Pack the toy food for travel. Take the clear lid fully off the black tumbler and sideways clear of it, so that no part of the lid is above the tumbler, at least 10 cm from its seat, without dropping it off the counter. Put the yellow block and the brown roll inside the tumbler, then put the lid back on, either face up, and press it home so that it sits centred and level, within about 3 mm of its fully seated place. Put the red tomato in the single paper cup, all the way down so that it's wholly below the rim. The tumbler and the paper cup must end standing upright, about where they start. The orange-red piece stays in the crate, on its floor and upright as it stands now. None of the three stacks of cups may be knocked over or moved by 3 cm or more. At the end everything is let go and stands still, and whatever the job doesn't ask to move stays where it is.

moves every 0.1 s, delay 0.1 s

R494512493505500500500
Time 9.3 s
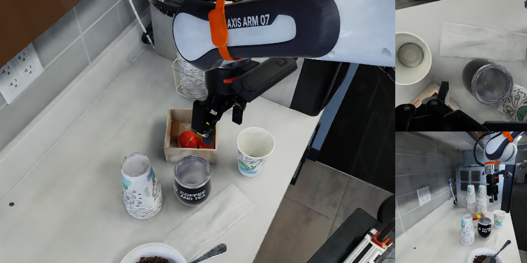C553 R513658364501596474432481429083e570545287

R488524487510501500500
R483534480515501500500
R487527480513501500500
R489527479514502500500
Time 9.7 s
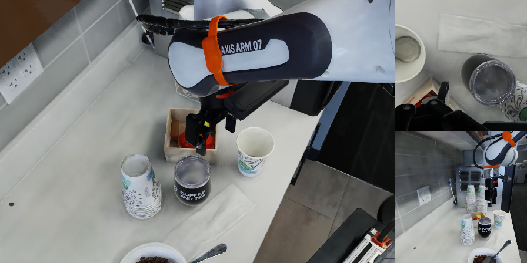C553 R509665362501598481432486428083e570545286

R490528482515502501500
R490531483517503501500
R493525485514502500500
R496523488509502500500
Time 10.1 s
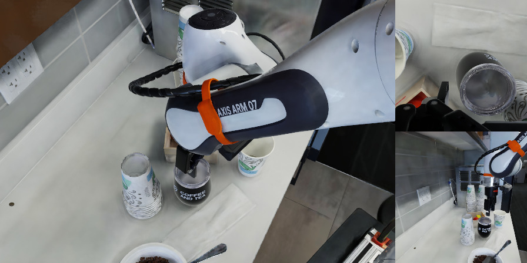C553 R505675357501600494432496427083e570545284

R499520494505502501500
R500518499503502501500
R500518501502502500500
R499517502
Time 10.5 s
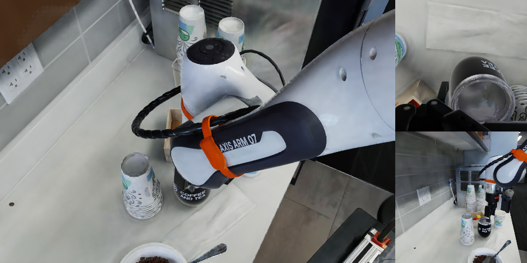C553 R505681354500600499432499427083e569545284

R498515502
R498514502
R498512501
R498512501
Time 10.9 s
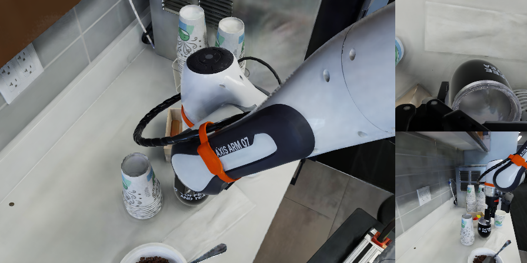C553 R505685354500600499431499427083e566545287

R498511500
R498508500
R498505500
R498503500
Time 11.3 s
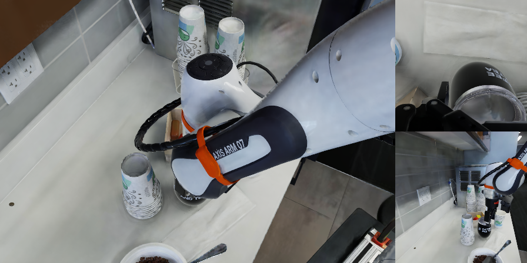C553 R505688354500600498431499427083e564546289

R498501500
hold
hold
hold
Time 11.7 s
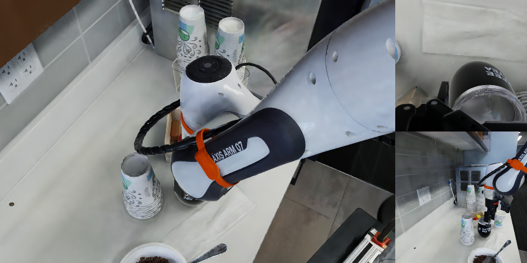C553 R504688354500600499431500428083e564546289

hold
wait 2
R496497506
R492495510
R491495511
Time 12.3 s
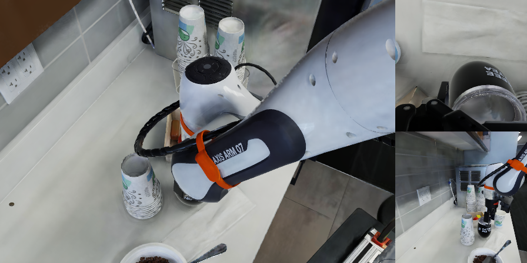C553 R504688354500600500430500428083e564546290

R489496513
R490498512
R490499511
R490500511
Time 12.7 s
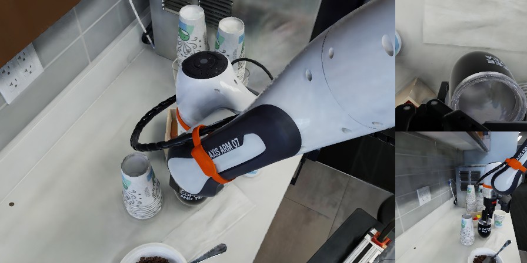C553 R502687357499600501430500428083e563546290

R490500510
R490500510
R492500508
R494500506
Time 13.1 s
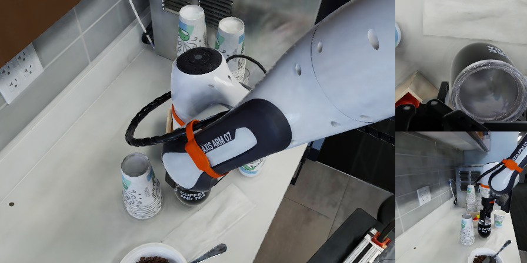C553 R499687360499600501430500428083e561546292

R496500504
R497499503
R498499502
R499499502
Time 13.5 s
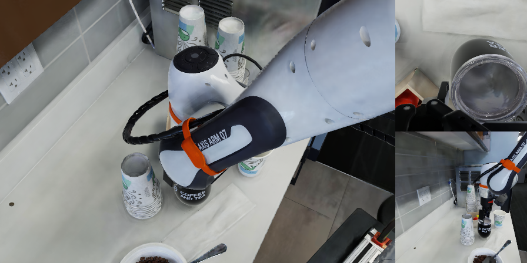C553 R498687360499600501431500428083e560546293

R499499501
hold
hold
R500500500500500500487
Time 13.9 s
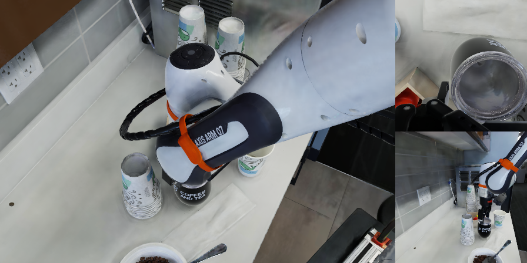C553 R498687361500600500431500428083e559547294

R500500499500500500487
R501500499500500500488
R501500499500500500489
R501500499500500500489
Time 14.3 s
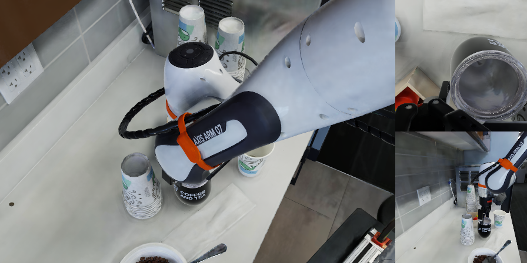C553 R498687361501600500431500428081e559547294

R501500499500500500489
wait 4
R501494499
R501488499
R501474499
R500461500
R499464500
R500473500
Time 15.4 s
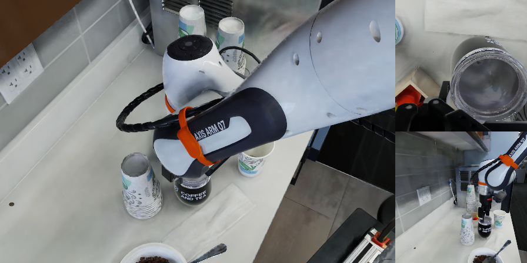C553 R498682361501600499431500428081e561546292

R500484500
R501493499
R500496500
R500497500
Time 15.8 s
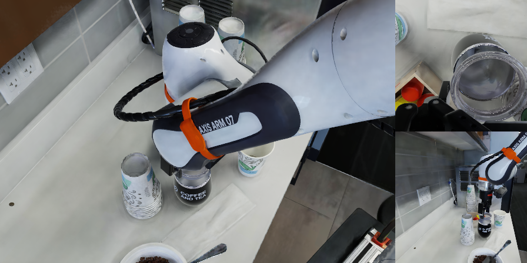C553 R498678361501600500430500428081e564546289

R500497500
R500497500
R500497500
R501498499
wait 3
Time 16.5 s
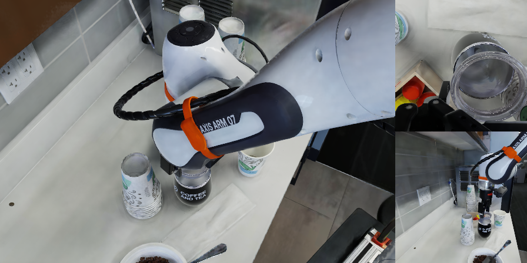C553 R498677361500600500430500428081e565546288

hold
hold
hold
hold
hold
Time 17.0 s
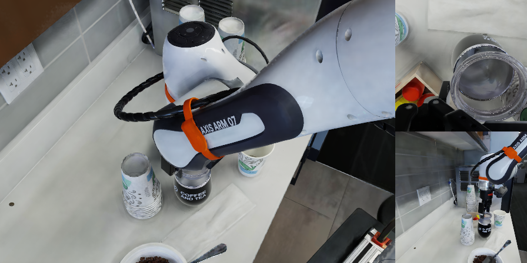C553 R498677361501600500431500428081e565545288

hold
R511495509501497501490
R523490517501495501490
R534486524500493501490
R532487522500493500490
R536486523499492500490
R536486523499490500490
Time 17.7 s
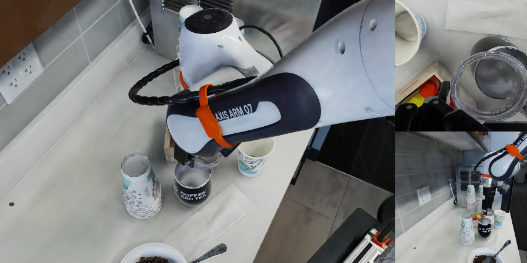C553 R505674366500600501433501426081e568545286

R540485526499489500490
R533487523499491500490
R534489525499490501490
R535491527499489501490
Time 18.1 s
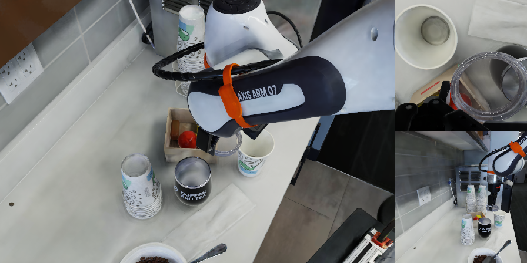C553 R515670371500600501438501421081e572545285

R539492530499488500490
R533494526499490500490
R534496527499490500490
R535497528499489500490
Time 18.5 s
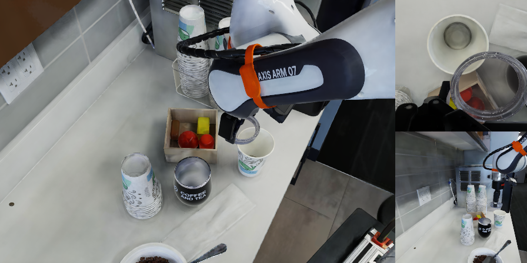C553 R525669377500600501444501417081e574545284

R540499532499488500490
R534500528499490499490
R535501530499489499490
R537502531499488499490
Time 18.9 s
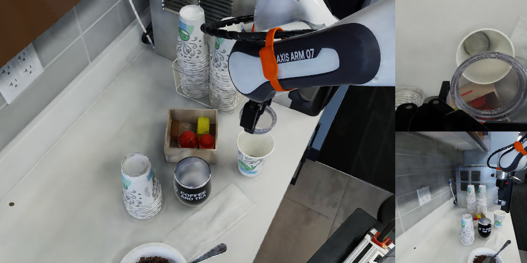C553 R535667383499600501451501413081e575545285

R541502535499487499490
R535503530499490499490
R537503531499489499490
R537504532499488499490
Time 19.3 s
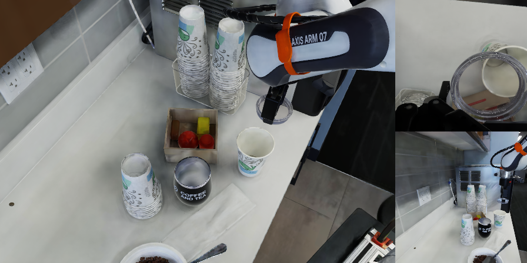C553 R544667390499600502459501409081e575546288

R542505535499487499490
R535505531498490499490
R527519526498492499490
R519532522498494500490
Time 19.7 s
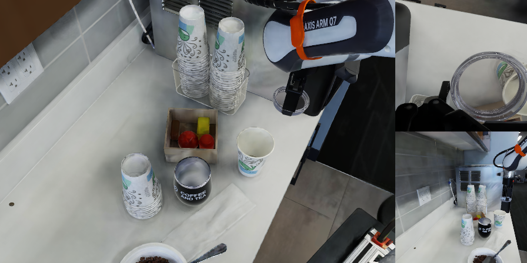C553 R554668396500600502467502406081e574546292

R516544520499494500490
R513552519500495500490
R510556518500496500490
R508557515
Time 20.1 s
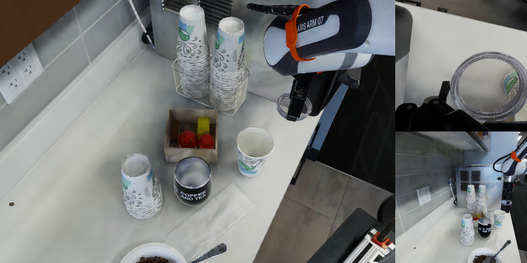C553 R557678398500600499471499404081e570547300

R507545513
R507545512
R505546511
R504550511502498500490
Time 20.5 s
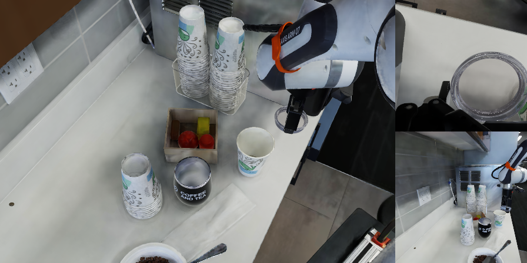C553 R558691399500600498471498404081e563550310

R505543510
R506542509
R507538510
R507534511503498501490
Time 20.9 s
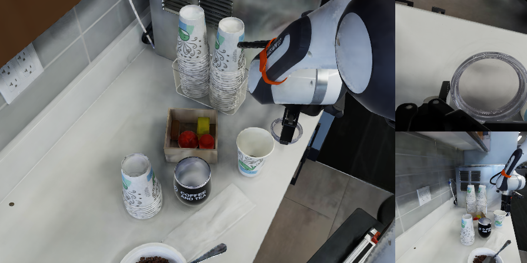C553 R558702398500600498471498404081e558554317

R507528512502498501490
R507524512
R507521513
R506518513503498500490
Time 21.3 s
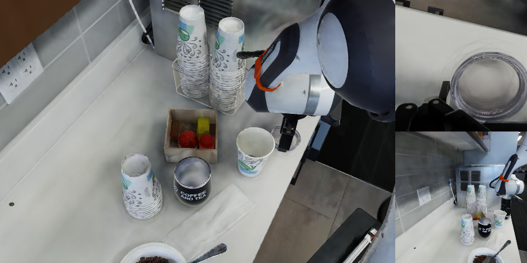C553 R558709398500600498471498404081e556557322

R506517513503498500490
R506516512
R506515511
R507515512
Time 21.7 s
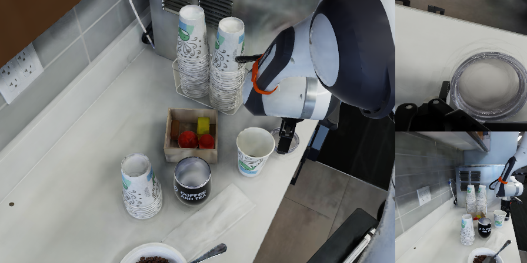C553 R558712398500600499471499404081e555559325

R507514512
R507515512
R507513511
R507511511
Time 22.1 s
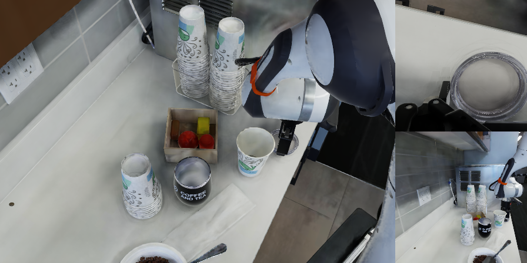C553 R558714398500600499471499404081e554560326

R506509511
R506507511
R506507511
R506507509
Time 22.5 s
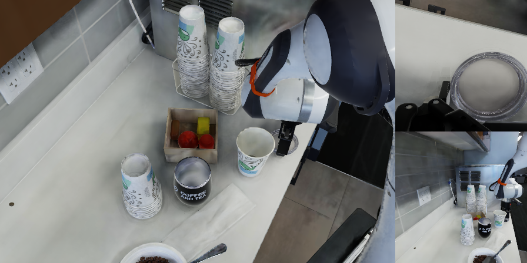C553 R558715399500600499472499404081e554560327

R505506506
R502504504
R500501502
hold
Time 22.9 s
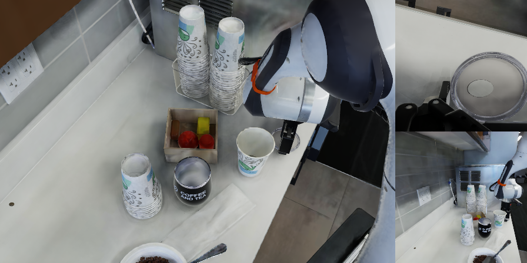C553 R559716401500600501473501404081e554562329

hold
hold
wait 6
R499501498499500500514
hold
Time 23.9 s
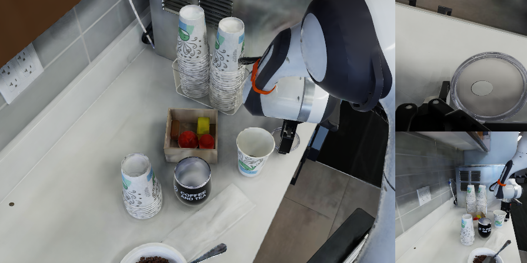C553 R559716402500600501473501404081e554562329

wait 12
R500492499
R500485499
R500465499
R500444499500501500500
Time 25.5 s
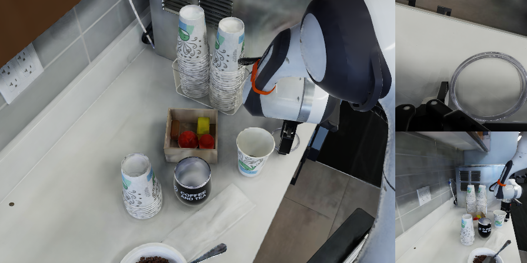C553 R560716402500600501474501404084e555561328

R499424498
R497411496499504501500
R497428491499504502477
R493429490499503502477
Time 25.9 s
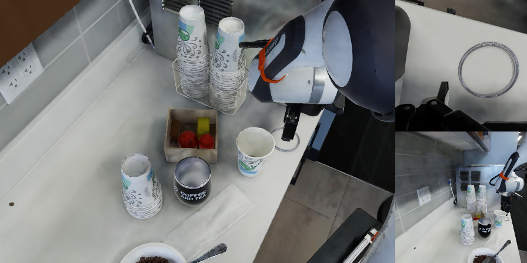C553 R560701404501600501473501404083e558555320

R490430489499503501479
R477444487498507499488
R465457486498512499500
R458472486498514498500
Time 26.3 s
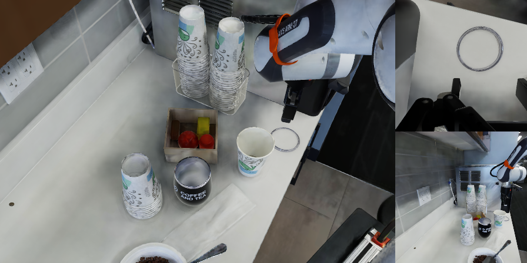C553 R555685403500600501470501405060e563550309

R455483486497515497500
R455489487497515496500
R456491489497515496500
R457492491498515496500
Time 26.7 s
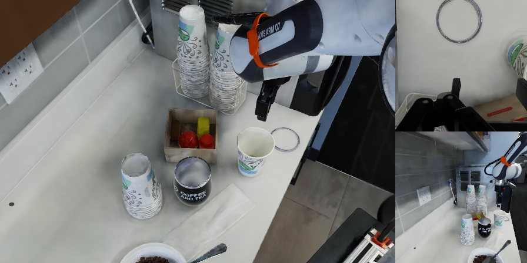C553 R540681400501600500459500409060e562549306

R458493493497515496500
R459493494497515495500
R459497495497514495500
R458501496498514495500
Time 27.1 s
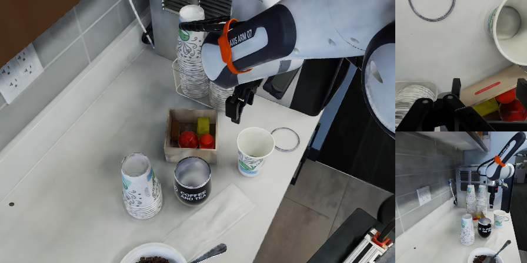C553 R526681398502600498448500415060e558550306

R458504496498513496500
R460510496498512496500
R461515496497511497500
R464517497498509497500
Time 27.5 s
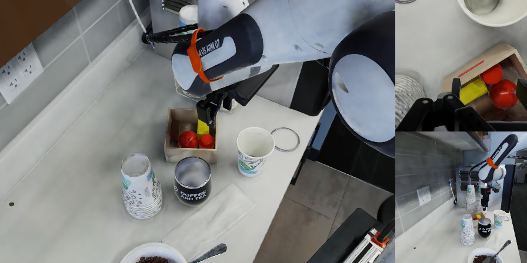C553 R513684397504600497440500420060e552552309

R474512499498507498500
R478510501499507498500
R481507502500507498500
R482505503500506499500
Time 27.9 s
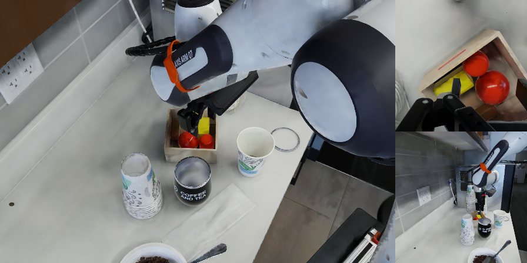C553 R504690395506600495436499423060e546555313

R483503502500505499500
R485502502501505499500
R488500503501505499500
R489499503501505499500
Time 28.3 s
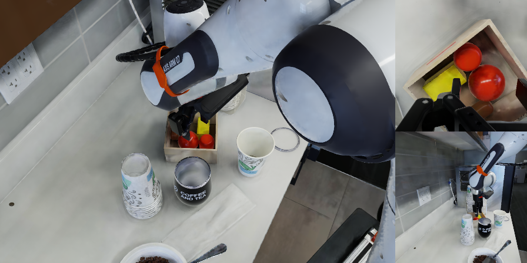C553 R500694395506600494434499425060e542557315

R490499502501505499500
R490498502501504500500
R490498502501504500500
R493497502501504500500
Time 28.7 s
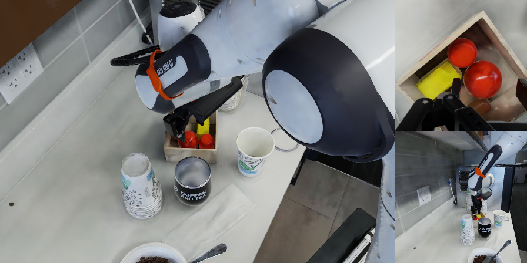C553 R497695395506600494433500426060e541558316

R495495503501504499500
R497494503501503499500
R498492503501503499500
R499492502501503499500
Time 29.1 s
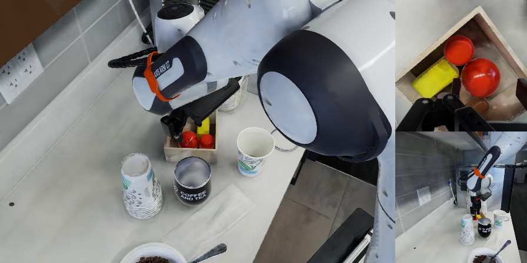C553 R496696395506600494433500426060e540559317

R499492502501503499500
R500493501
R502494500
R504495500
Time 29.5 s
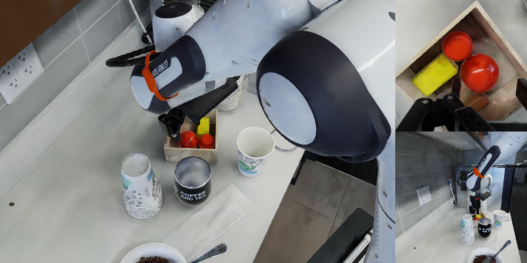C553 R494696395506600495431500428060e539559317

R505496499
R505496499
R503496498
R502497498
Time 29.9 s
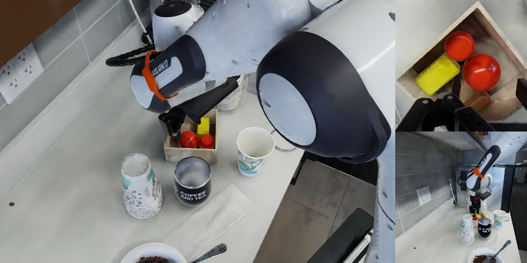C553 R495695396507600495430501428060e540559317

R501498498
hold
hold
hold
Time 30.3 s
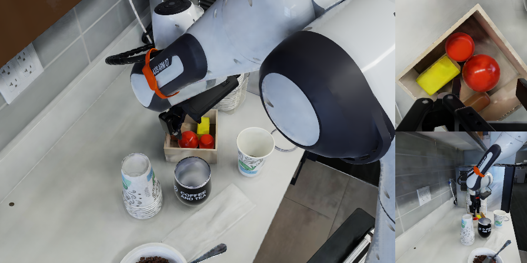C553 R495694395507600494431501428060e540559316

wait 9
R499506502503500504500
R499512504507500508500
R499518504507500508500
R500519501504500506500
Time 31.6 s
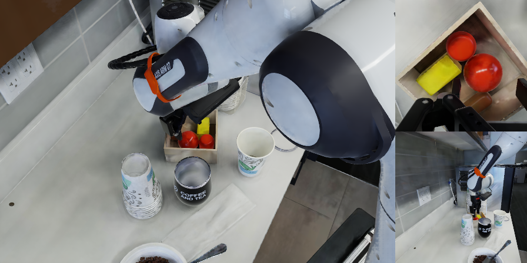C553 R495696396505600498430502428060e540559316

R499517500502499505500
R497515503501498504500
R496513504500498504500
R496514505500498503500
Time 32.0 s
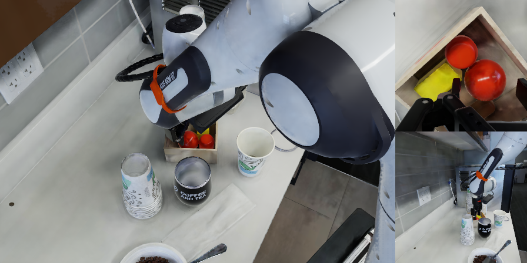C553 R497699395503600500429502429060e540559316

R496515505500498503500
R496516505500498503500
R496516505500498503500
R496514505500498503500
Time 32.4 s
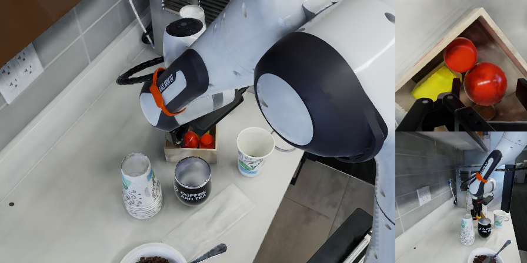C553 R497702395503600500429502429060e539560317

R496511506501498503500
R496508506501498503500
R496507506500498503500
R496506505500498503500
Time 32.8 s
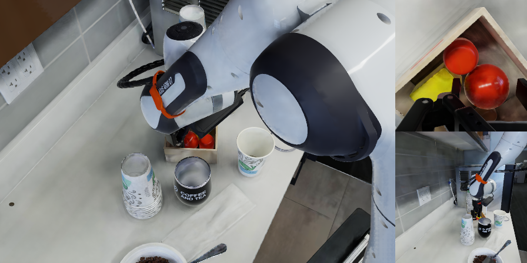C553 R497703395503600500429502429060e538560318

R496506505500498503500
R497506505
R498505504
R498503503
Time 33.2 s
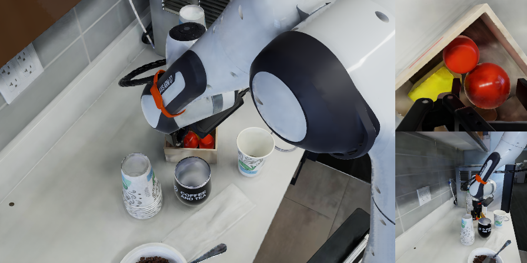C553 R496704395500600500430500428060e538561319

R497501502
R497499502
R498499502
R499499501
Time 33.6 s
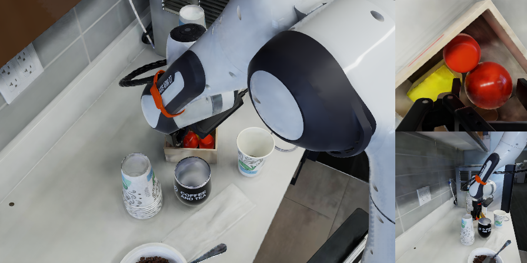C553 R496705396500600500431500428060e538561319

hold
hold
hold
hold
R501500499500500500460
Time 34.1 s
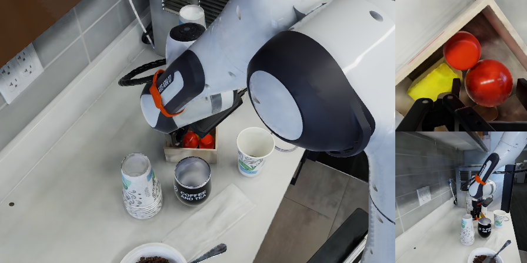C553 R495705396500600500431500428060e538561320

R501500499500500500460
R501499499500500500460
R501499499500500500460
R501499499500500500460
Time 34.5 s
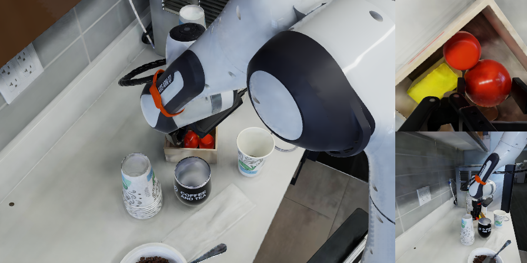C553 R495705396500600500431500428051e538561320

R501499499500500500460
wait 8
R498493499
R495486499
R491475499
R488464498
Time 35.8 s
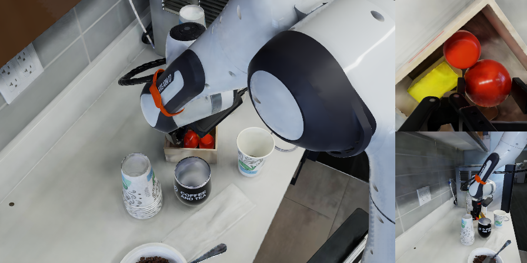C553 R495704396499600501431500428051e538561319

R490447499
R493433500
R504425498500502498490
R513422495500503498490
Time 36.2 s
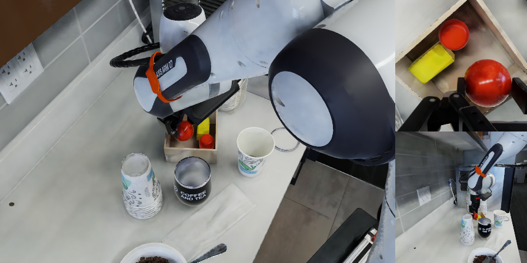C553 R492691396498600500432499427051e543557314

R526438490500506498490
R536455485501508498490
R542471482501510497490
R547485478501510497490
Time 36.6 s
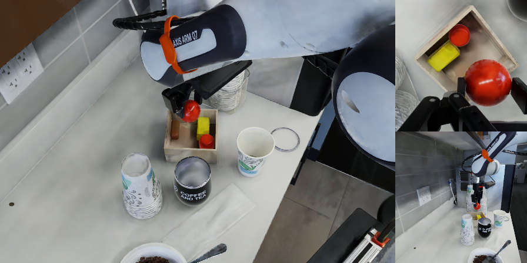C553 R498673395498600500430498429051e553550305

R549492477500510497490
R549495477500509498490
R550497478501510498490
R550497479501510499490
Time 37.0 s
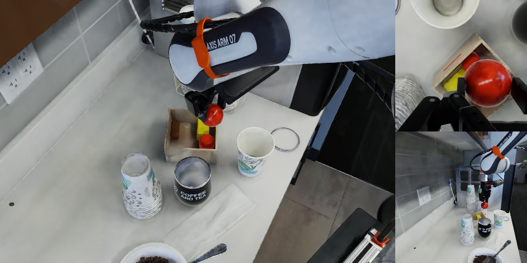C553 R511671390499600499424499434051e562547299

R547497480502510499490
R535497485503508500490
R529498488503506500490
R523500492503505500490
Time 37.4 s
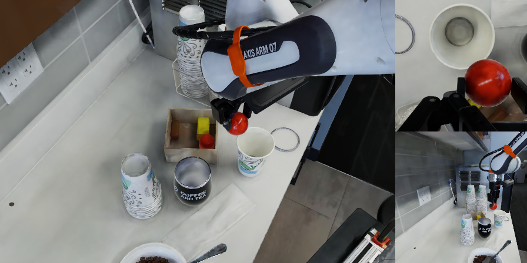C553 R524671384500600497420498440051e569546293

R521501494503505499490
R519502497504504499490
R517501498504504499490
R515500499504504499490
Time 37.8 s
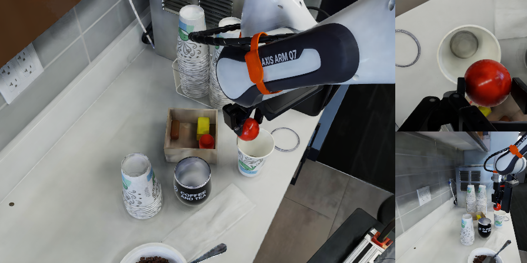C553 R529672381499600497419498442051e573546289

R513500500504504499490
R512499501504503499490
R512499501503503499490
R512499501503503499490
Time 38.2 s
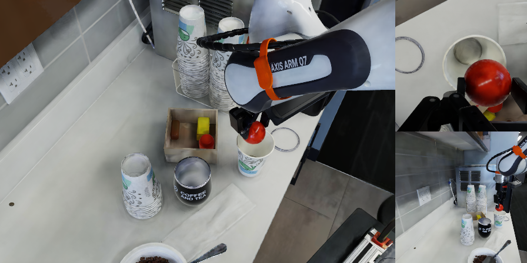C553 R532673379499600497418498442051e575546288

R509499503503503499490
R507498504503503499490
R505498505504502499490
R504497505504502499490
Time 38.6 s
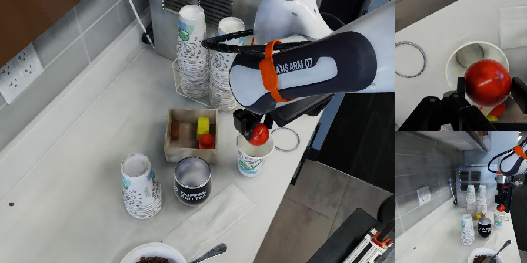C553 R534673378499600497418498443051e576546287

R503498505504502499490
R503497505503502499490
R503498504503502499490
R502498503
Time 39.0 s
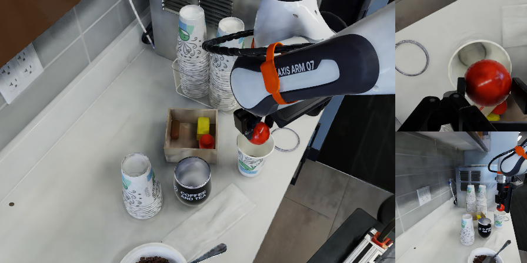C553 R534673379500600499417499444051e576546287

hold
hold
hold
hold
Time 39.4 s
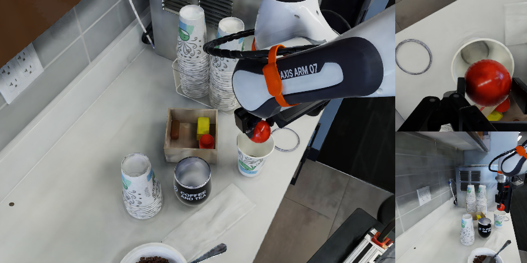C553 R535673380500600501417501445051e576546286

hold
R500508500
R500516500
R500522500
R500524500
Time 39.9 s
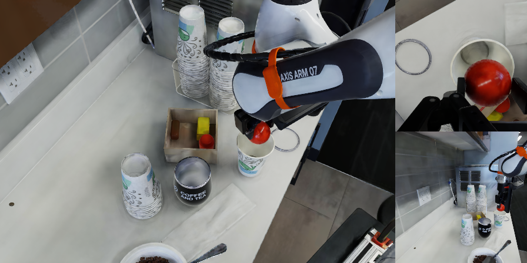C553 R535674379500600501417501445051e576546286

R499523501
R499517502
R498514503
R498512503
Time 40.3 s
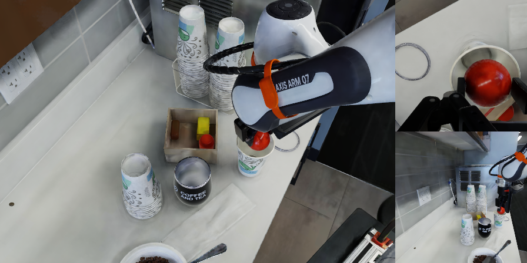C553 R535679379501600502417501445051e574546289

R498513502
R497514502
R497515501
R497513501
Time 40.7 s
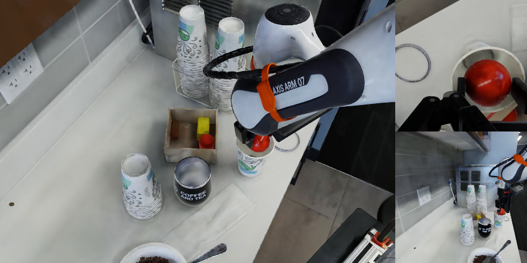C553 R536682379501600502417502445051e573546291

R496510502
R496507502
R496505502
R496504502
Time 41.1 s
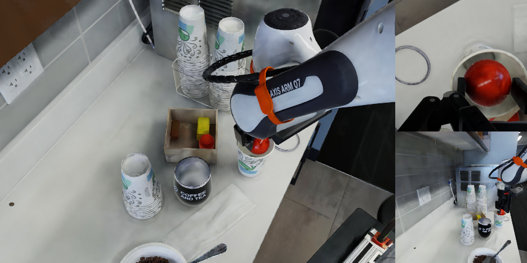C553 R536683379501600502416502445051e571546292

R496503502
R496503502
R497502502498499501514
R498501503499499500506
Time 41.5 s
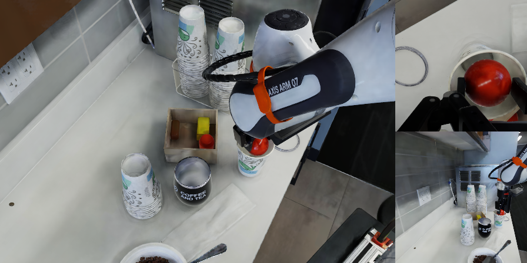C553 R535684379500600501416501445051e571546293

R499500503499499500506
hold
hold
hold
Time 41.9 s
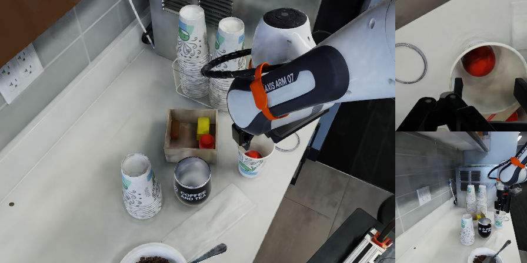C553 R535684380500600501417500445056e570546294

R501499498
R501499498
R501499498
R501499498
R501499498
hold
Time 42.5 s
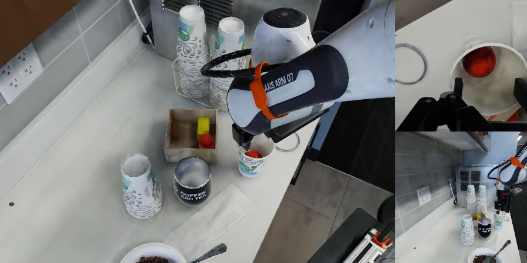C553 R535685380500600500417500445056e570546294

hold
hold
hold
R500492499500500500489
R500484499500500500489
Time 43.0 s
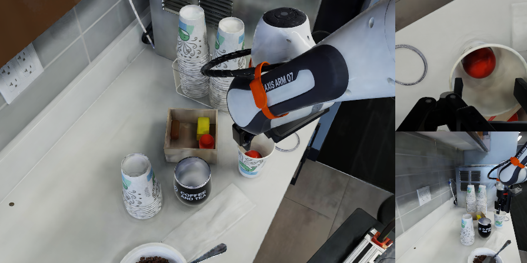C553 R535685380500600500417500445056e570546294

R496468503501503499490
R492455507502506498500
R484460515503513495500
R478470520504520492500
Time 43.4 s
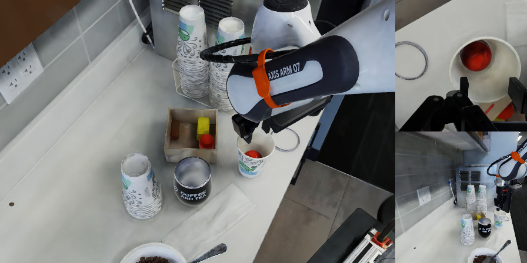C553 R533677381500600499416499446045e572546291

R473485525504524489500
R471497530503526488500
R469505534503526487500
R468510538503527487500
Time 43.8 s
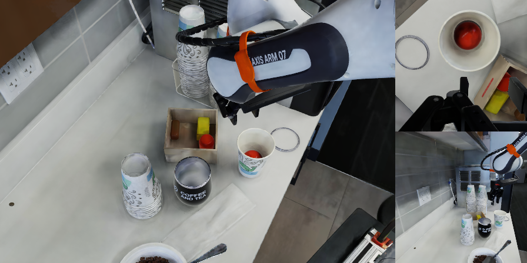C553 R526669386506600501406506465045e569546292

R467518539503525487500
R467525539503524487500
R475524531502517490500
R479532527502513491500
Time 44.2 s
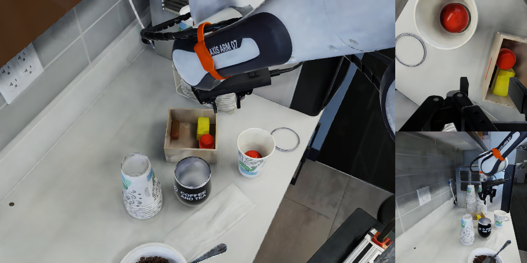C553 R517671395515599500402515487045e558549302

R481538525502511493500
R482540523502510494500
R484534519502508495500
R483532518502507496500
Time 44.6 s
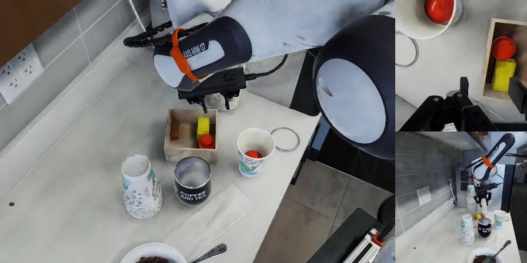C553 R512680401520598498402520496045e549553311

R483529516503507497500
R484527514503506498500
R485525513503506499500
R486523511503505499500
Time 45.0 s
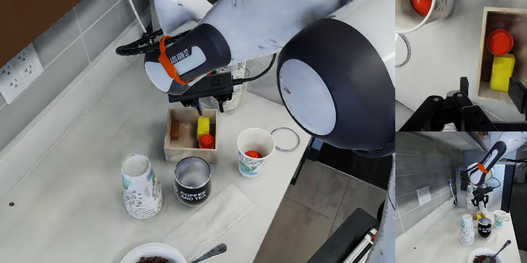C553 R510686404523597497403523500045e544557317

R487521510503505500500
R487519509503504500500
R488518508503504500500
R488518507502504500500
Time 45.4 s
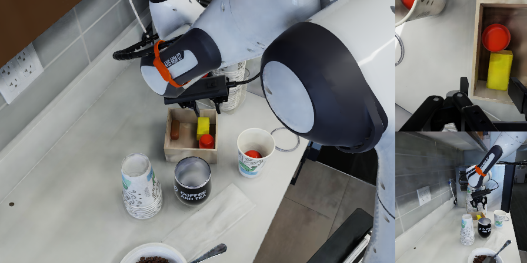C553 R508690406525597497403525502045e541560319

R488518507502505500500
R489516506502504500500
R491513505502504501500
R492511503502503501500
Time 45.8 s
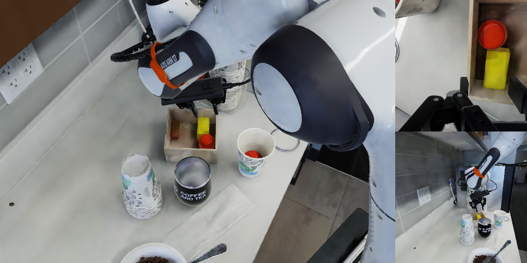C553 R507692407525597497403525503045e539562321

R493509502502503501500
R493509502502503501500
R493509502502503501500
R494509502502502501500
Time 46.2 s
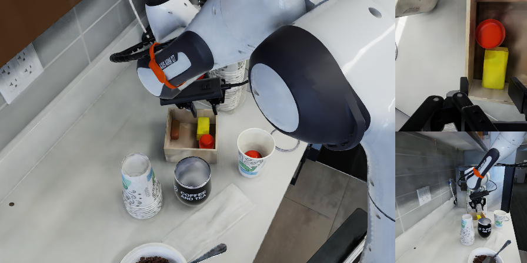C553 R506692407525597497403525504045e539562322

R496507502
R499504502
R501501502
R502499502
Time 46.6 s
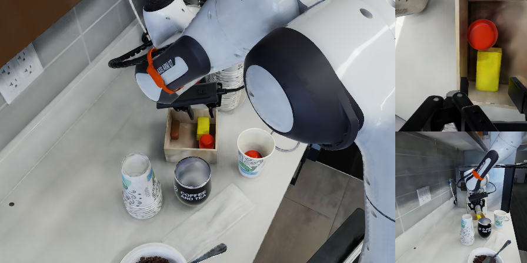C553 R505695407524597498403524506045e538563322

R502498501
R501498500
R501498499
R501498499
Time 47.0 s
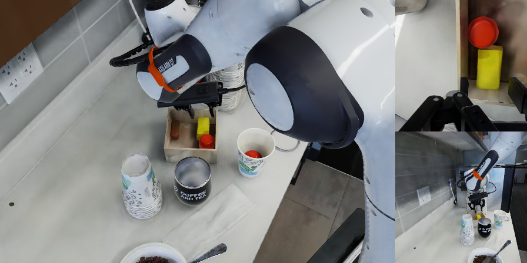C553 R505695408524597498403524507045e538563323

R501498499
R502498499
R501498499
R501498499
R500508499
R499517498
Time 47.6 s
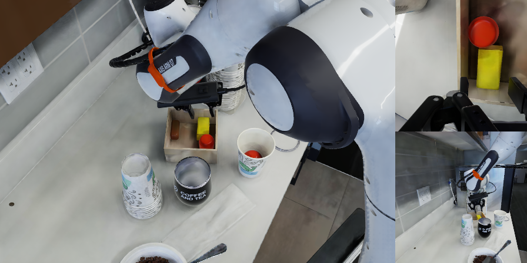C553 R505695408524597498403524506045e538563323

R499518498
R500524498
R500525499
R500525499
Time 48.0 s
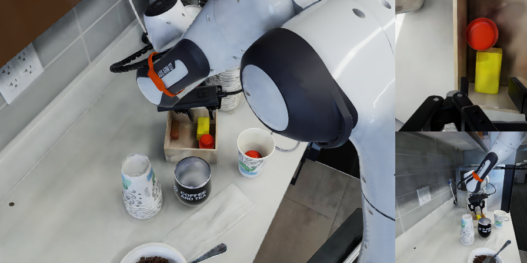C553 R505698408524597499403524505045e537564324

R500522500
R500518500
R500515500
R500514500
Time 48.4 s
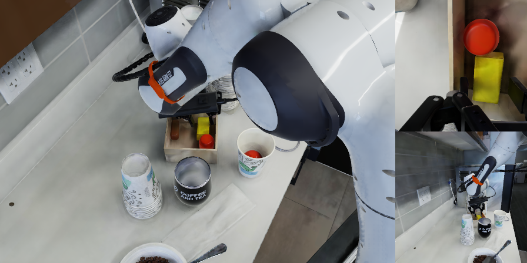C553 R505703408525597499403525505045e535567326

R500514499
R500515499
R500514499
R500512499
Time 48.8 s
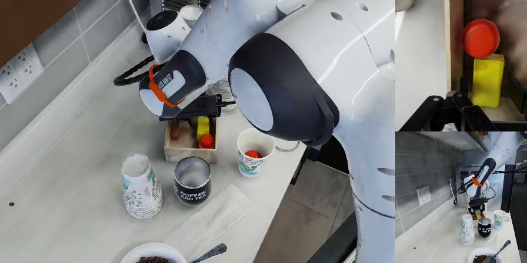C553 R505705408525597499403525505045e535568326

R500509499
R500507499
R500506499
R500505499
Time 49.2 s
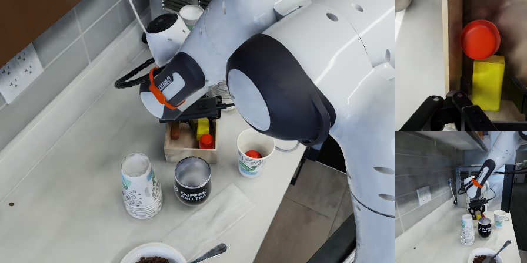C553 R505707408525597499403525505045e534568327

R500504499
R499502499
hold
hold
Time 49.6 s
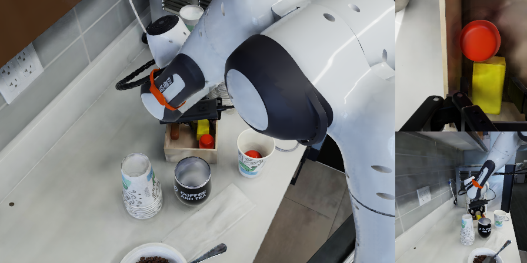C553 R505708408525597499403525506045e534569327

hold
R500499500500500500460
R500499500500500499460
R500499500500500499460
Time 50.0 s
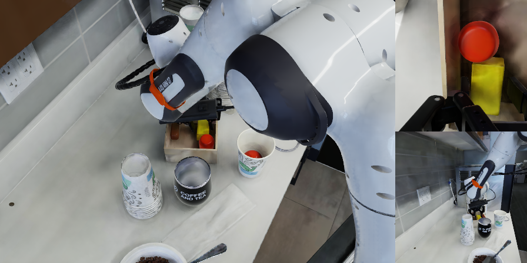C553 R505708407524597498403524506039e534569327

R500499500500500499466
R500499500500500499466
R500499500500500499466
hold
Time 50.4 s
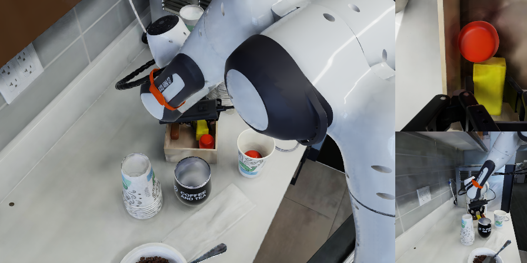C553 R505708407524597498403524506035e534569327

hold
hold
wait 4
R502499501
R502499501
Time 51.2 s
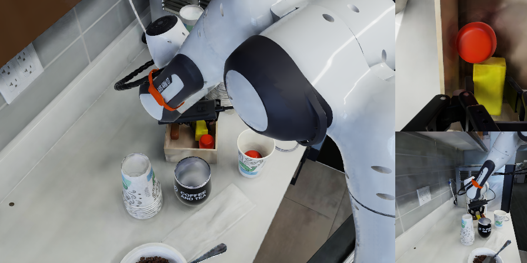C553 R504708407524597498403524506035e534569327

R502500501
R502500501
R502500501
hold
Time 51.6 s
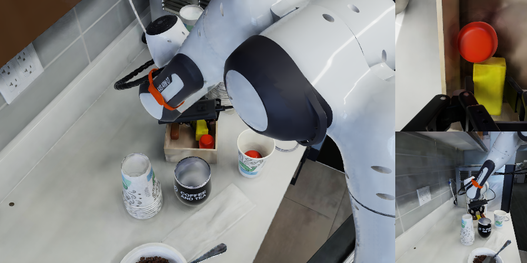C553 R505708407525597498403525506035e534569327

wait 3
R496494499
R493487498
R489475496
R486464494
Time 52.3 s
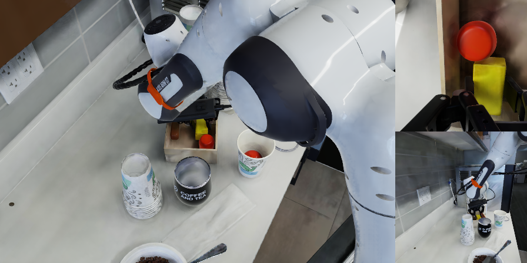C553 R504707407525597498403525506035e534568327

R490444494
R495429495500499502490
R500419496
R503414496
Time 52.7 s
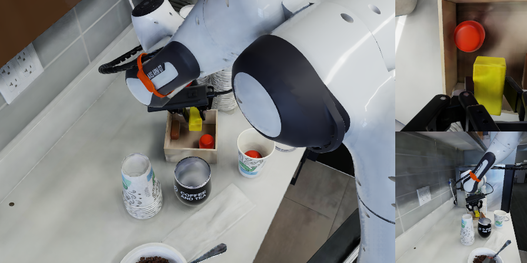C553 R500693407526597498404526506035e536564322

R503420485500497503490
R502428474499494504490
R501452459499491505490
R502474448498489506490
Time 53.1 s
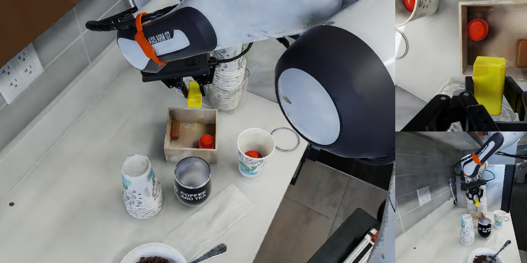C553 R500670405524597500403524507035e544556313

R504491441498488506490
R505500452498490506490
R503501453500490507490
R502501453501489508490
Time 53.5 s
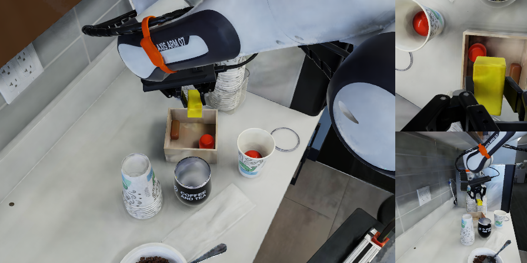C553 R500666392522598499402522500035e551551305

R501500448501488509490
R500499457501490508490
R501498456501490508490
R500498455501490509490
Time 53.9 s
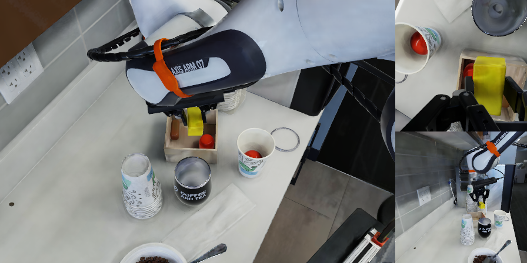C553 R500666380518598499402518494035e558548298

R500499453501489509490
R499499458501490508490
R499505465501492508490
R499511474500493507490
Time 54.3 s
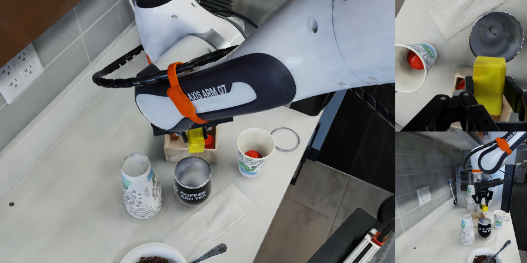C553 R500666369514599501402514487035e564546292

R499515480500494507490
R498516484500495506490
R497514486500495506490
R496511487500496505490
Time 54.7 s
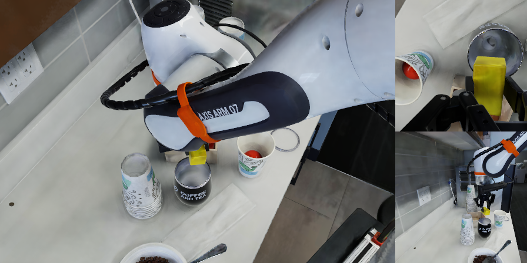C553 R501670365512599501402512484035e566546289

R496509488500496505490
R495509489500496505490
R495509490500496505490
R495508491500497505490
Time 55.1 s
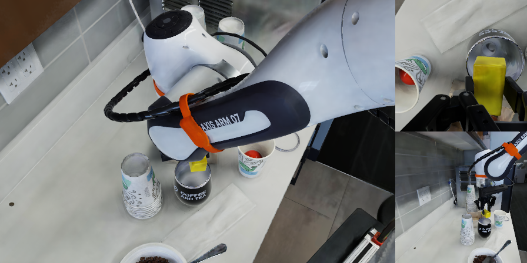C553 R501673363512599501402512483035e566546289

R495506492500497505490
R495504494500497505490
R495502495500497505490
R495501495500497505490
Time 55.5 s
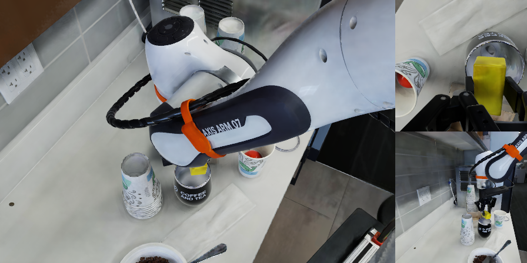C553 R501674362511599501402511483035e566546289

R495501495500497505490
R495501495500497505490
R497501495500498504490
R500499497
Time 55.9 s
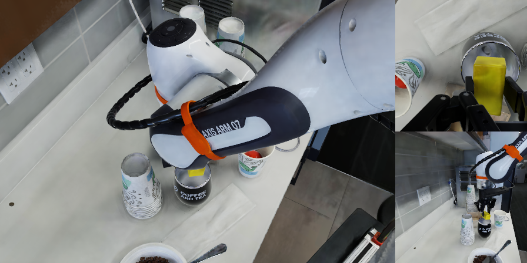C553 R499675361509600501402509481035e566546289

R501498499
R502498501
R502498501
hold
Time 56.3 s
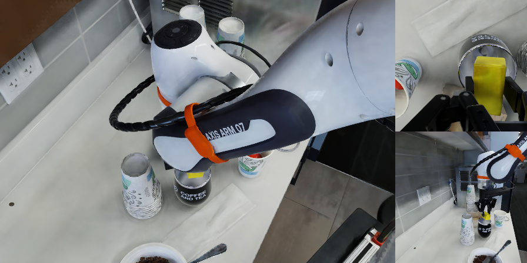C553 R499674360507600502402507480035e567545288

hold
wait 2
R498508500
R497514499
R497521500
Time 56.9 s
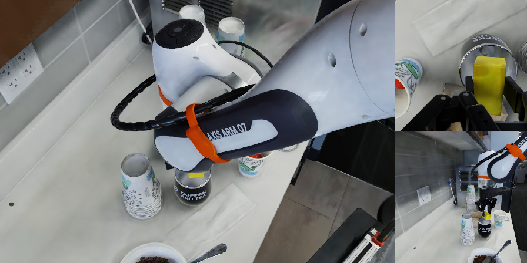C553 R500675360506600502402507480035e567545288

R497526501
R497530501499500500490
R496531502499501501490
R496530502499500502490
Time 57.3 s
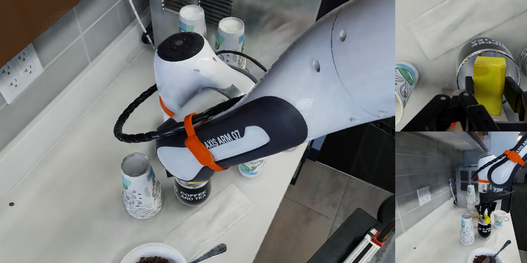C553 R499680359506600502402506480035e564546290

R497529503499500503490
R498527504498500503490
R500525504498500503490
R500518504
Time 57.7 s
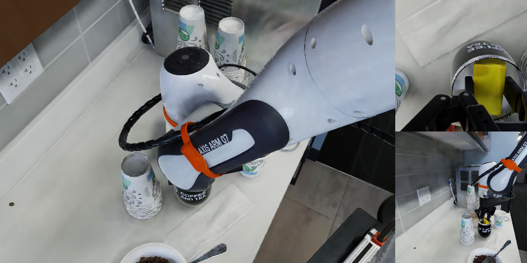C553 R498688359502600501402502480035e560547294

R501512504
R501507503
R500505503
R500504503
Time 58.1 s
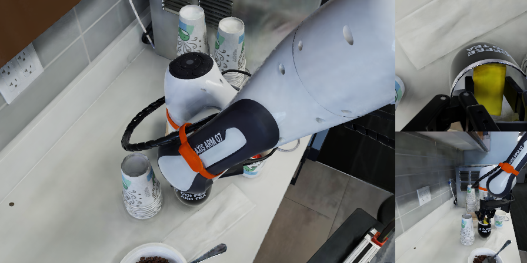C553 R498691360501600500402501480035e558547296

R500504503
R499503502500500500514
R498502501500500500506
R497500500500500500506
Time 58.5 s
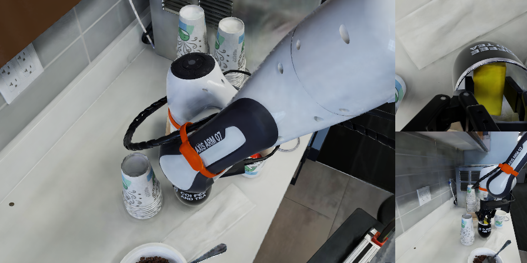C553 R499692360501600500402501480037e558547296

R497499500
R498499500
hold
hold
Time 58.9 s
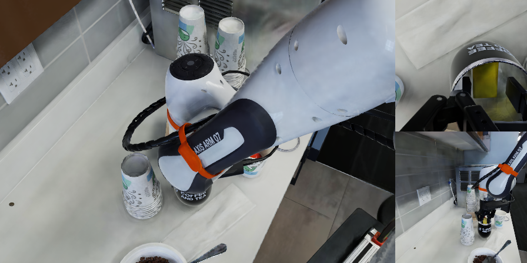C553 R498692360500600500402500480040e557547297

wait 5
R500495499
R500491500
R501485499
R501478498
R502471497
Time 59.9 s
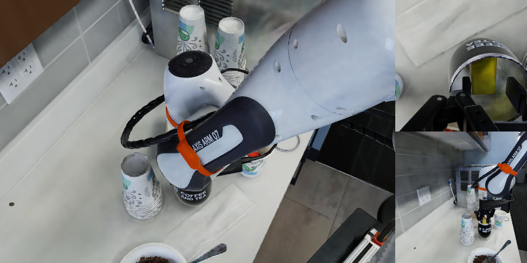C553 R498690361501600500402500480040e558547296

R503464497
R503470497
R504478497
R505488497
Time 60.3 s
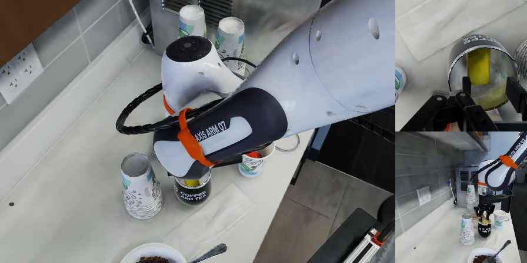C553 R497683361500600499402500480040e561546293

R506494496
R506496497
R506497497
R505497498
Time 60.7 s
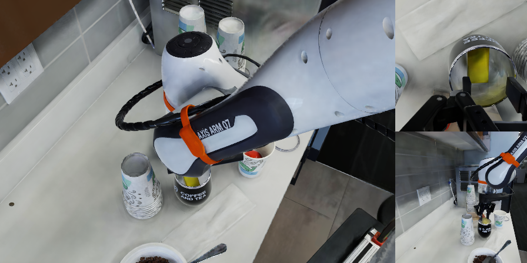C553 R497682361500600499402500480040e563546292

R504498498
R503499498
R502500499
hold
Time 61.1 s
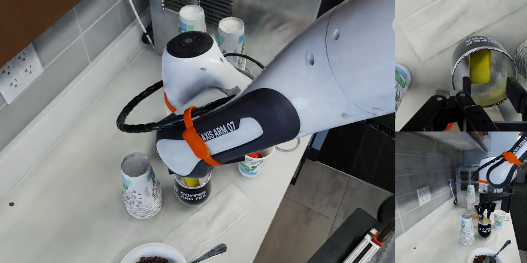C553 R498681360501600500402501480040e564546291

hold
hold
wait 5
R497495506501507501523
R496490511501515503523
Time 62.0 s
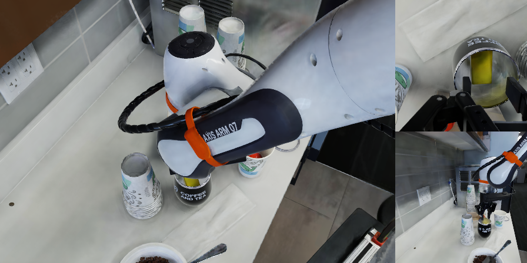C553 R499681360501600500402501481041e565546291

R494490515502522504521
R493490517502525505512
R491493517502527506500
R490496518502527506500
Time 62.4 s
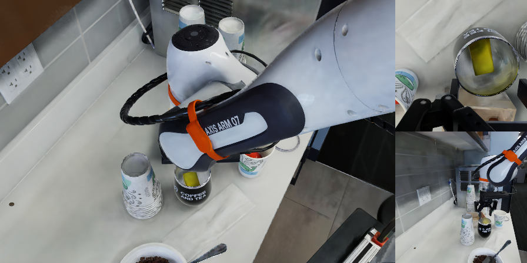C553 R499679364499600502400499501063e565546291

R489498519501528506500
R488500521501528506500
R487501523501528506500
R486503524501528506500
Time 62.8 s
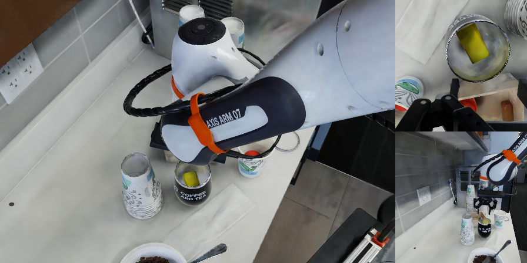C553 R498677368495600505404494527063e565546291

R486504524501528506500
R486505525501528506500
R486505525501528506500
R486505525501528506500
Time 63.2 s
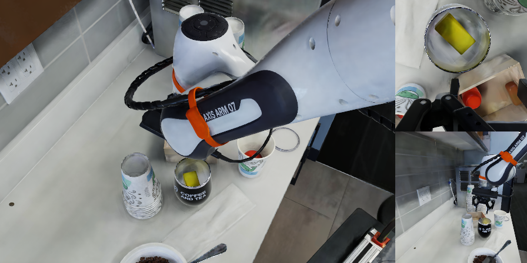C553 R496677374492599508415489552063e563546293

R486505525501528506500
R486504525501528506500
R487505526501528506500
R487505526501528506500
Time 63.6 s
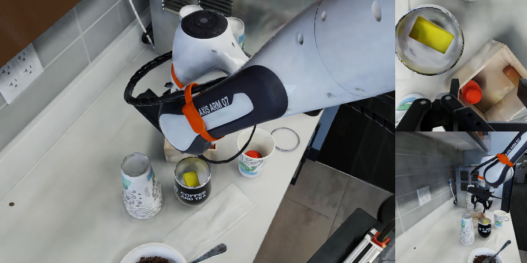C553 R495677380490599512433484573063e561547295

R488507526502528505500
R488508526502528505500
R487513531502528505500
R486517536502527505500
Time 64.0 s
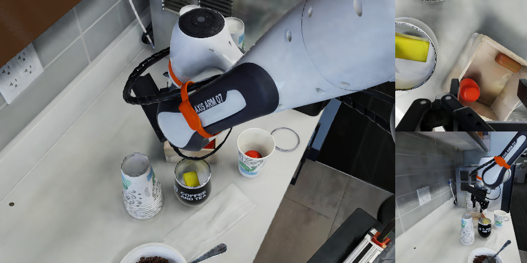C553 R493677385489598516457481588063e558548298

R486523539502526504500
R487526539502523503500
R488527537501520503500
R490521529501513502500
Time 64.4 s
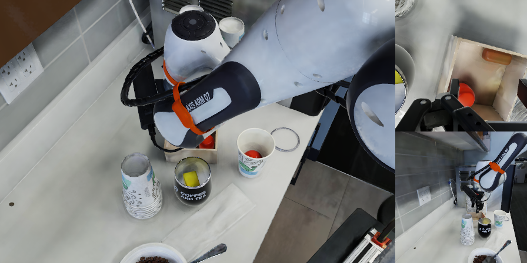C553 R490682393490597520481478596063e553550304

R491518526501511502500
R492514523502510502500
R492513521502509502500
R492512519502508502500
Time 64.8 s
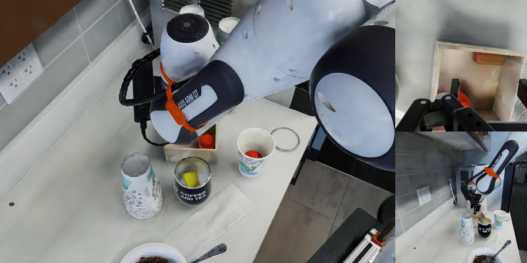C553 R489686398491597521493478597063e548553309

R492511517502507501500
R492511516502507501500
R492511516502506501500
R492511516502506501500
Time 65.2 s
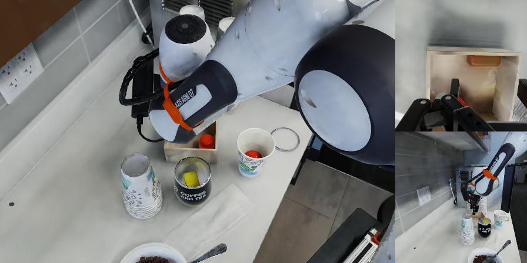C553 R489688401491597522500478598063e546554312

R493509514502504501500
R494507511502503501500
R494505509
R494504508
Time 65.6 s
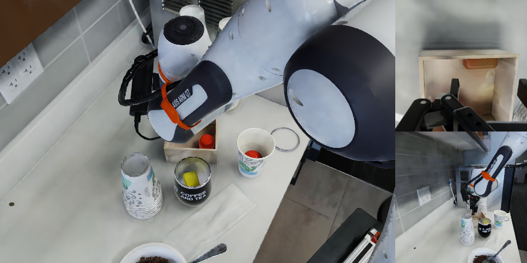C553 R488690403491597523503478597063e544556313

R494503507
R495503507
R495504506
R496504504
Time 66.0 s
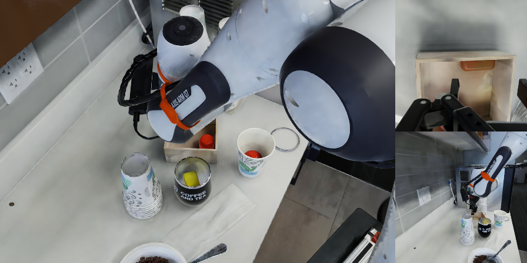C553 R488690404491597524504477597063e543556314

R498503502
hold
hold
R501498499
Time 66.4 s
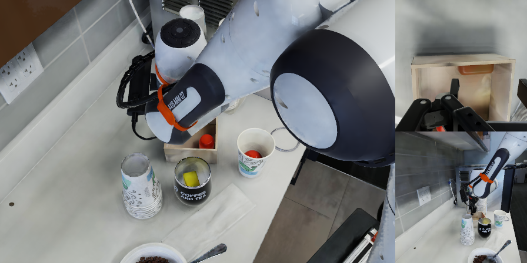C553 R487691405491597524504476597063e542557314

R501498499
R501498499
R501498499
R501498499
R501498499
R501498499
R501498499
R500509499
R500520499
R500529500
R500535501
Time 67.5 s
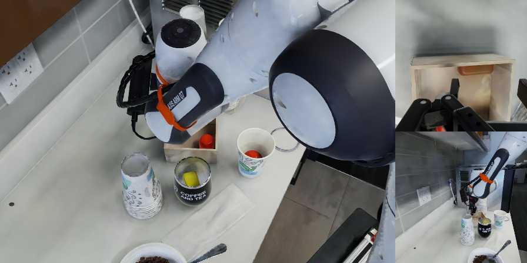C553 R487692405491597524505476597063e541558315

R500532501
R499528502
R498523504
R497519505
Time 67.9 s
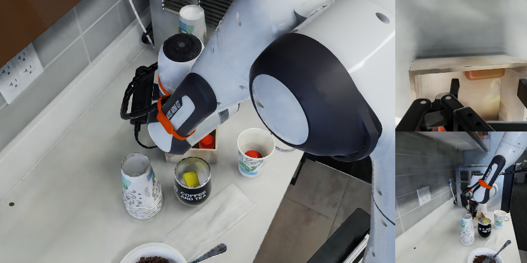C553 R487700405491597524506476597063e538561318

R497517506
R497516505
R497516505
R497516505
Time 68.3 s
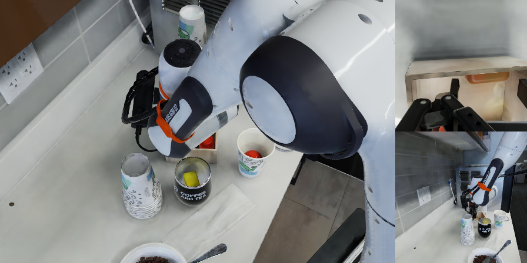C553 R488703405492597524506476597063e536563320

R497516504
R497513504
R497510504
R497508503
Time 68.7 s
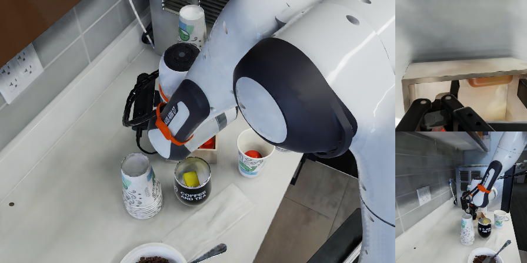C553 R488706406492597524506476597063e535564321

R497507503
R497506503
R497506502
R498506502
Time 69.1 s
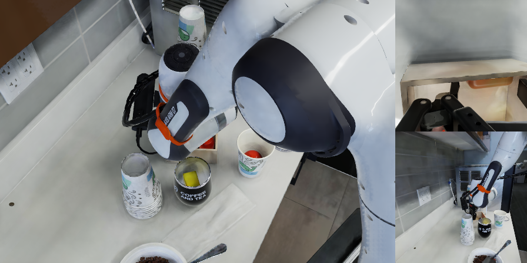C553 R487706406491597524505476597063e535564322

R499505502
R499503501
hold
hold
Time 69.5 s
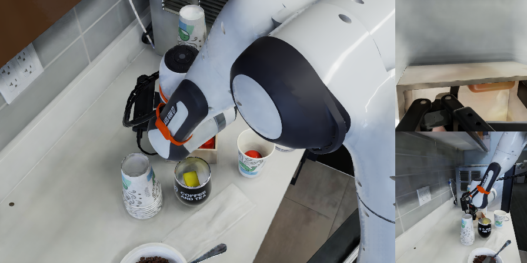C553 R487708406491597524504476597063e534565323

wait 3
R501501500
R501504500
R501506501
R501509501500501500500
R501508501
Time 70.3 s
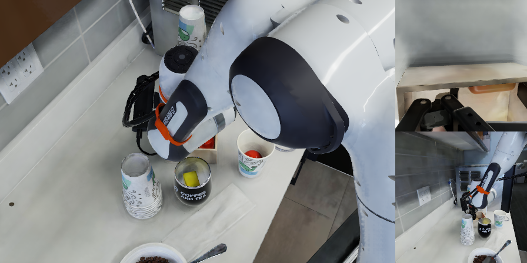C553 R487708407491597524505476597063e534566323

R501506501
R501502498494501500500
R502500495488501500500
R503499493483500500500
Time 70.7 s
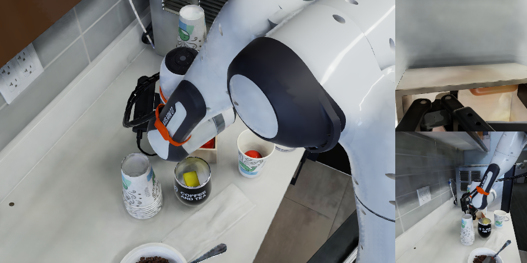C553 R487709407490597523506478597063e534566324

R505497491480499499500
R505497492479499499500
R505497492478499499500
R502498494484499500500
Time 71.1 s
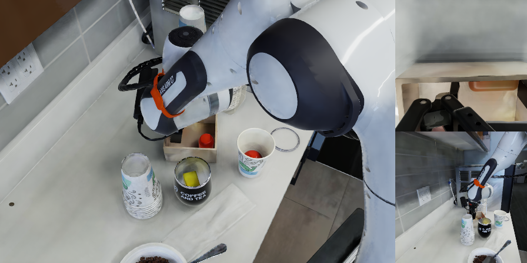C553 R487708406489599506506495600063e539566328

R500500496490499500500
R499504497501500499500
R499507498510500498500
R500509498516500497500
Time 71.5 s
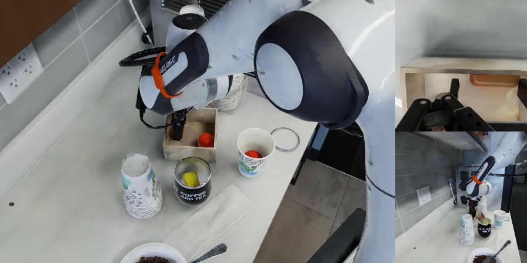C553 R487707406488599499506502600063e541567330

R503510497519500496500
R504508495517501496500
R505505495514502497500
R506502495509502498500
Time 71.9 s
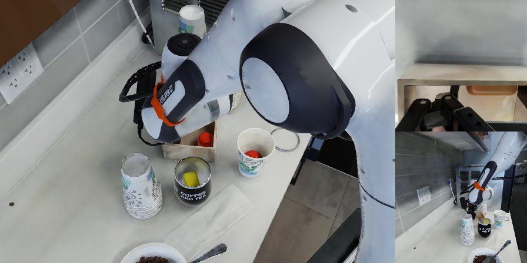C553 R486710408489598516504484599063e537567328

R506500496505503498500
R506499496502502498500
R506499496501502498500
R505499496
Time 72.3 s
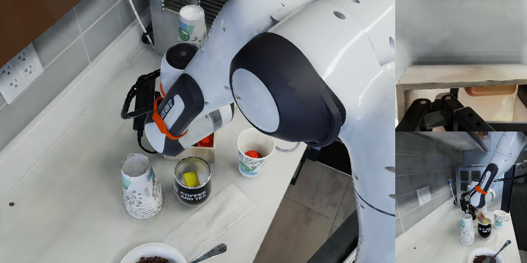C553 R486710407490597521504479598063e535567326

R505499496
R504499496
R503498496
R502498496
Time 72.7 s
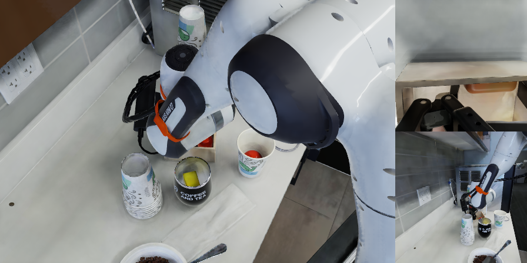C553 R487711407491597522504479598063e534567325

R501497497
R501497498
R501497499
R500498500
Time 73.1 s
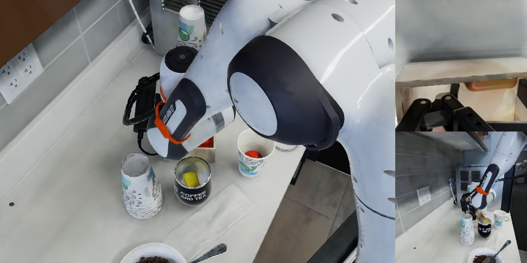C553 R488710407492597522505479598063e534567325

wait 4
R497501501499499500500
R494501501498498500500
R494501501498498500500
R494501501
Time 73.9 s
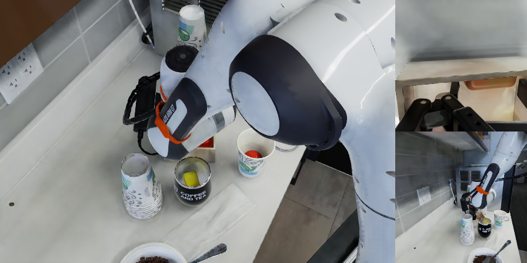C553 R487710406491597522505478598063e534566325

R495501502
R496501502498498500460
R497501502499498500460
R499502503499498500460
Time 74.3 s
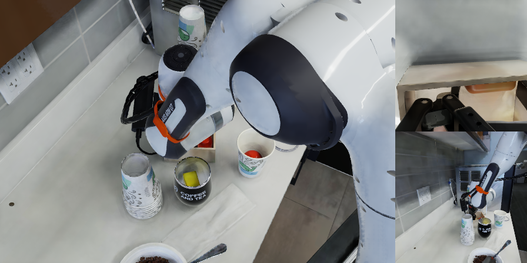C553 R486710406491597521504479598059e534566325

R500502502499499500460
R500503501500499500460
R499503501500500500460
R499503500
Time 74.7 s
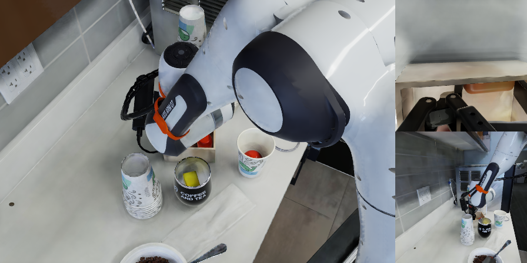C553 R486709407491598520503480598056e535567325

R499502500
R499502500
R499502500
R499502500
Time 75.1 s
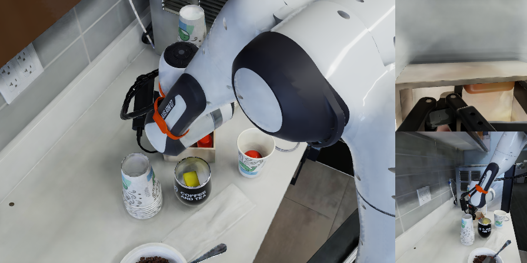C553 R486710407491597520503480598056e535567325

R499502500
R499502499
R500502499
R500502499
R500502499
R500502499
R500502499
R500502499
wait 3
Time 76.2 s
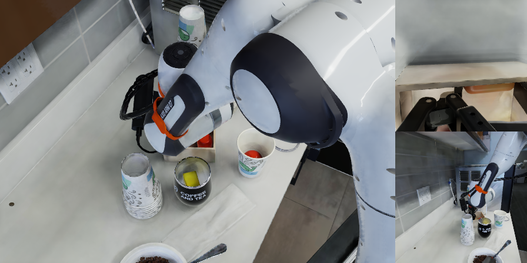C553 R486710407491597520503480598056e535566325

hold
R504495499
R508488498
R513473496
R517459493500498500490
R519439481498491499490
R519421468497484499490
R517431470497486499490
R517428461496483500490
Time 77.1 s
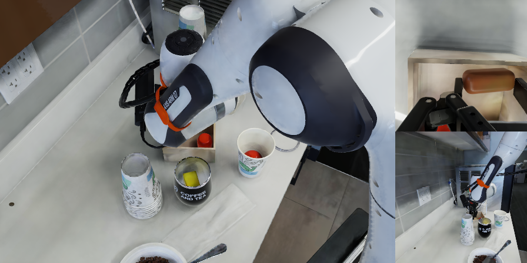C553 R488699405491598518494481598056e540561320

R519429454496480499490
R520437449495476498490
R522443448495474498490
R522455450495473498490
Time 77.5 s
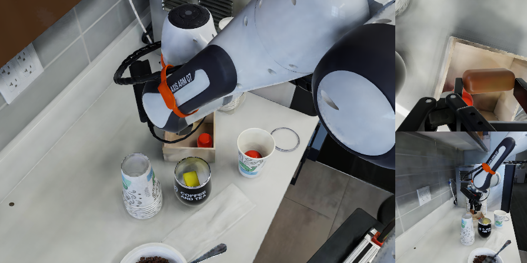C553 R489684394490599512473486595056e550552308

R522466455496472498490
R522476457496472498490
R521482458496472498490
R519485459496472498490
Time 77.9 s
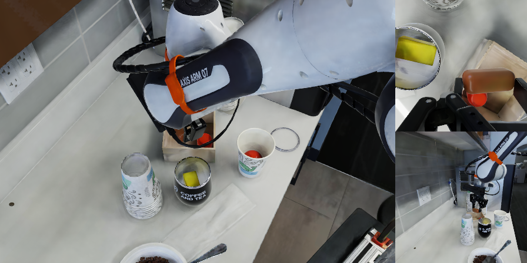C553 R492677382490599503447492585056e557548299

R518487459496472498490
R515487469497480499490
R514487471497481499490
R513488474497480499490
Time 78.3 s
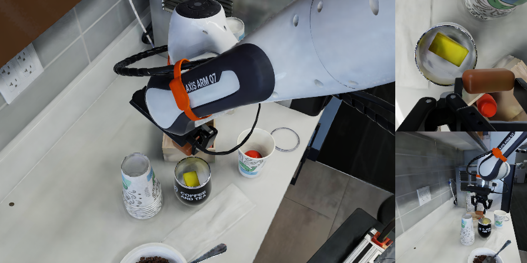C553 R494676372492600496427497569056e560547295

R512488478498483499490
R512490480499488499490
R512492482499492500490
R512493483499493500490
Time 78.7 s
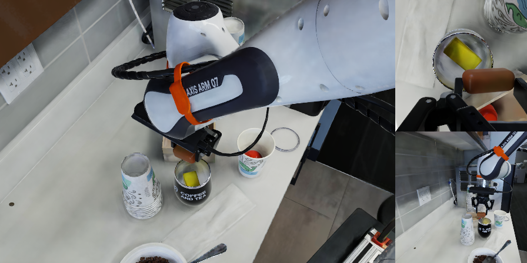C553 R495676367494600492417500556056e561546294

R512493484500494500490
R512492485500495500490
R511492486500496500490
R511492486500496500490
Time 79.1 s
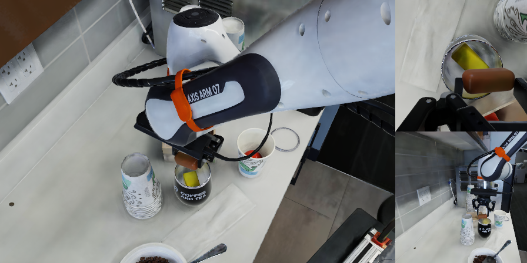C553 R496678364495599491414501551056e562546293

R510491488500497500490
R509490491
R509489493
R509488495
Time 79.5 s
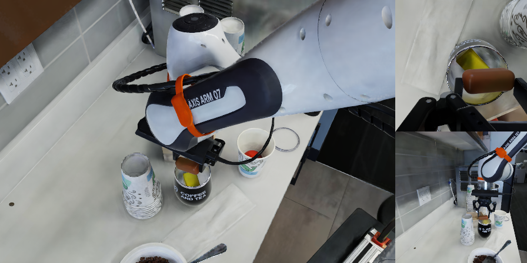C553 R496679362496599490413502548056e562546292

R509488495
R509488495
R508489496
R507491498
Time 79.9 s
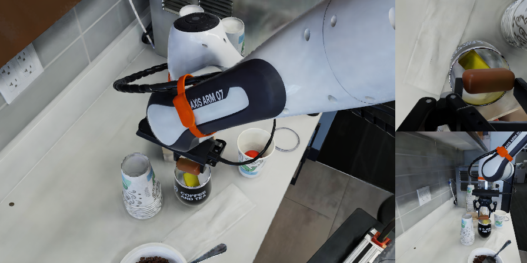C553 R497678361496599490412501548056e563546291

R505494500
R503498502
R502501502
R500503503
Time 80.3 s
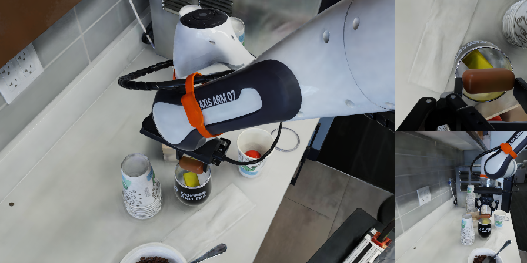C553 R499675360495599490413500548056e566546288

R499503502
R499503503
R499502503
R499502503
R499502503
R499501503
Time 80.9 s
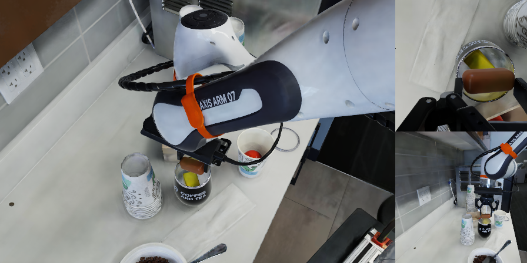C553 R499676360495599490412501548056e566546288

R498500503
R498500503
R498499503
R499500502
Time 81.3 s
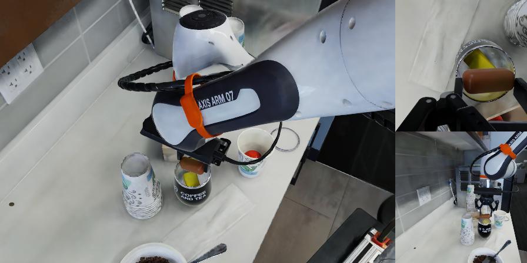C553 R499676360496599490412501548056e565546289

hold
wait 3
R500506500
R500511501
R499515501
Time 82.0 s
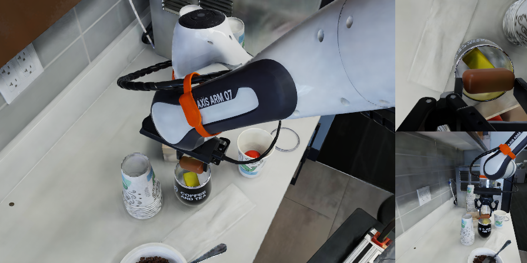C553 R499676361496599490412501548056e564546290

R499514501
R499513501
R499512501
R499511501
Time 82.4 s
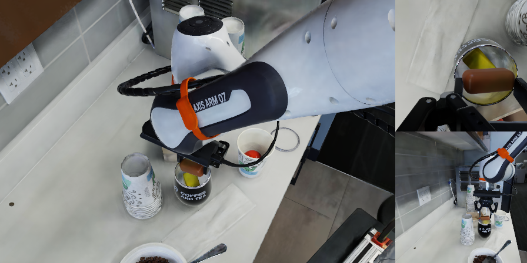C553 R499680361497599490412502548056e562546292

R500511501
R500511501
R500509501
R500506500
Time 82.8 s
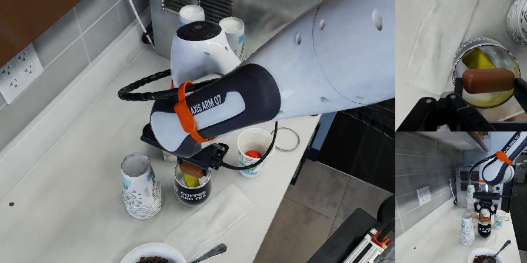C553 R499683362497599490413502548056e561546294

R500504500
R500502500
hold
hold
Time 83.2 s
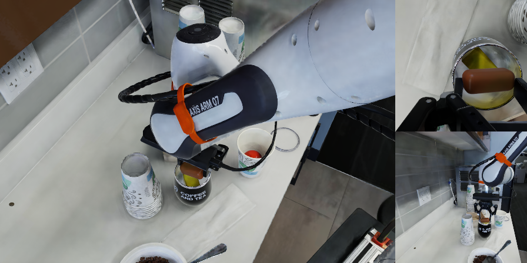C553 R499684362497599490413502548056e560547294

hold
R500501498500500502514
R501501498500500501508
R501500498500500501508
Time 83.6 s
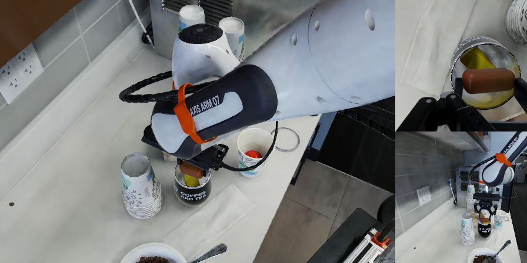C553 R498684362496599491412501548058e560547294

hold
hold
R499498499
R499498499
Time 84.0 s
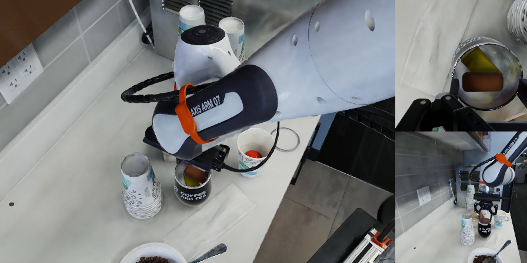C553 R499684362495599490412501548063e560547294

R499498499
R499498499
R499499499
R500499498
hold
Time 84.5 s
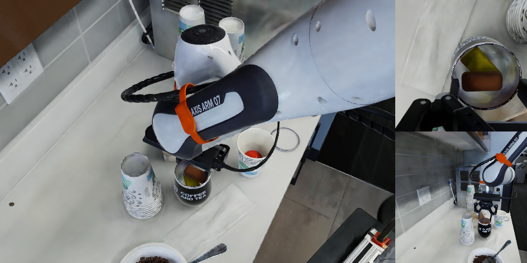C553 R499684362495599491412500548063e560547294

hold
hold
hold
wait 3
R509490506501493500520
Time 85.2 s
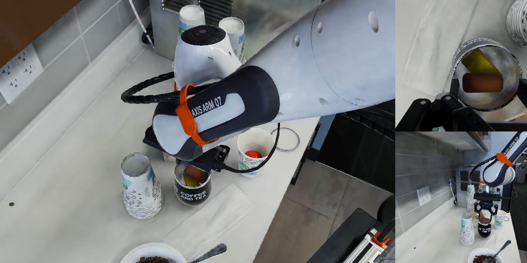C553 R499684361495599491412500548063e561546294

R518480511501485500520
R526479514502478500518
R532481515502474499509
R536487516502473499500
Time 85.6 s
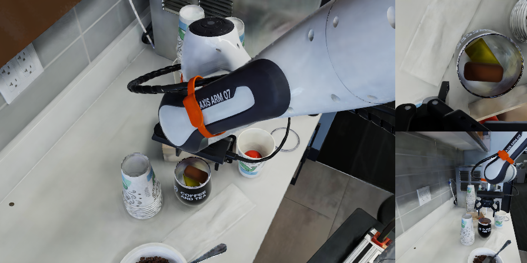C553 R502680364494599492407498536083e563546292

R539493517501472498500
R543498518501472498500
R545499520501472497500
R546499520501472497500
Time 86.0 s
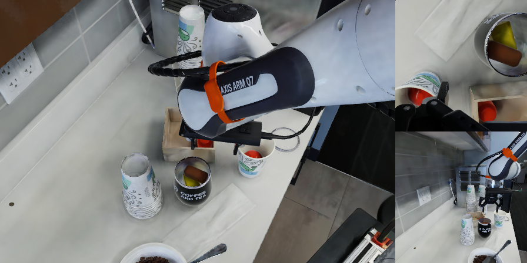C553 R511678370495600493401496509083e567546291

R545499520501471497500
R545498520501471498500
R545498521501471498500
R545498521501471498500
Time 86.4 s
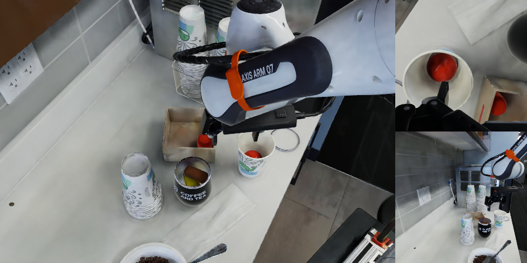C553 R522678375497600494402496481083e569546291

R545497522502471498500
R544497522502471498500
R544497524502472498500
R544496525502472498500
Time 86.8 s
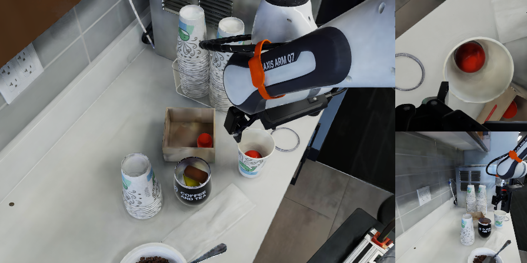C553 R534679380497600495411495455083e571546292

R544496527502472498500
R544497528503471497500
R544498529503471497500
R544500530502471497500
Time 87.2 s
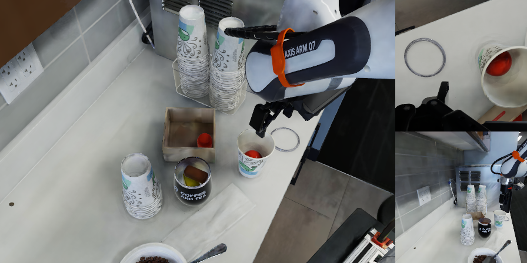C553 R545678385497600497427496432083e573546293

R544501531502471497500
R543505530502471497500
R540508529502472497500
R537514528502473497500
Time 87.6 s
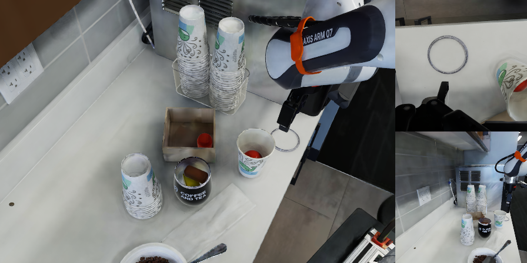C553 R556678391497600498449497414083e573546295

R534520528503475497500
R527532524502482497500
R522542521501490497500
R519550519500495497500
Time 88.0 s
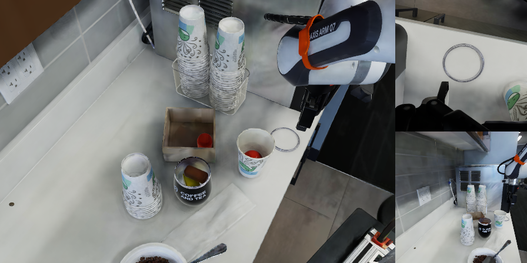C553 R564683395497600500469499405083e571547300

R515540516500497496500
R513542515500498496500
R508543514500498497500
R505544513
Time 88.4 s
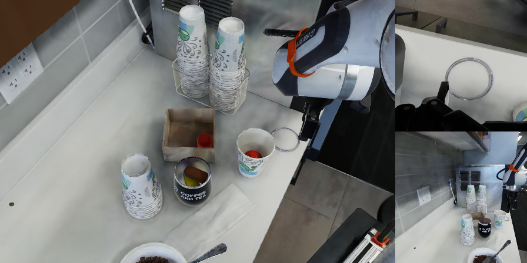C553 R567694396498600500471499404083e565550310

R505540512500499497500
R505537512500499497500
R504532512
R503528512
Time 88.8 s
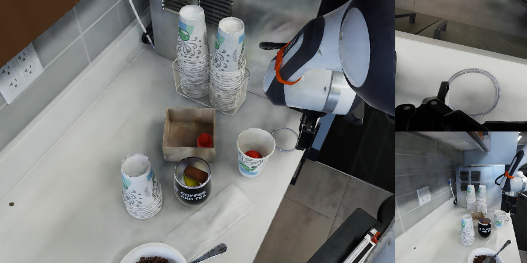C553 R567704396499600500471499404083e559554318

R503525512
R503521511
R502517511
R502516510
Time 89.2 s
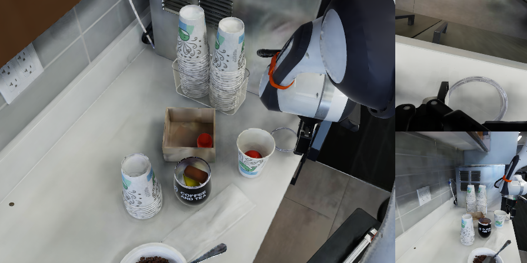C553 R568710397499600500471500404083e557557323

R501515510
R501516510
R501516510
R501514510
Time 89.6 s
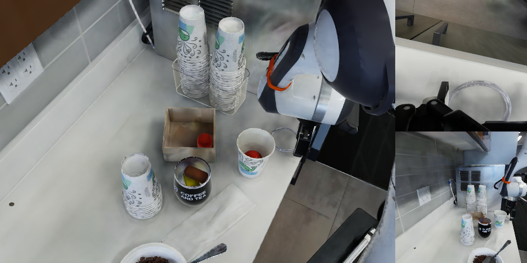C553 R568712397500600500471500404083e556559325

R501511509
R501509509
R501507509
R500507509
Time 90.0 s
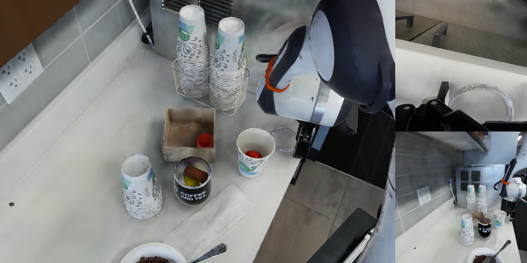C553 R568714397500600500472500404083e556560327

R500507509
R501506508
R501505505
R501503503
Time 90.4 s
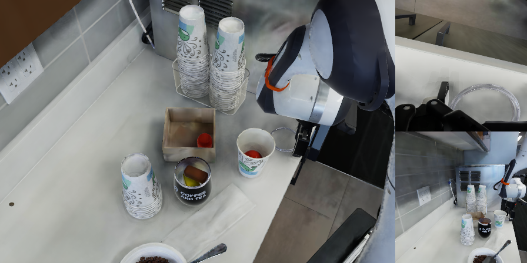C553 R568715399500600500472500404083e556561328

hold
hold
R499498499
R499498499
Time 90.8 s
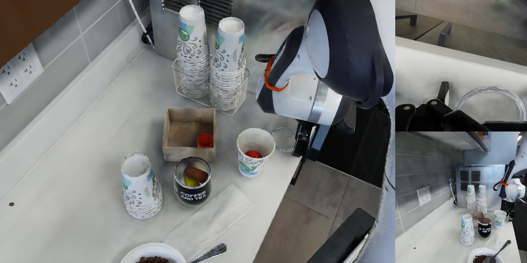C553 R568716400500600500472500404083e556561329

R499498499
R499498499
R499498499
R499498499
R499498499
R499498499
R494499500
R489500502
R486501503
R484501504
R488501504
R489501503
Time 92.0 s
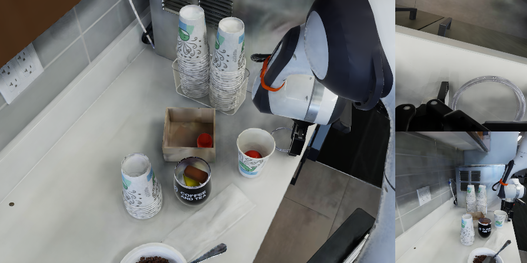C553 R565716400499600500474500403083e555561329

R490502503
R492502502
R491502503
R490503503
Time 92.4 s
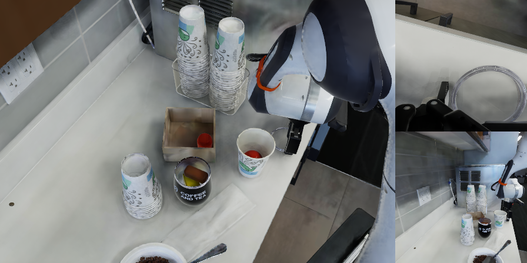C553 R563715401499600501475501403083e554561329

R491503502
R493503501
R495504501499503499500
R497504500499503499500
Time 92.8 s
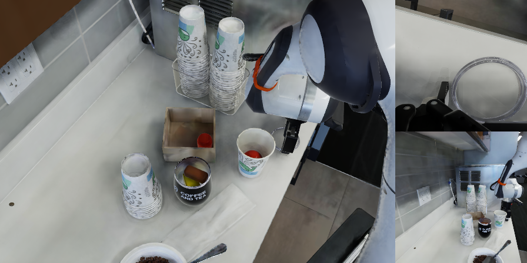C553 R561715402499600501475501403083e554561329

R498504500499503499500
R498504500
R499504500
R499504501
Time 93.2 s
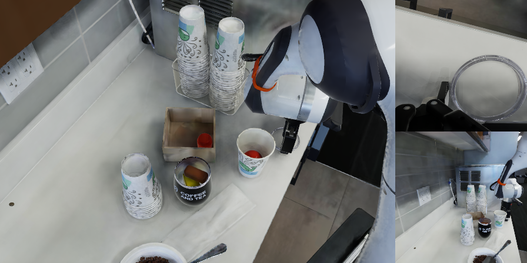C553 R560715401499600501473501404083e553562329

R501503501
R502502501
R502501500
hold
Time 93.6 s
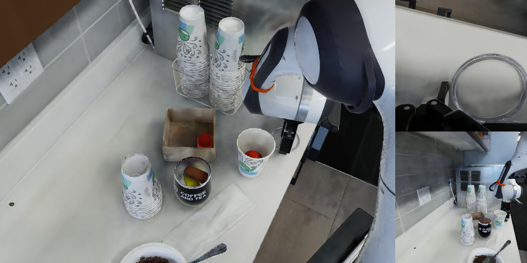C553 R560716402500600501472501404083e553562329

R502500499
R502500499
R502500499
R502500499
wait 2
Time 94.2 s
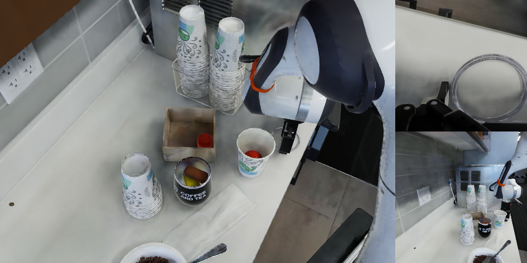C553 R560716402500600501472501404083e553562329

R500500499499499500489
R500500499499499500489
R500500500500500500490
R499501500500500500492
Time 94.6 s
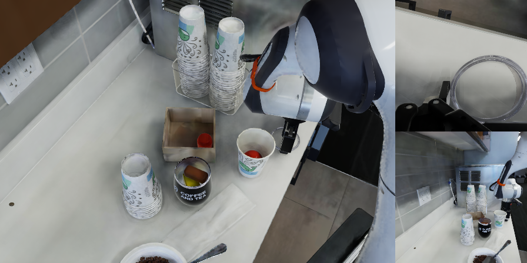C553 R561716402500600500472500404081e553562329

R499501500500500500491
R499501500500500500492
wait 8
R499485500
R500470499
R500446499
R499425499
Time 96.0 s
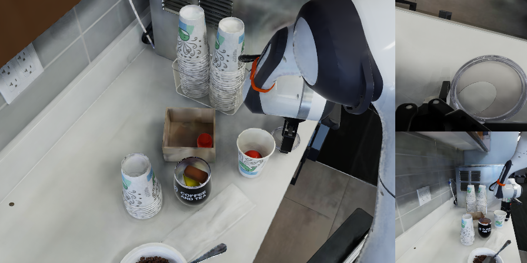C553 R561714402502600499473500404081e553561327

R497409498501501503490
R497426495501501504490
R496424494502500504490
R489426487502500504490
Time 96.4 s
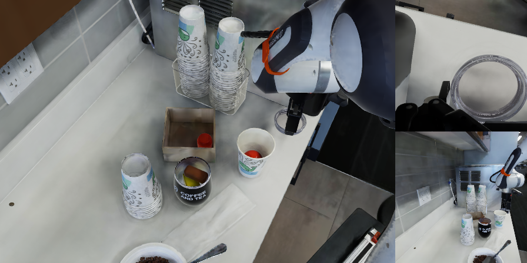C553 R561696404503600499472500404081e559553316

R480423480501501503490
R469437473501502503490
R463450470502503503490
R460467464502504503490
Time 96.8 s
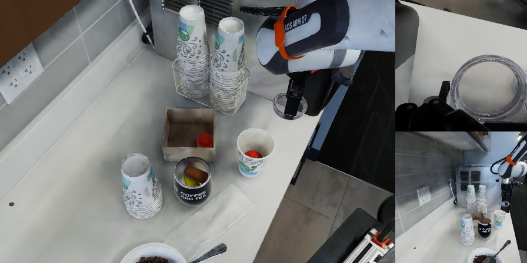C553 R556678401502600499470500405081e567548304

R470481467501503503490
R470489466500503502490
R469492466500503502490
R465492465501504502490
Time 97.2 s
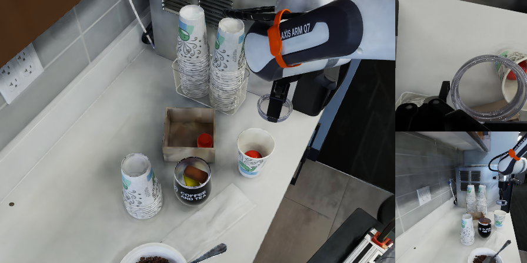C553 R545673394501600499466500406081e571546296

R471492470501503502490
R470491470501503502490
R469491469502503502490
R465491467502503502490
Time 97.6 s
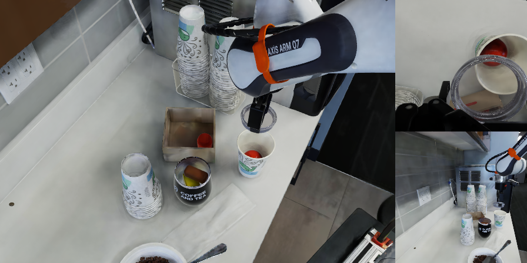C553 R535674387501600499463499407081e571546293

R472491472502502501490
R471491471502502502490
R470492471502503502490
R466492468502504502490
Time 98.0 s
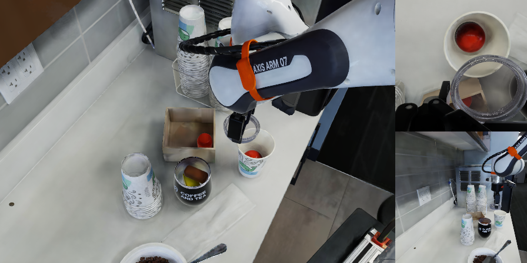C553 R525673380501600499460499408081e571546291

R472492473502503502490
R471492473502503502490
R469492472502504502490
R465493469502504503490
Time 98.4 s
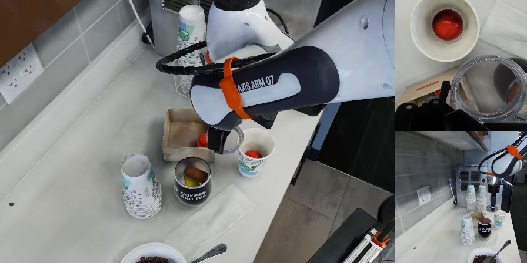C553 R516673373502600499457500410081e570545289

R471493473501503503490
R472497474501503503490
R475500477501504503490
R476503478501504503490
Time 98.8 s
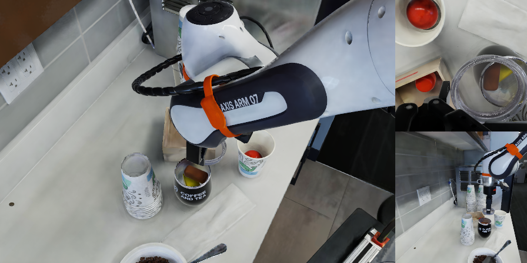C553 R506673366503600499455501411081e569545288

R477504480501503503490
R480504484501502503490
R487507490501502503490
R492509494501501503490
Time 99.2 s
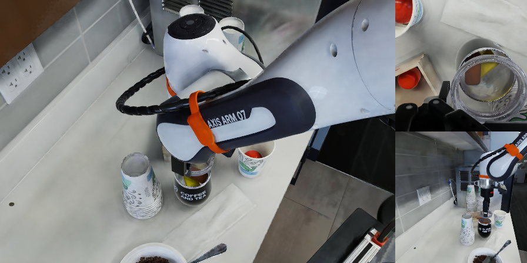C553 R500675361503600499453501412081e567545288

R497509497501501503490
R498509498501501503490
R498508498501501503490
R498508498501501503490
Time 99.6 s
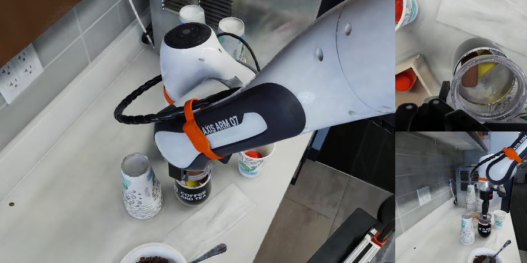C553 R499678360503600499452501412081e565546290

R498507498501501503490
R498504498501501503490
R498501498501501503490
R498498498501500504490
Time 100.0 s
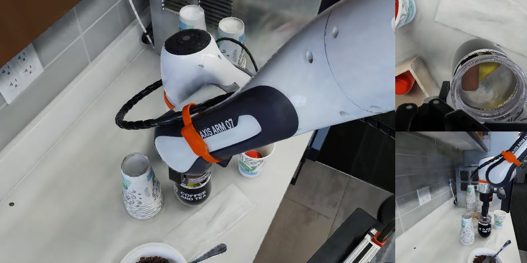C553 R499681360503600499452501412081e564546291

R498497498501500504490
R499497498501500503490
R501496497
R502496498
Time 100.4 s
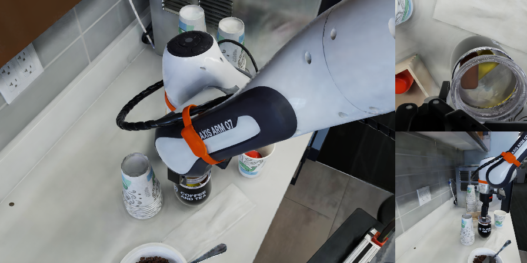C553 R498681360501600500451500413081e564546291

R502496498
R502497500
R502499500
hold
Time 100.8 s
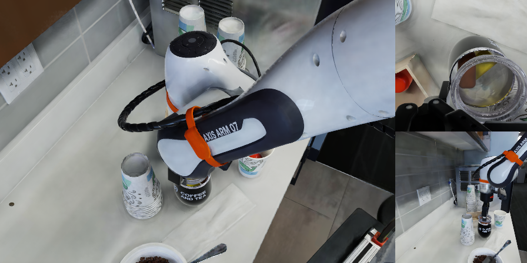C553 R498680359500600500451500413081e565546290

R501501502
R501501502
hold
hold
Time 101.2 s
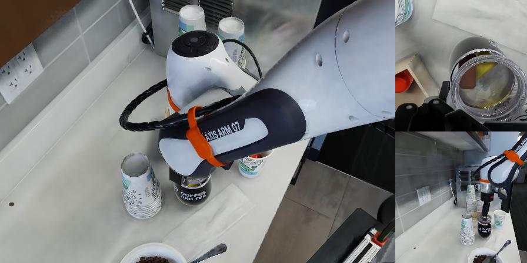C553 R499680359500600500451500413081e565546290

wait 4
R500503501
R501504501
R501504501
R501504501
R500506501
R500508501
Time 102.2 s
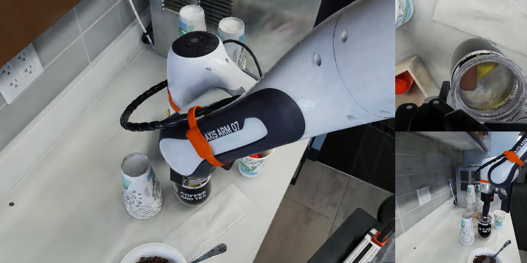C553 R499681359500600500451500413081e565546290

R500510501
R500511501
R500509501
R500506501
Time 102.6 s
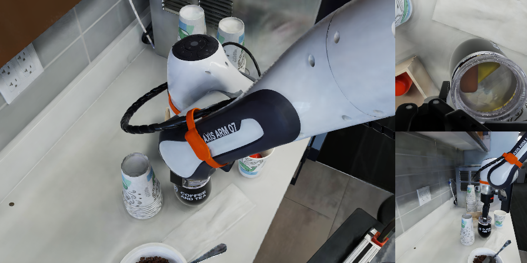C553 R499683360500600500451500413081e564546291

R500504500
R500503500
R500502500
hold
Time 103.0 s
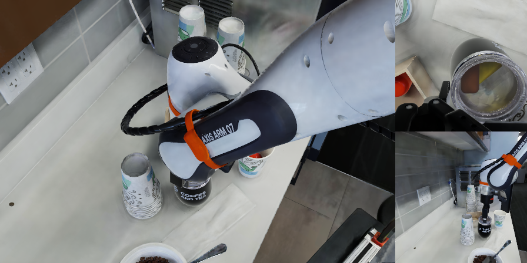C553 R499684360500600500451500413081e563546292

hold
R500503500
R500506500
R500506500
R501508500
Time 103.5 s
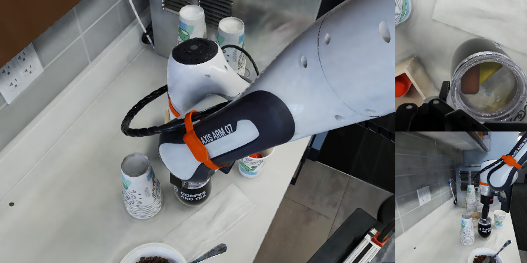C553 R499685360500600500451500413081e562546292

R500509500
R500508500
R500505500
R501503499
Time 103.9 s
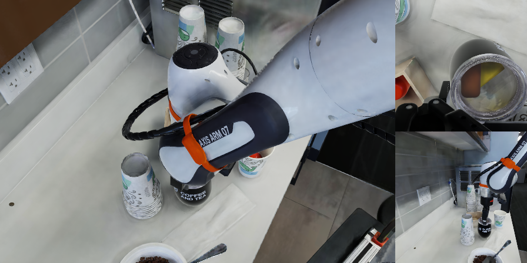C553 R499687360500600500451500413081e561546293

R501503499
R501503499
R501503499
R501503499
R501503499
R501503499
R501503499
R501503499
R501503499
R501503499
R501503499
R501503499
R501503499
R501503499500500499514
R501503499
R501503499
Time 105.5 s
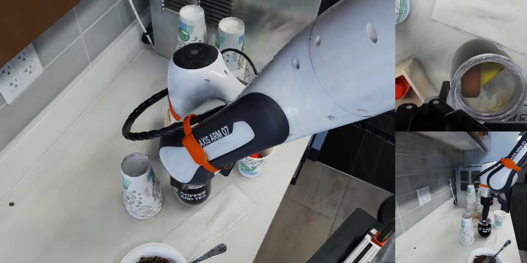C553 R499687360500600500451500413082e561546294

R500502500
R499499501
R498496502
R498495502
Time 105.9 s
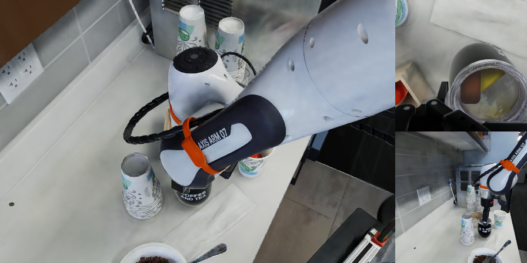C553 R500689359500600500451500413084e560547294

R498495502
R498495502
R498495501
R506495496
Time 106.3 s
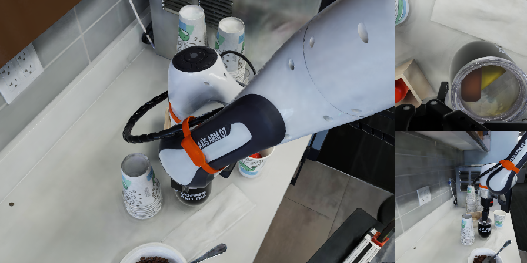C553 R499688360500600500452500413084e560547294

R513495492
R521488488
R527482484
R528466484
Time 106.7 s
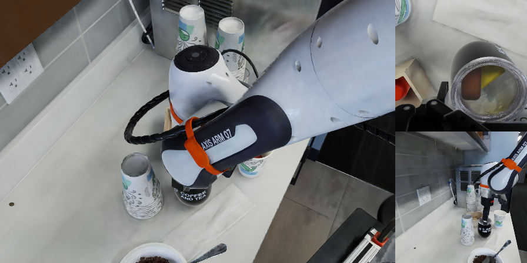C553 R500687359500600501453501412084e563546292

R527452484
R522439488
R517432490
R513450493
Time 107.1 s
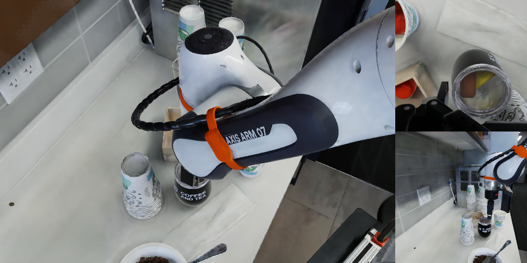C553 R505674357500600500453500412084e573545283

R510469495
R509489497
R508500498499502498500
R508504498499502498500
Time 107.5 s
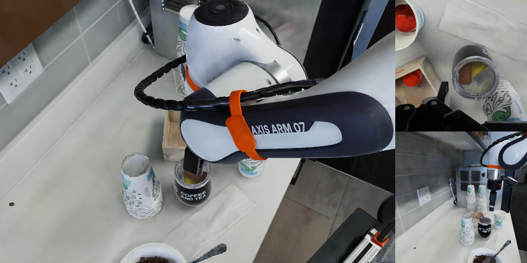C553 R506663356498600502453500412084e582546276

R508504498499502498500
R506504498
R504502499
hold
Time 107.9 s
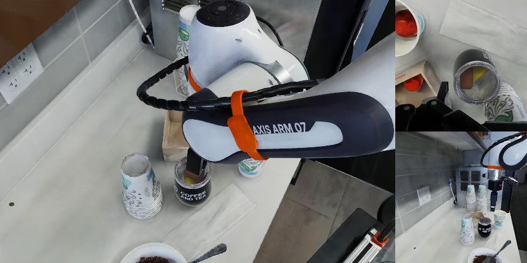C553 R507664355499600501452500412084e582546276

hold
hold
hold
hold
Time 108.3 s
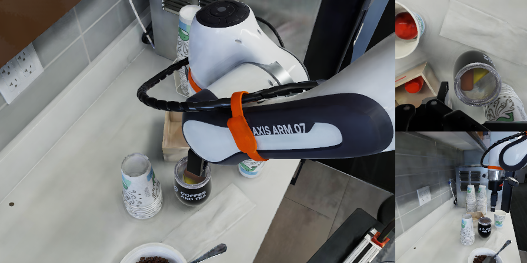C553 R508664355500600501452500413084e581546276

hold
hold
hold
hold
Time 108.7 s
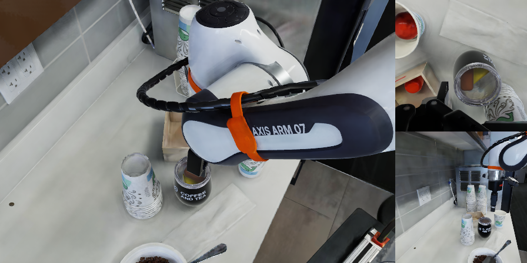C553 R508664355500600501452501413084e581546275

hold
hold
hold
hold
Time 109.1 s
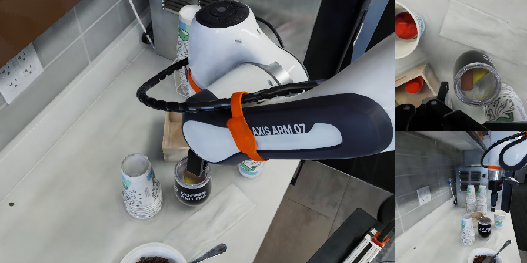C553 R508664355500600501452501413084e581546275

hold
hold
hold
hold
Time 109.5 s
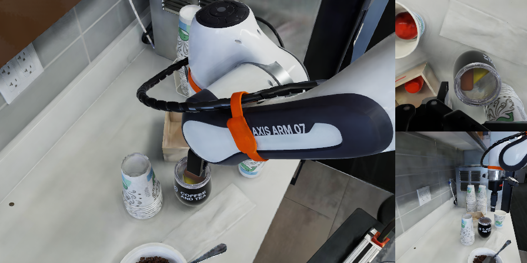C553 R508664355500600501452501413084e581546275

done
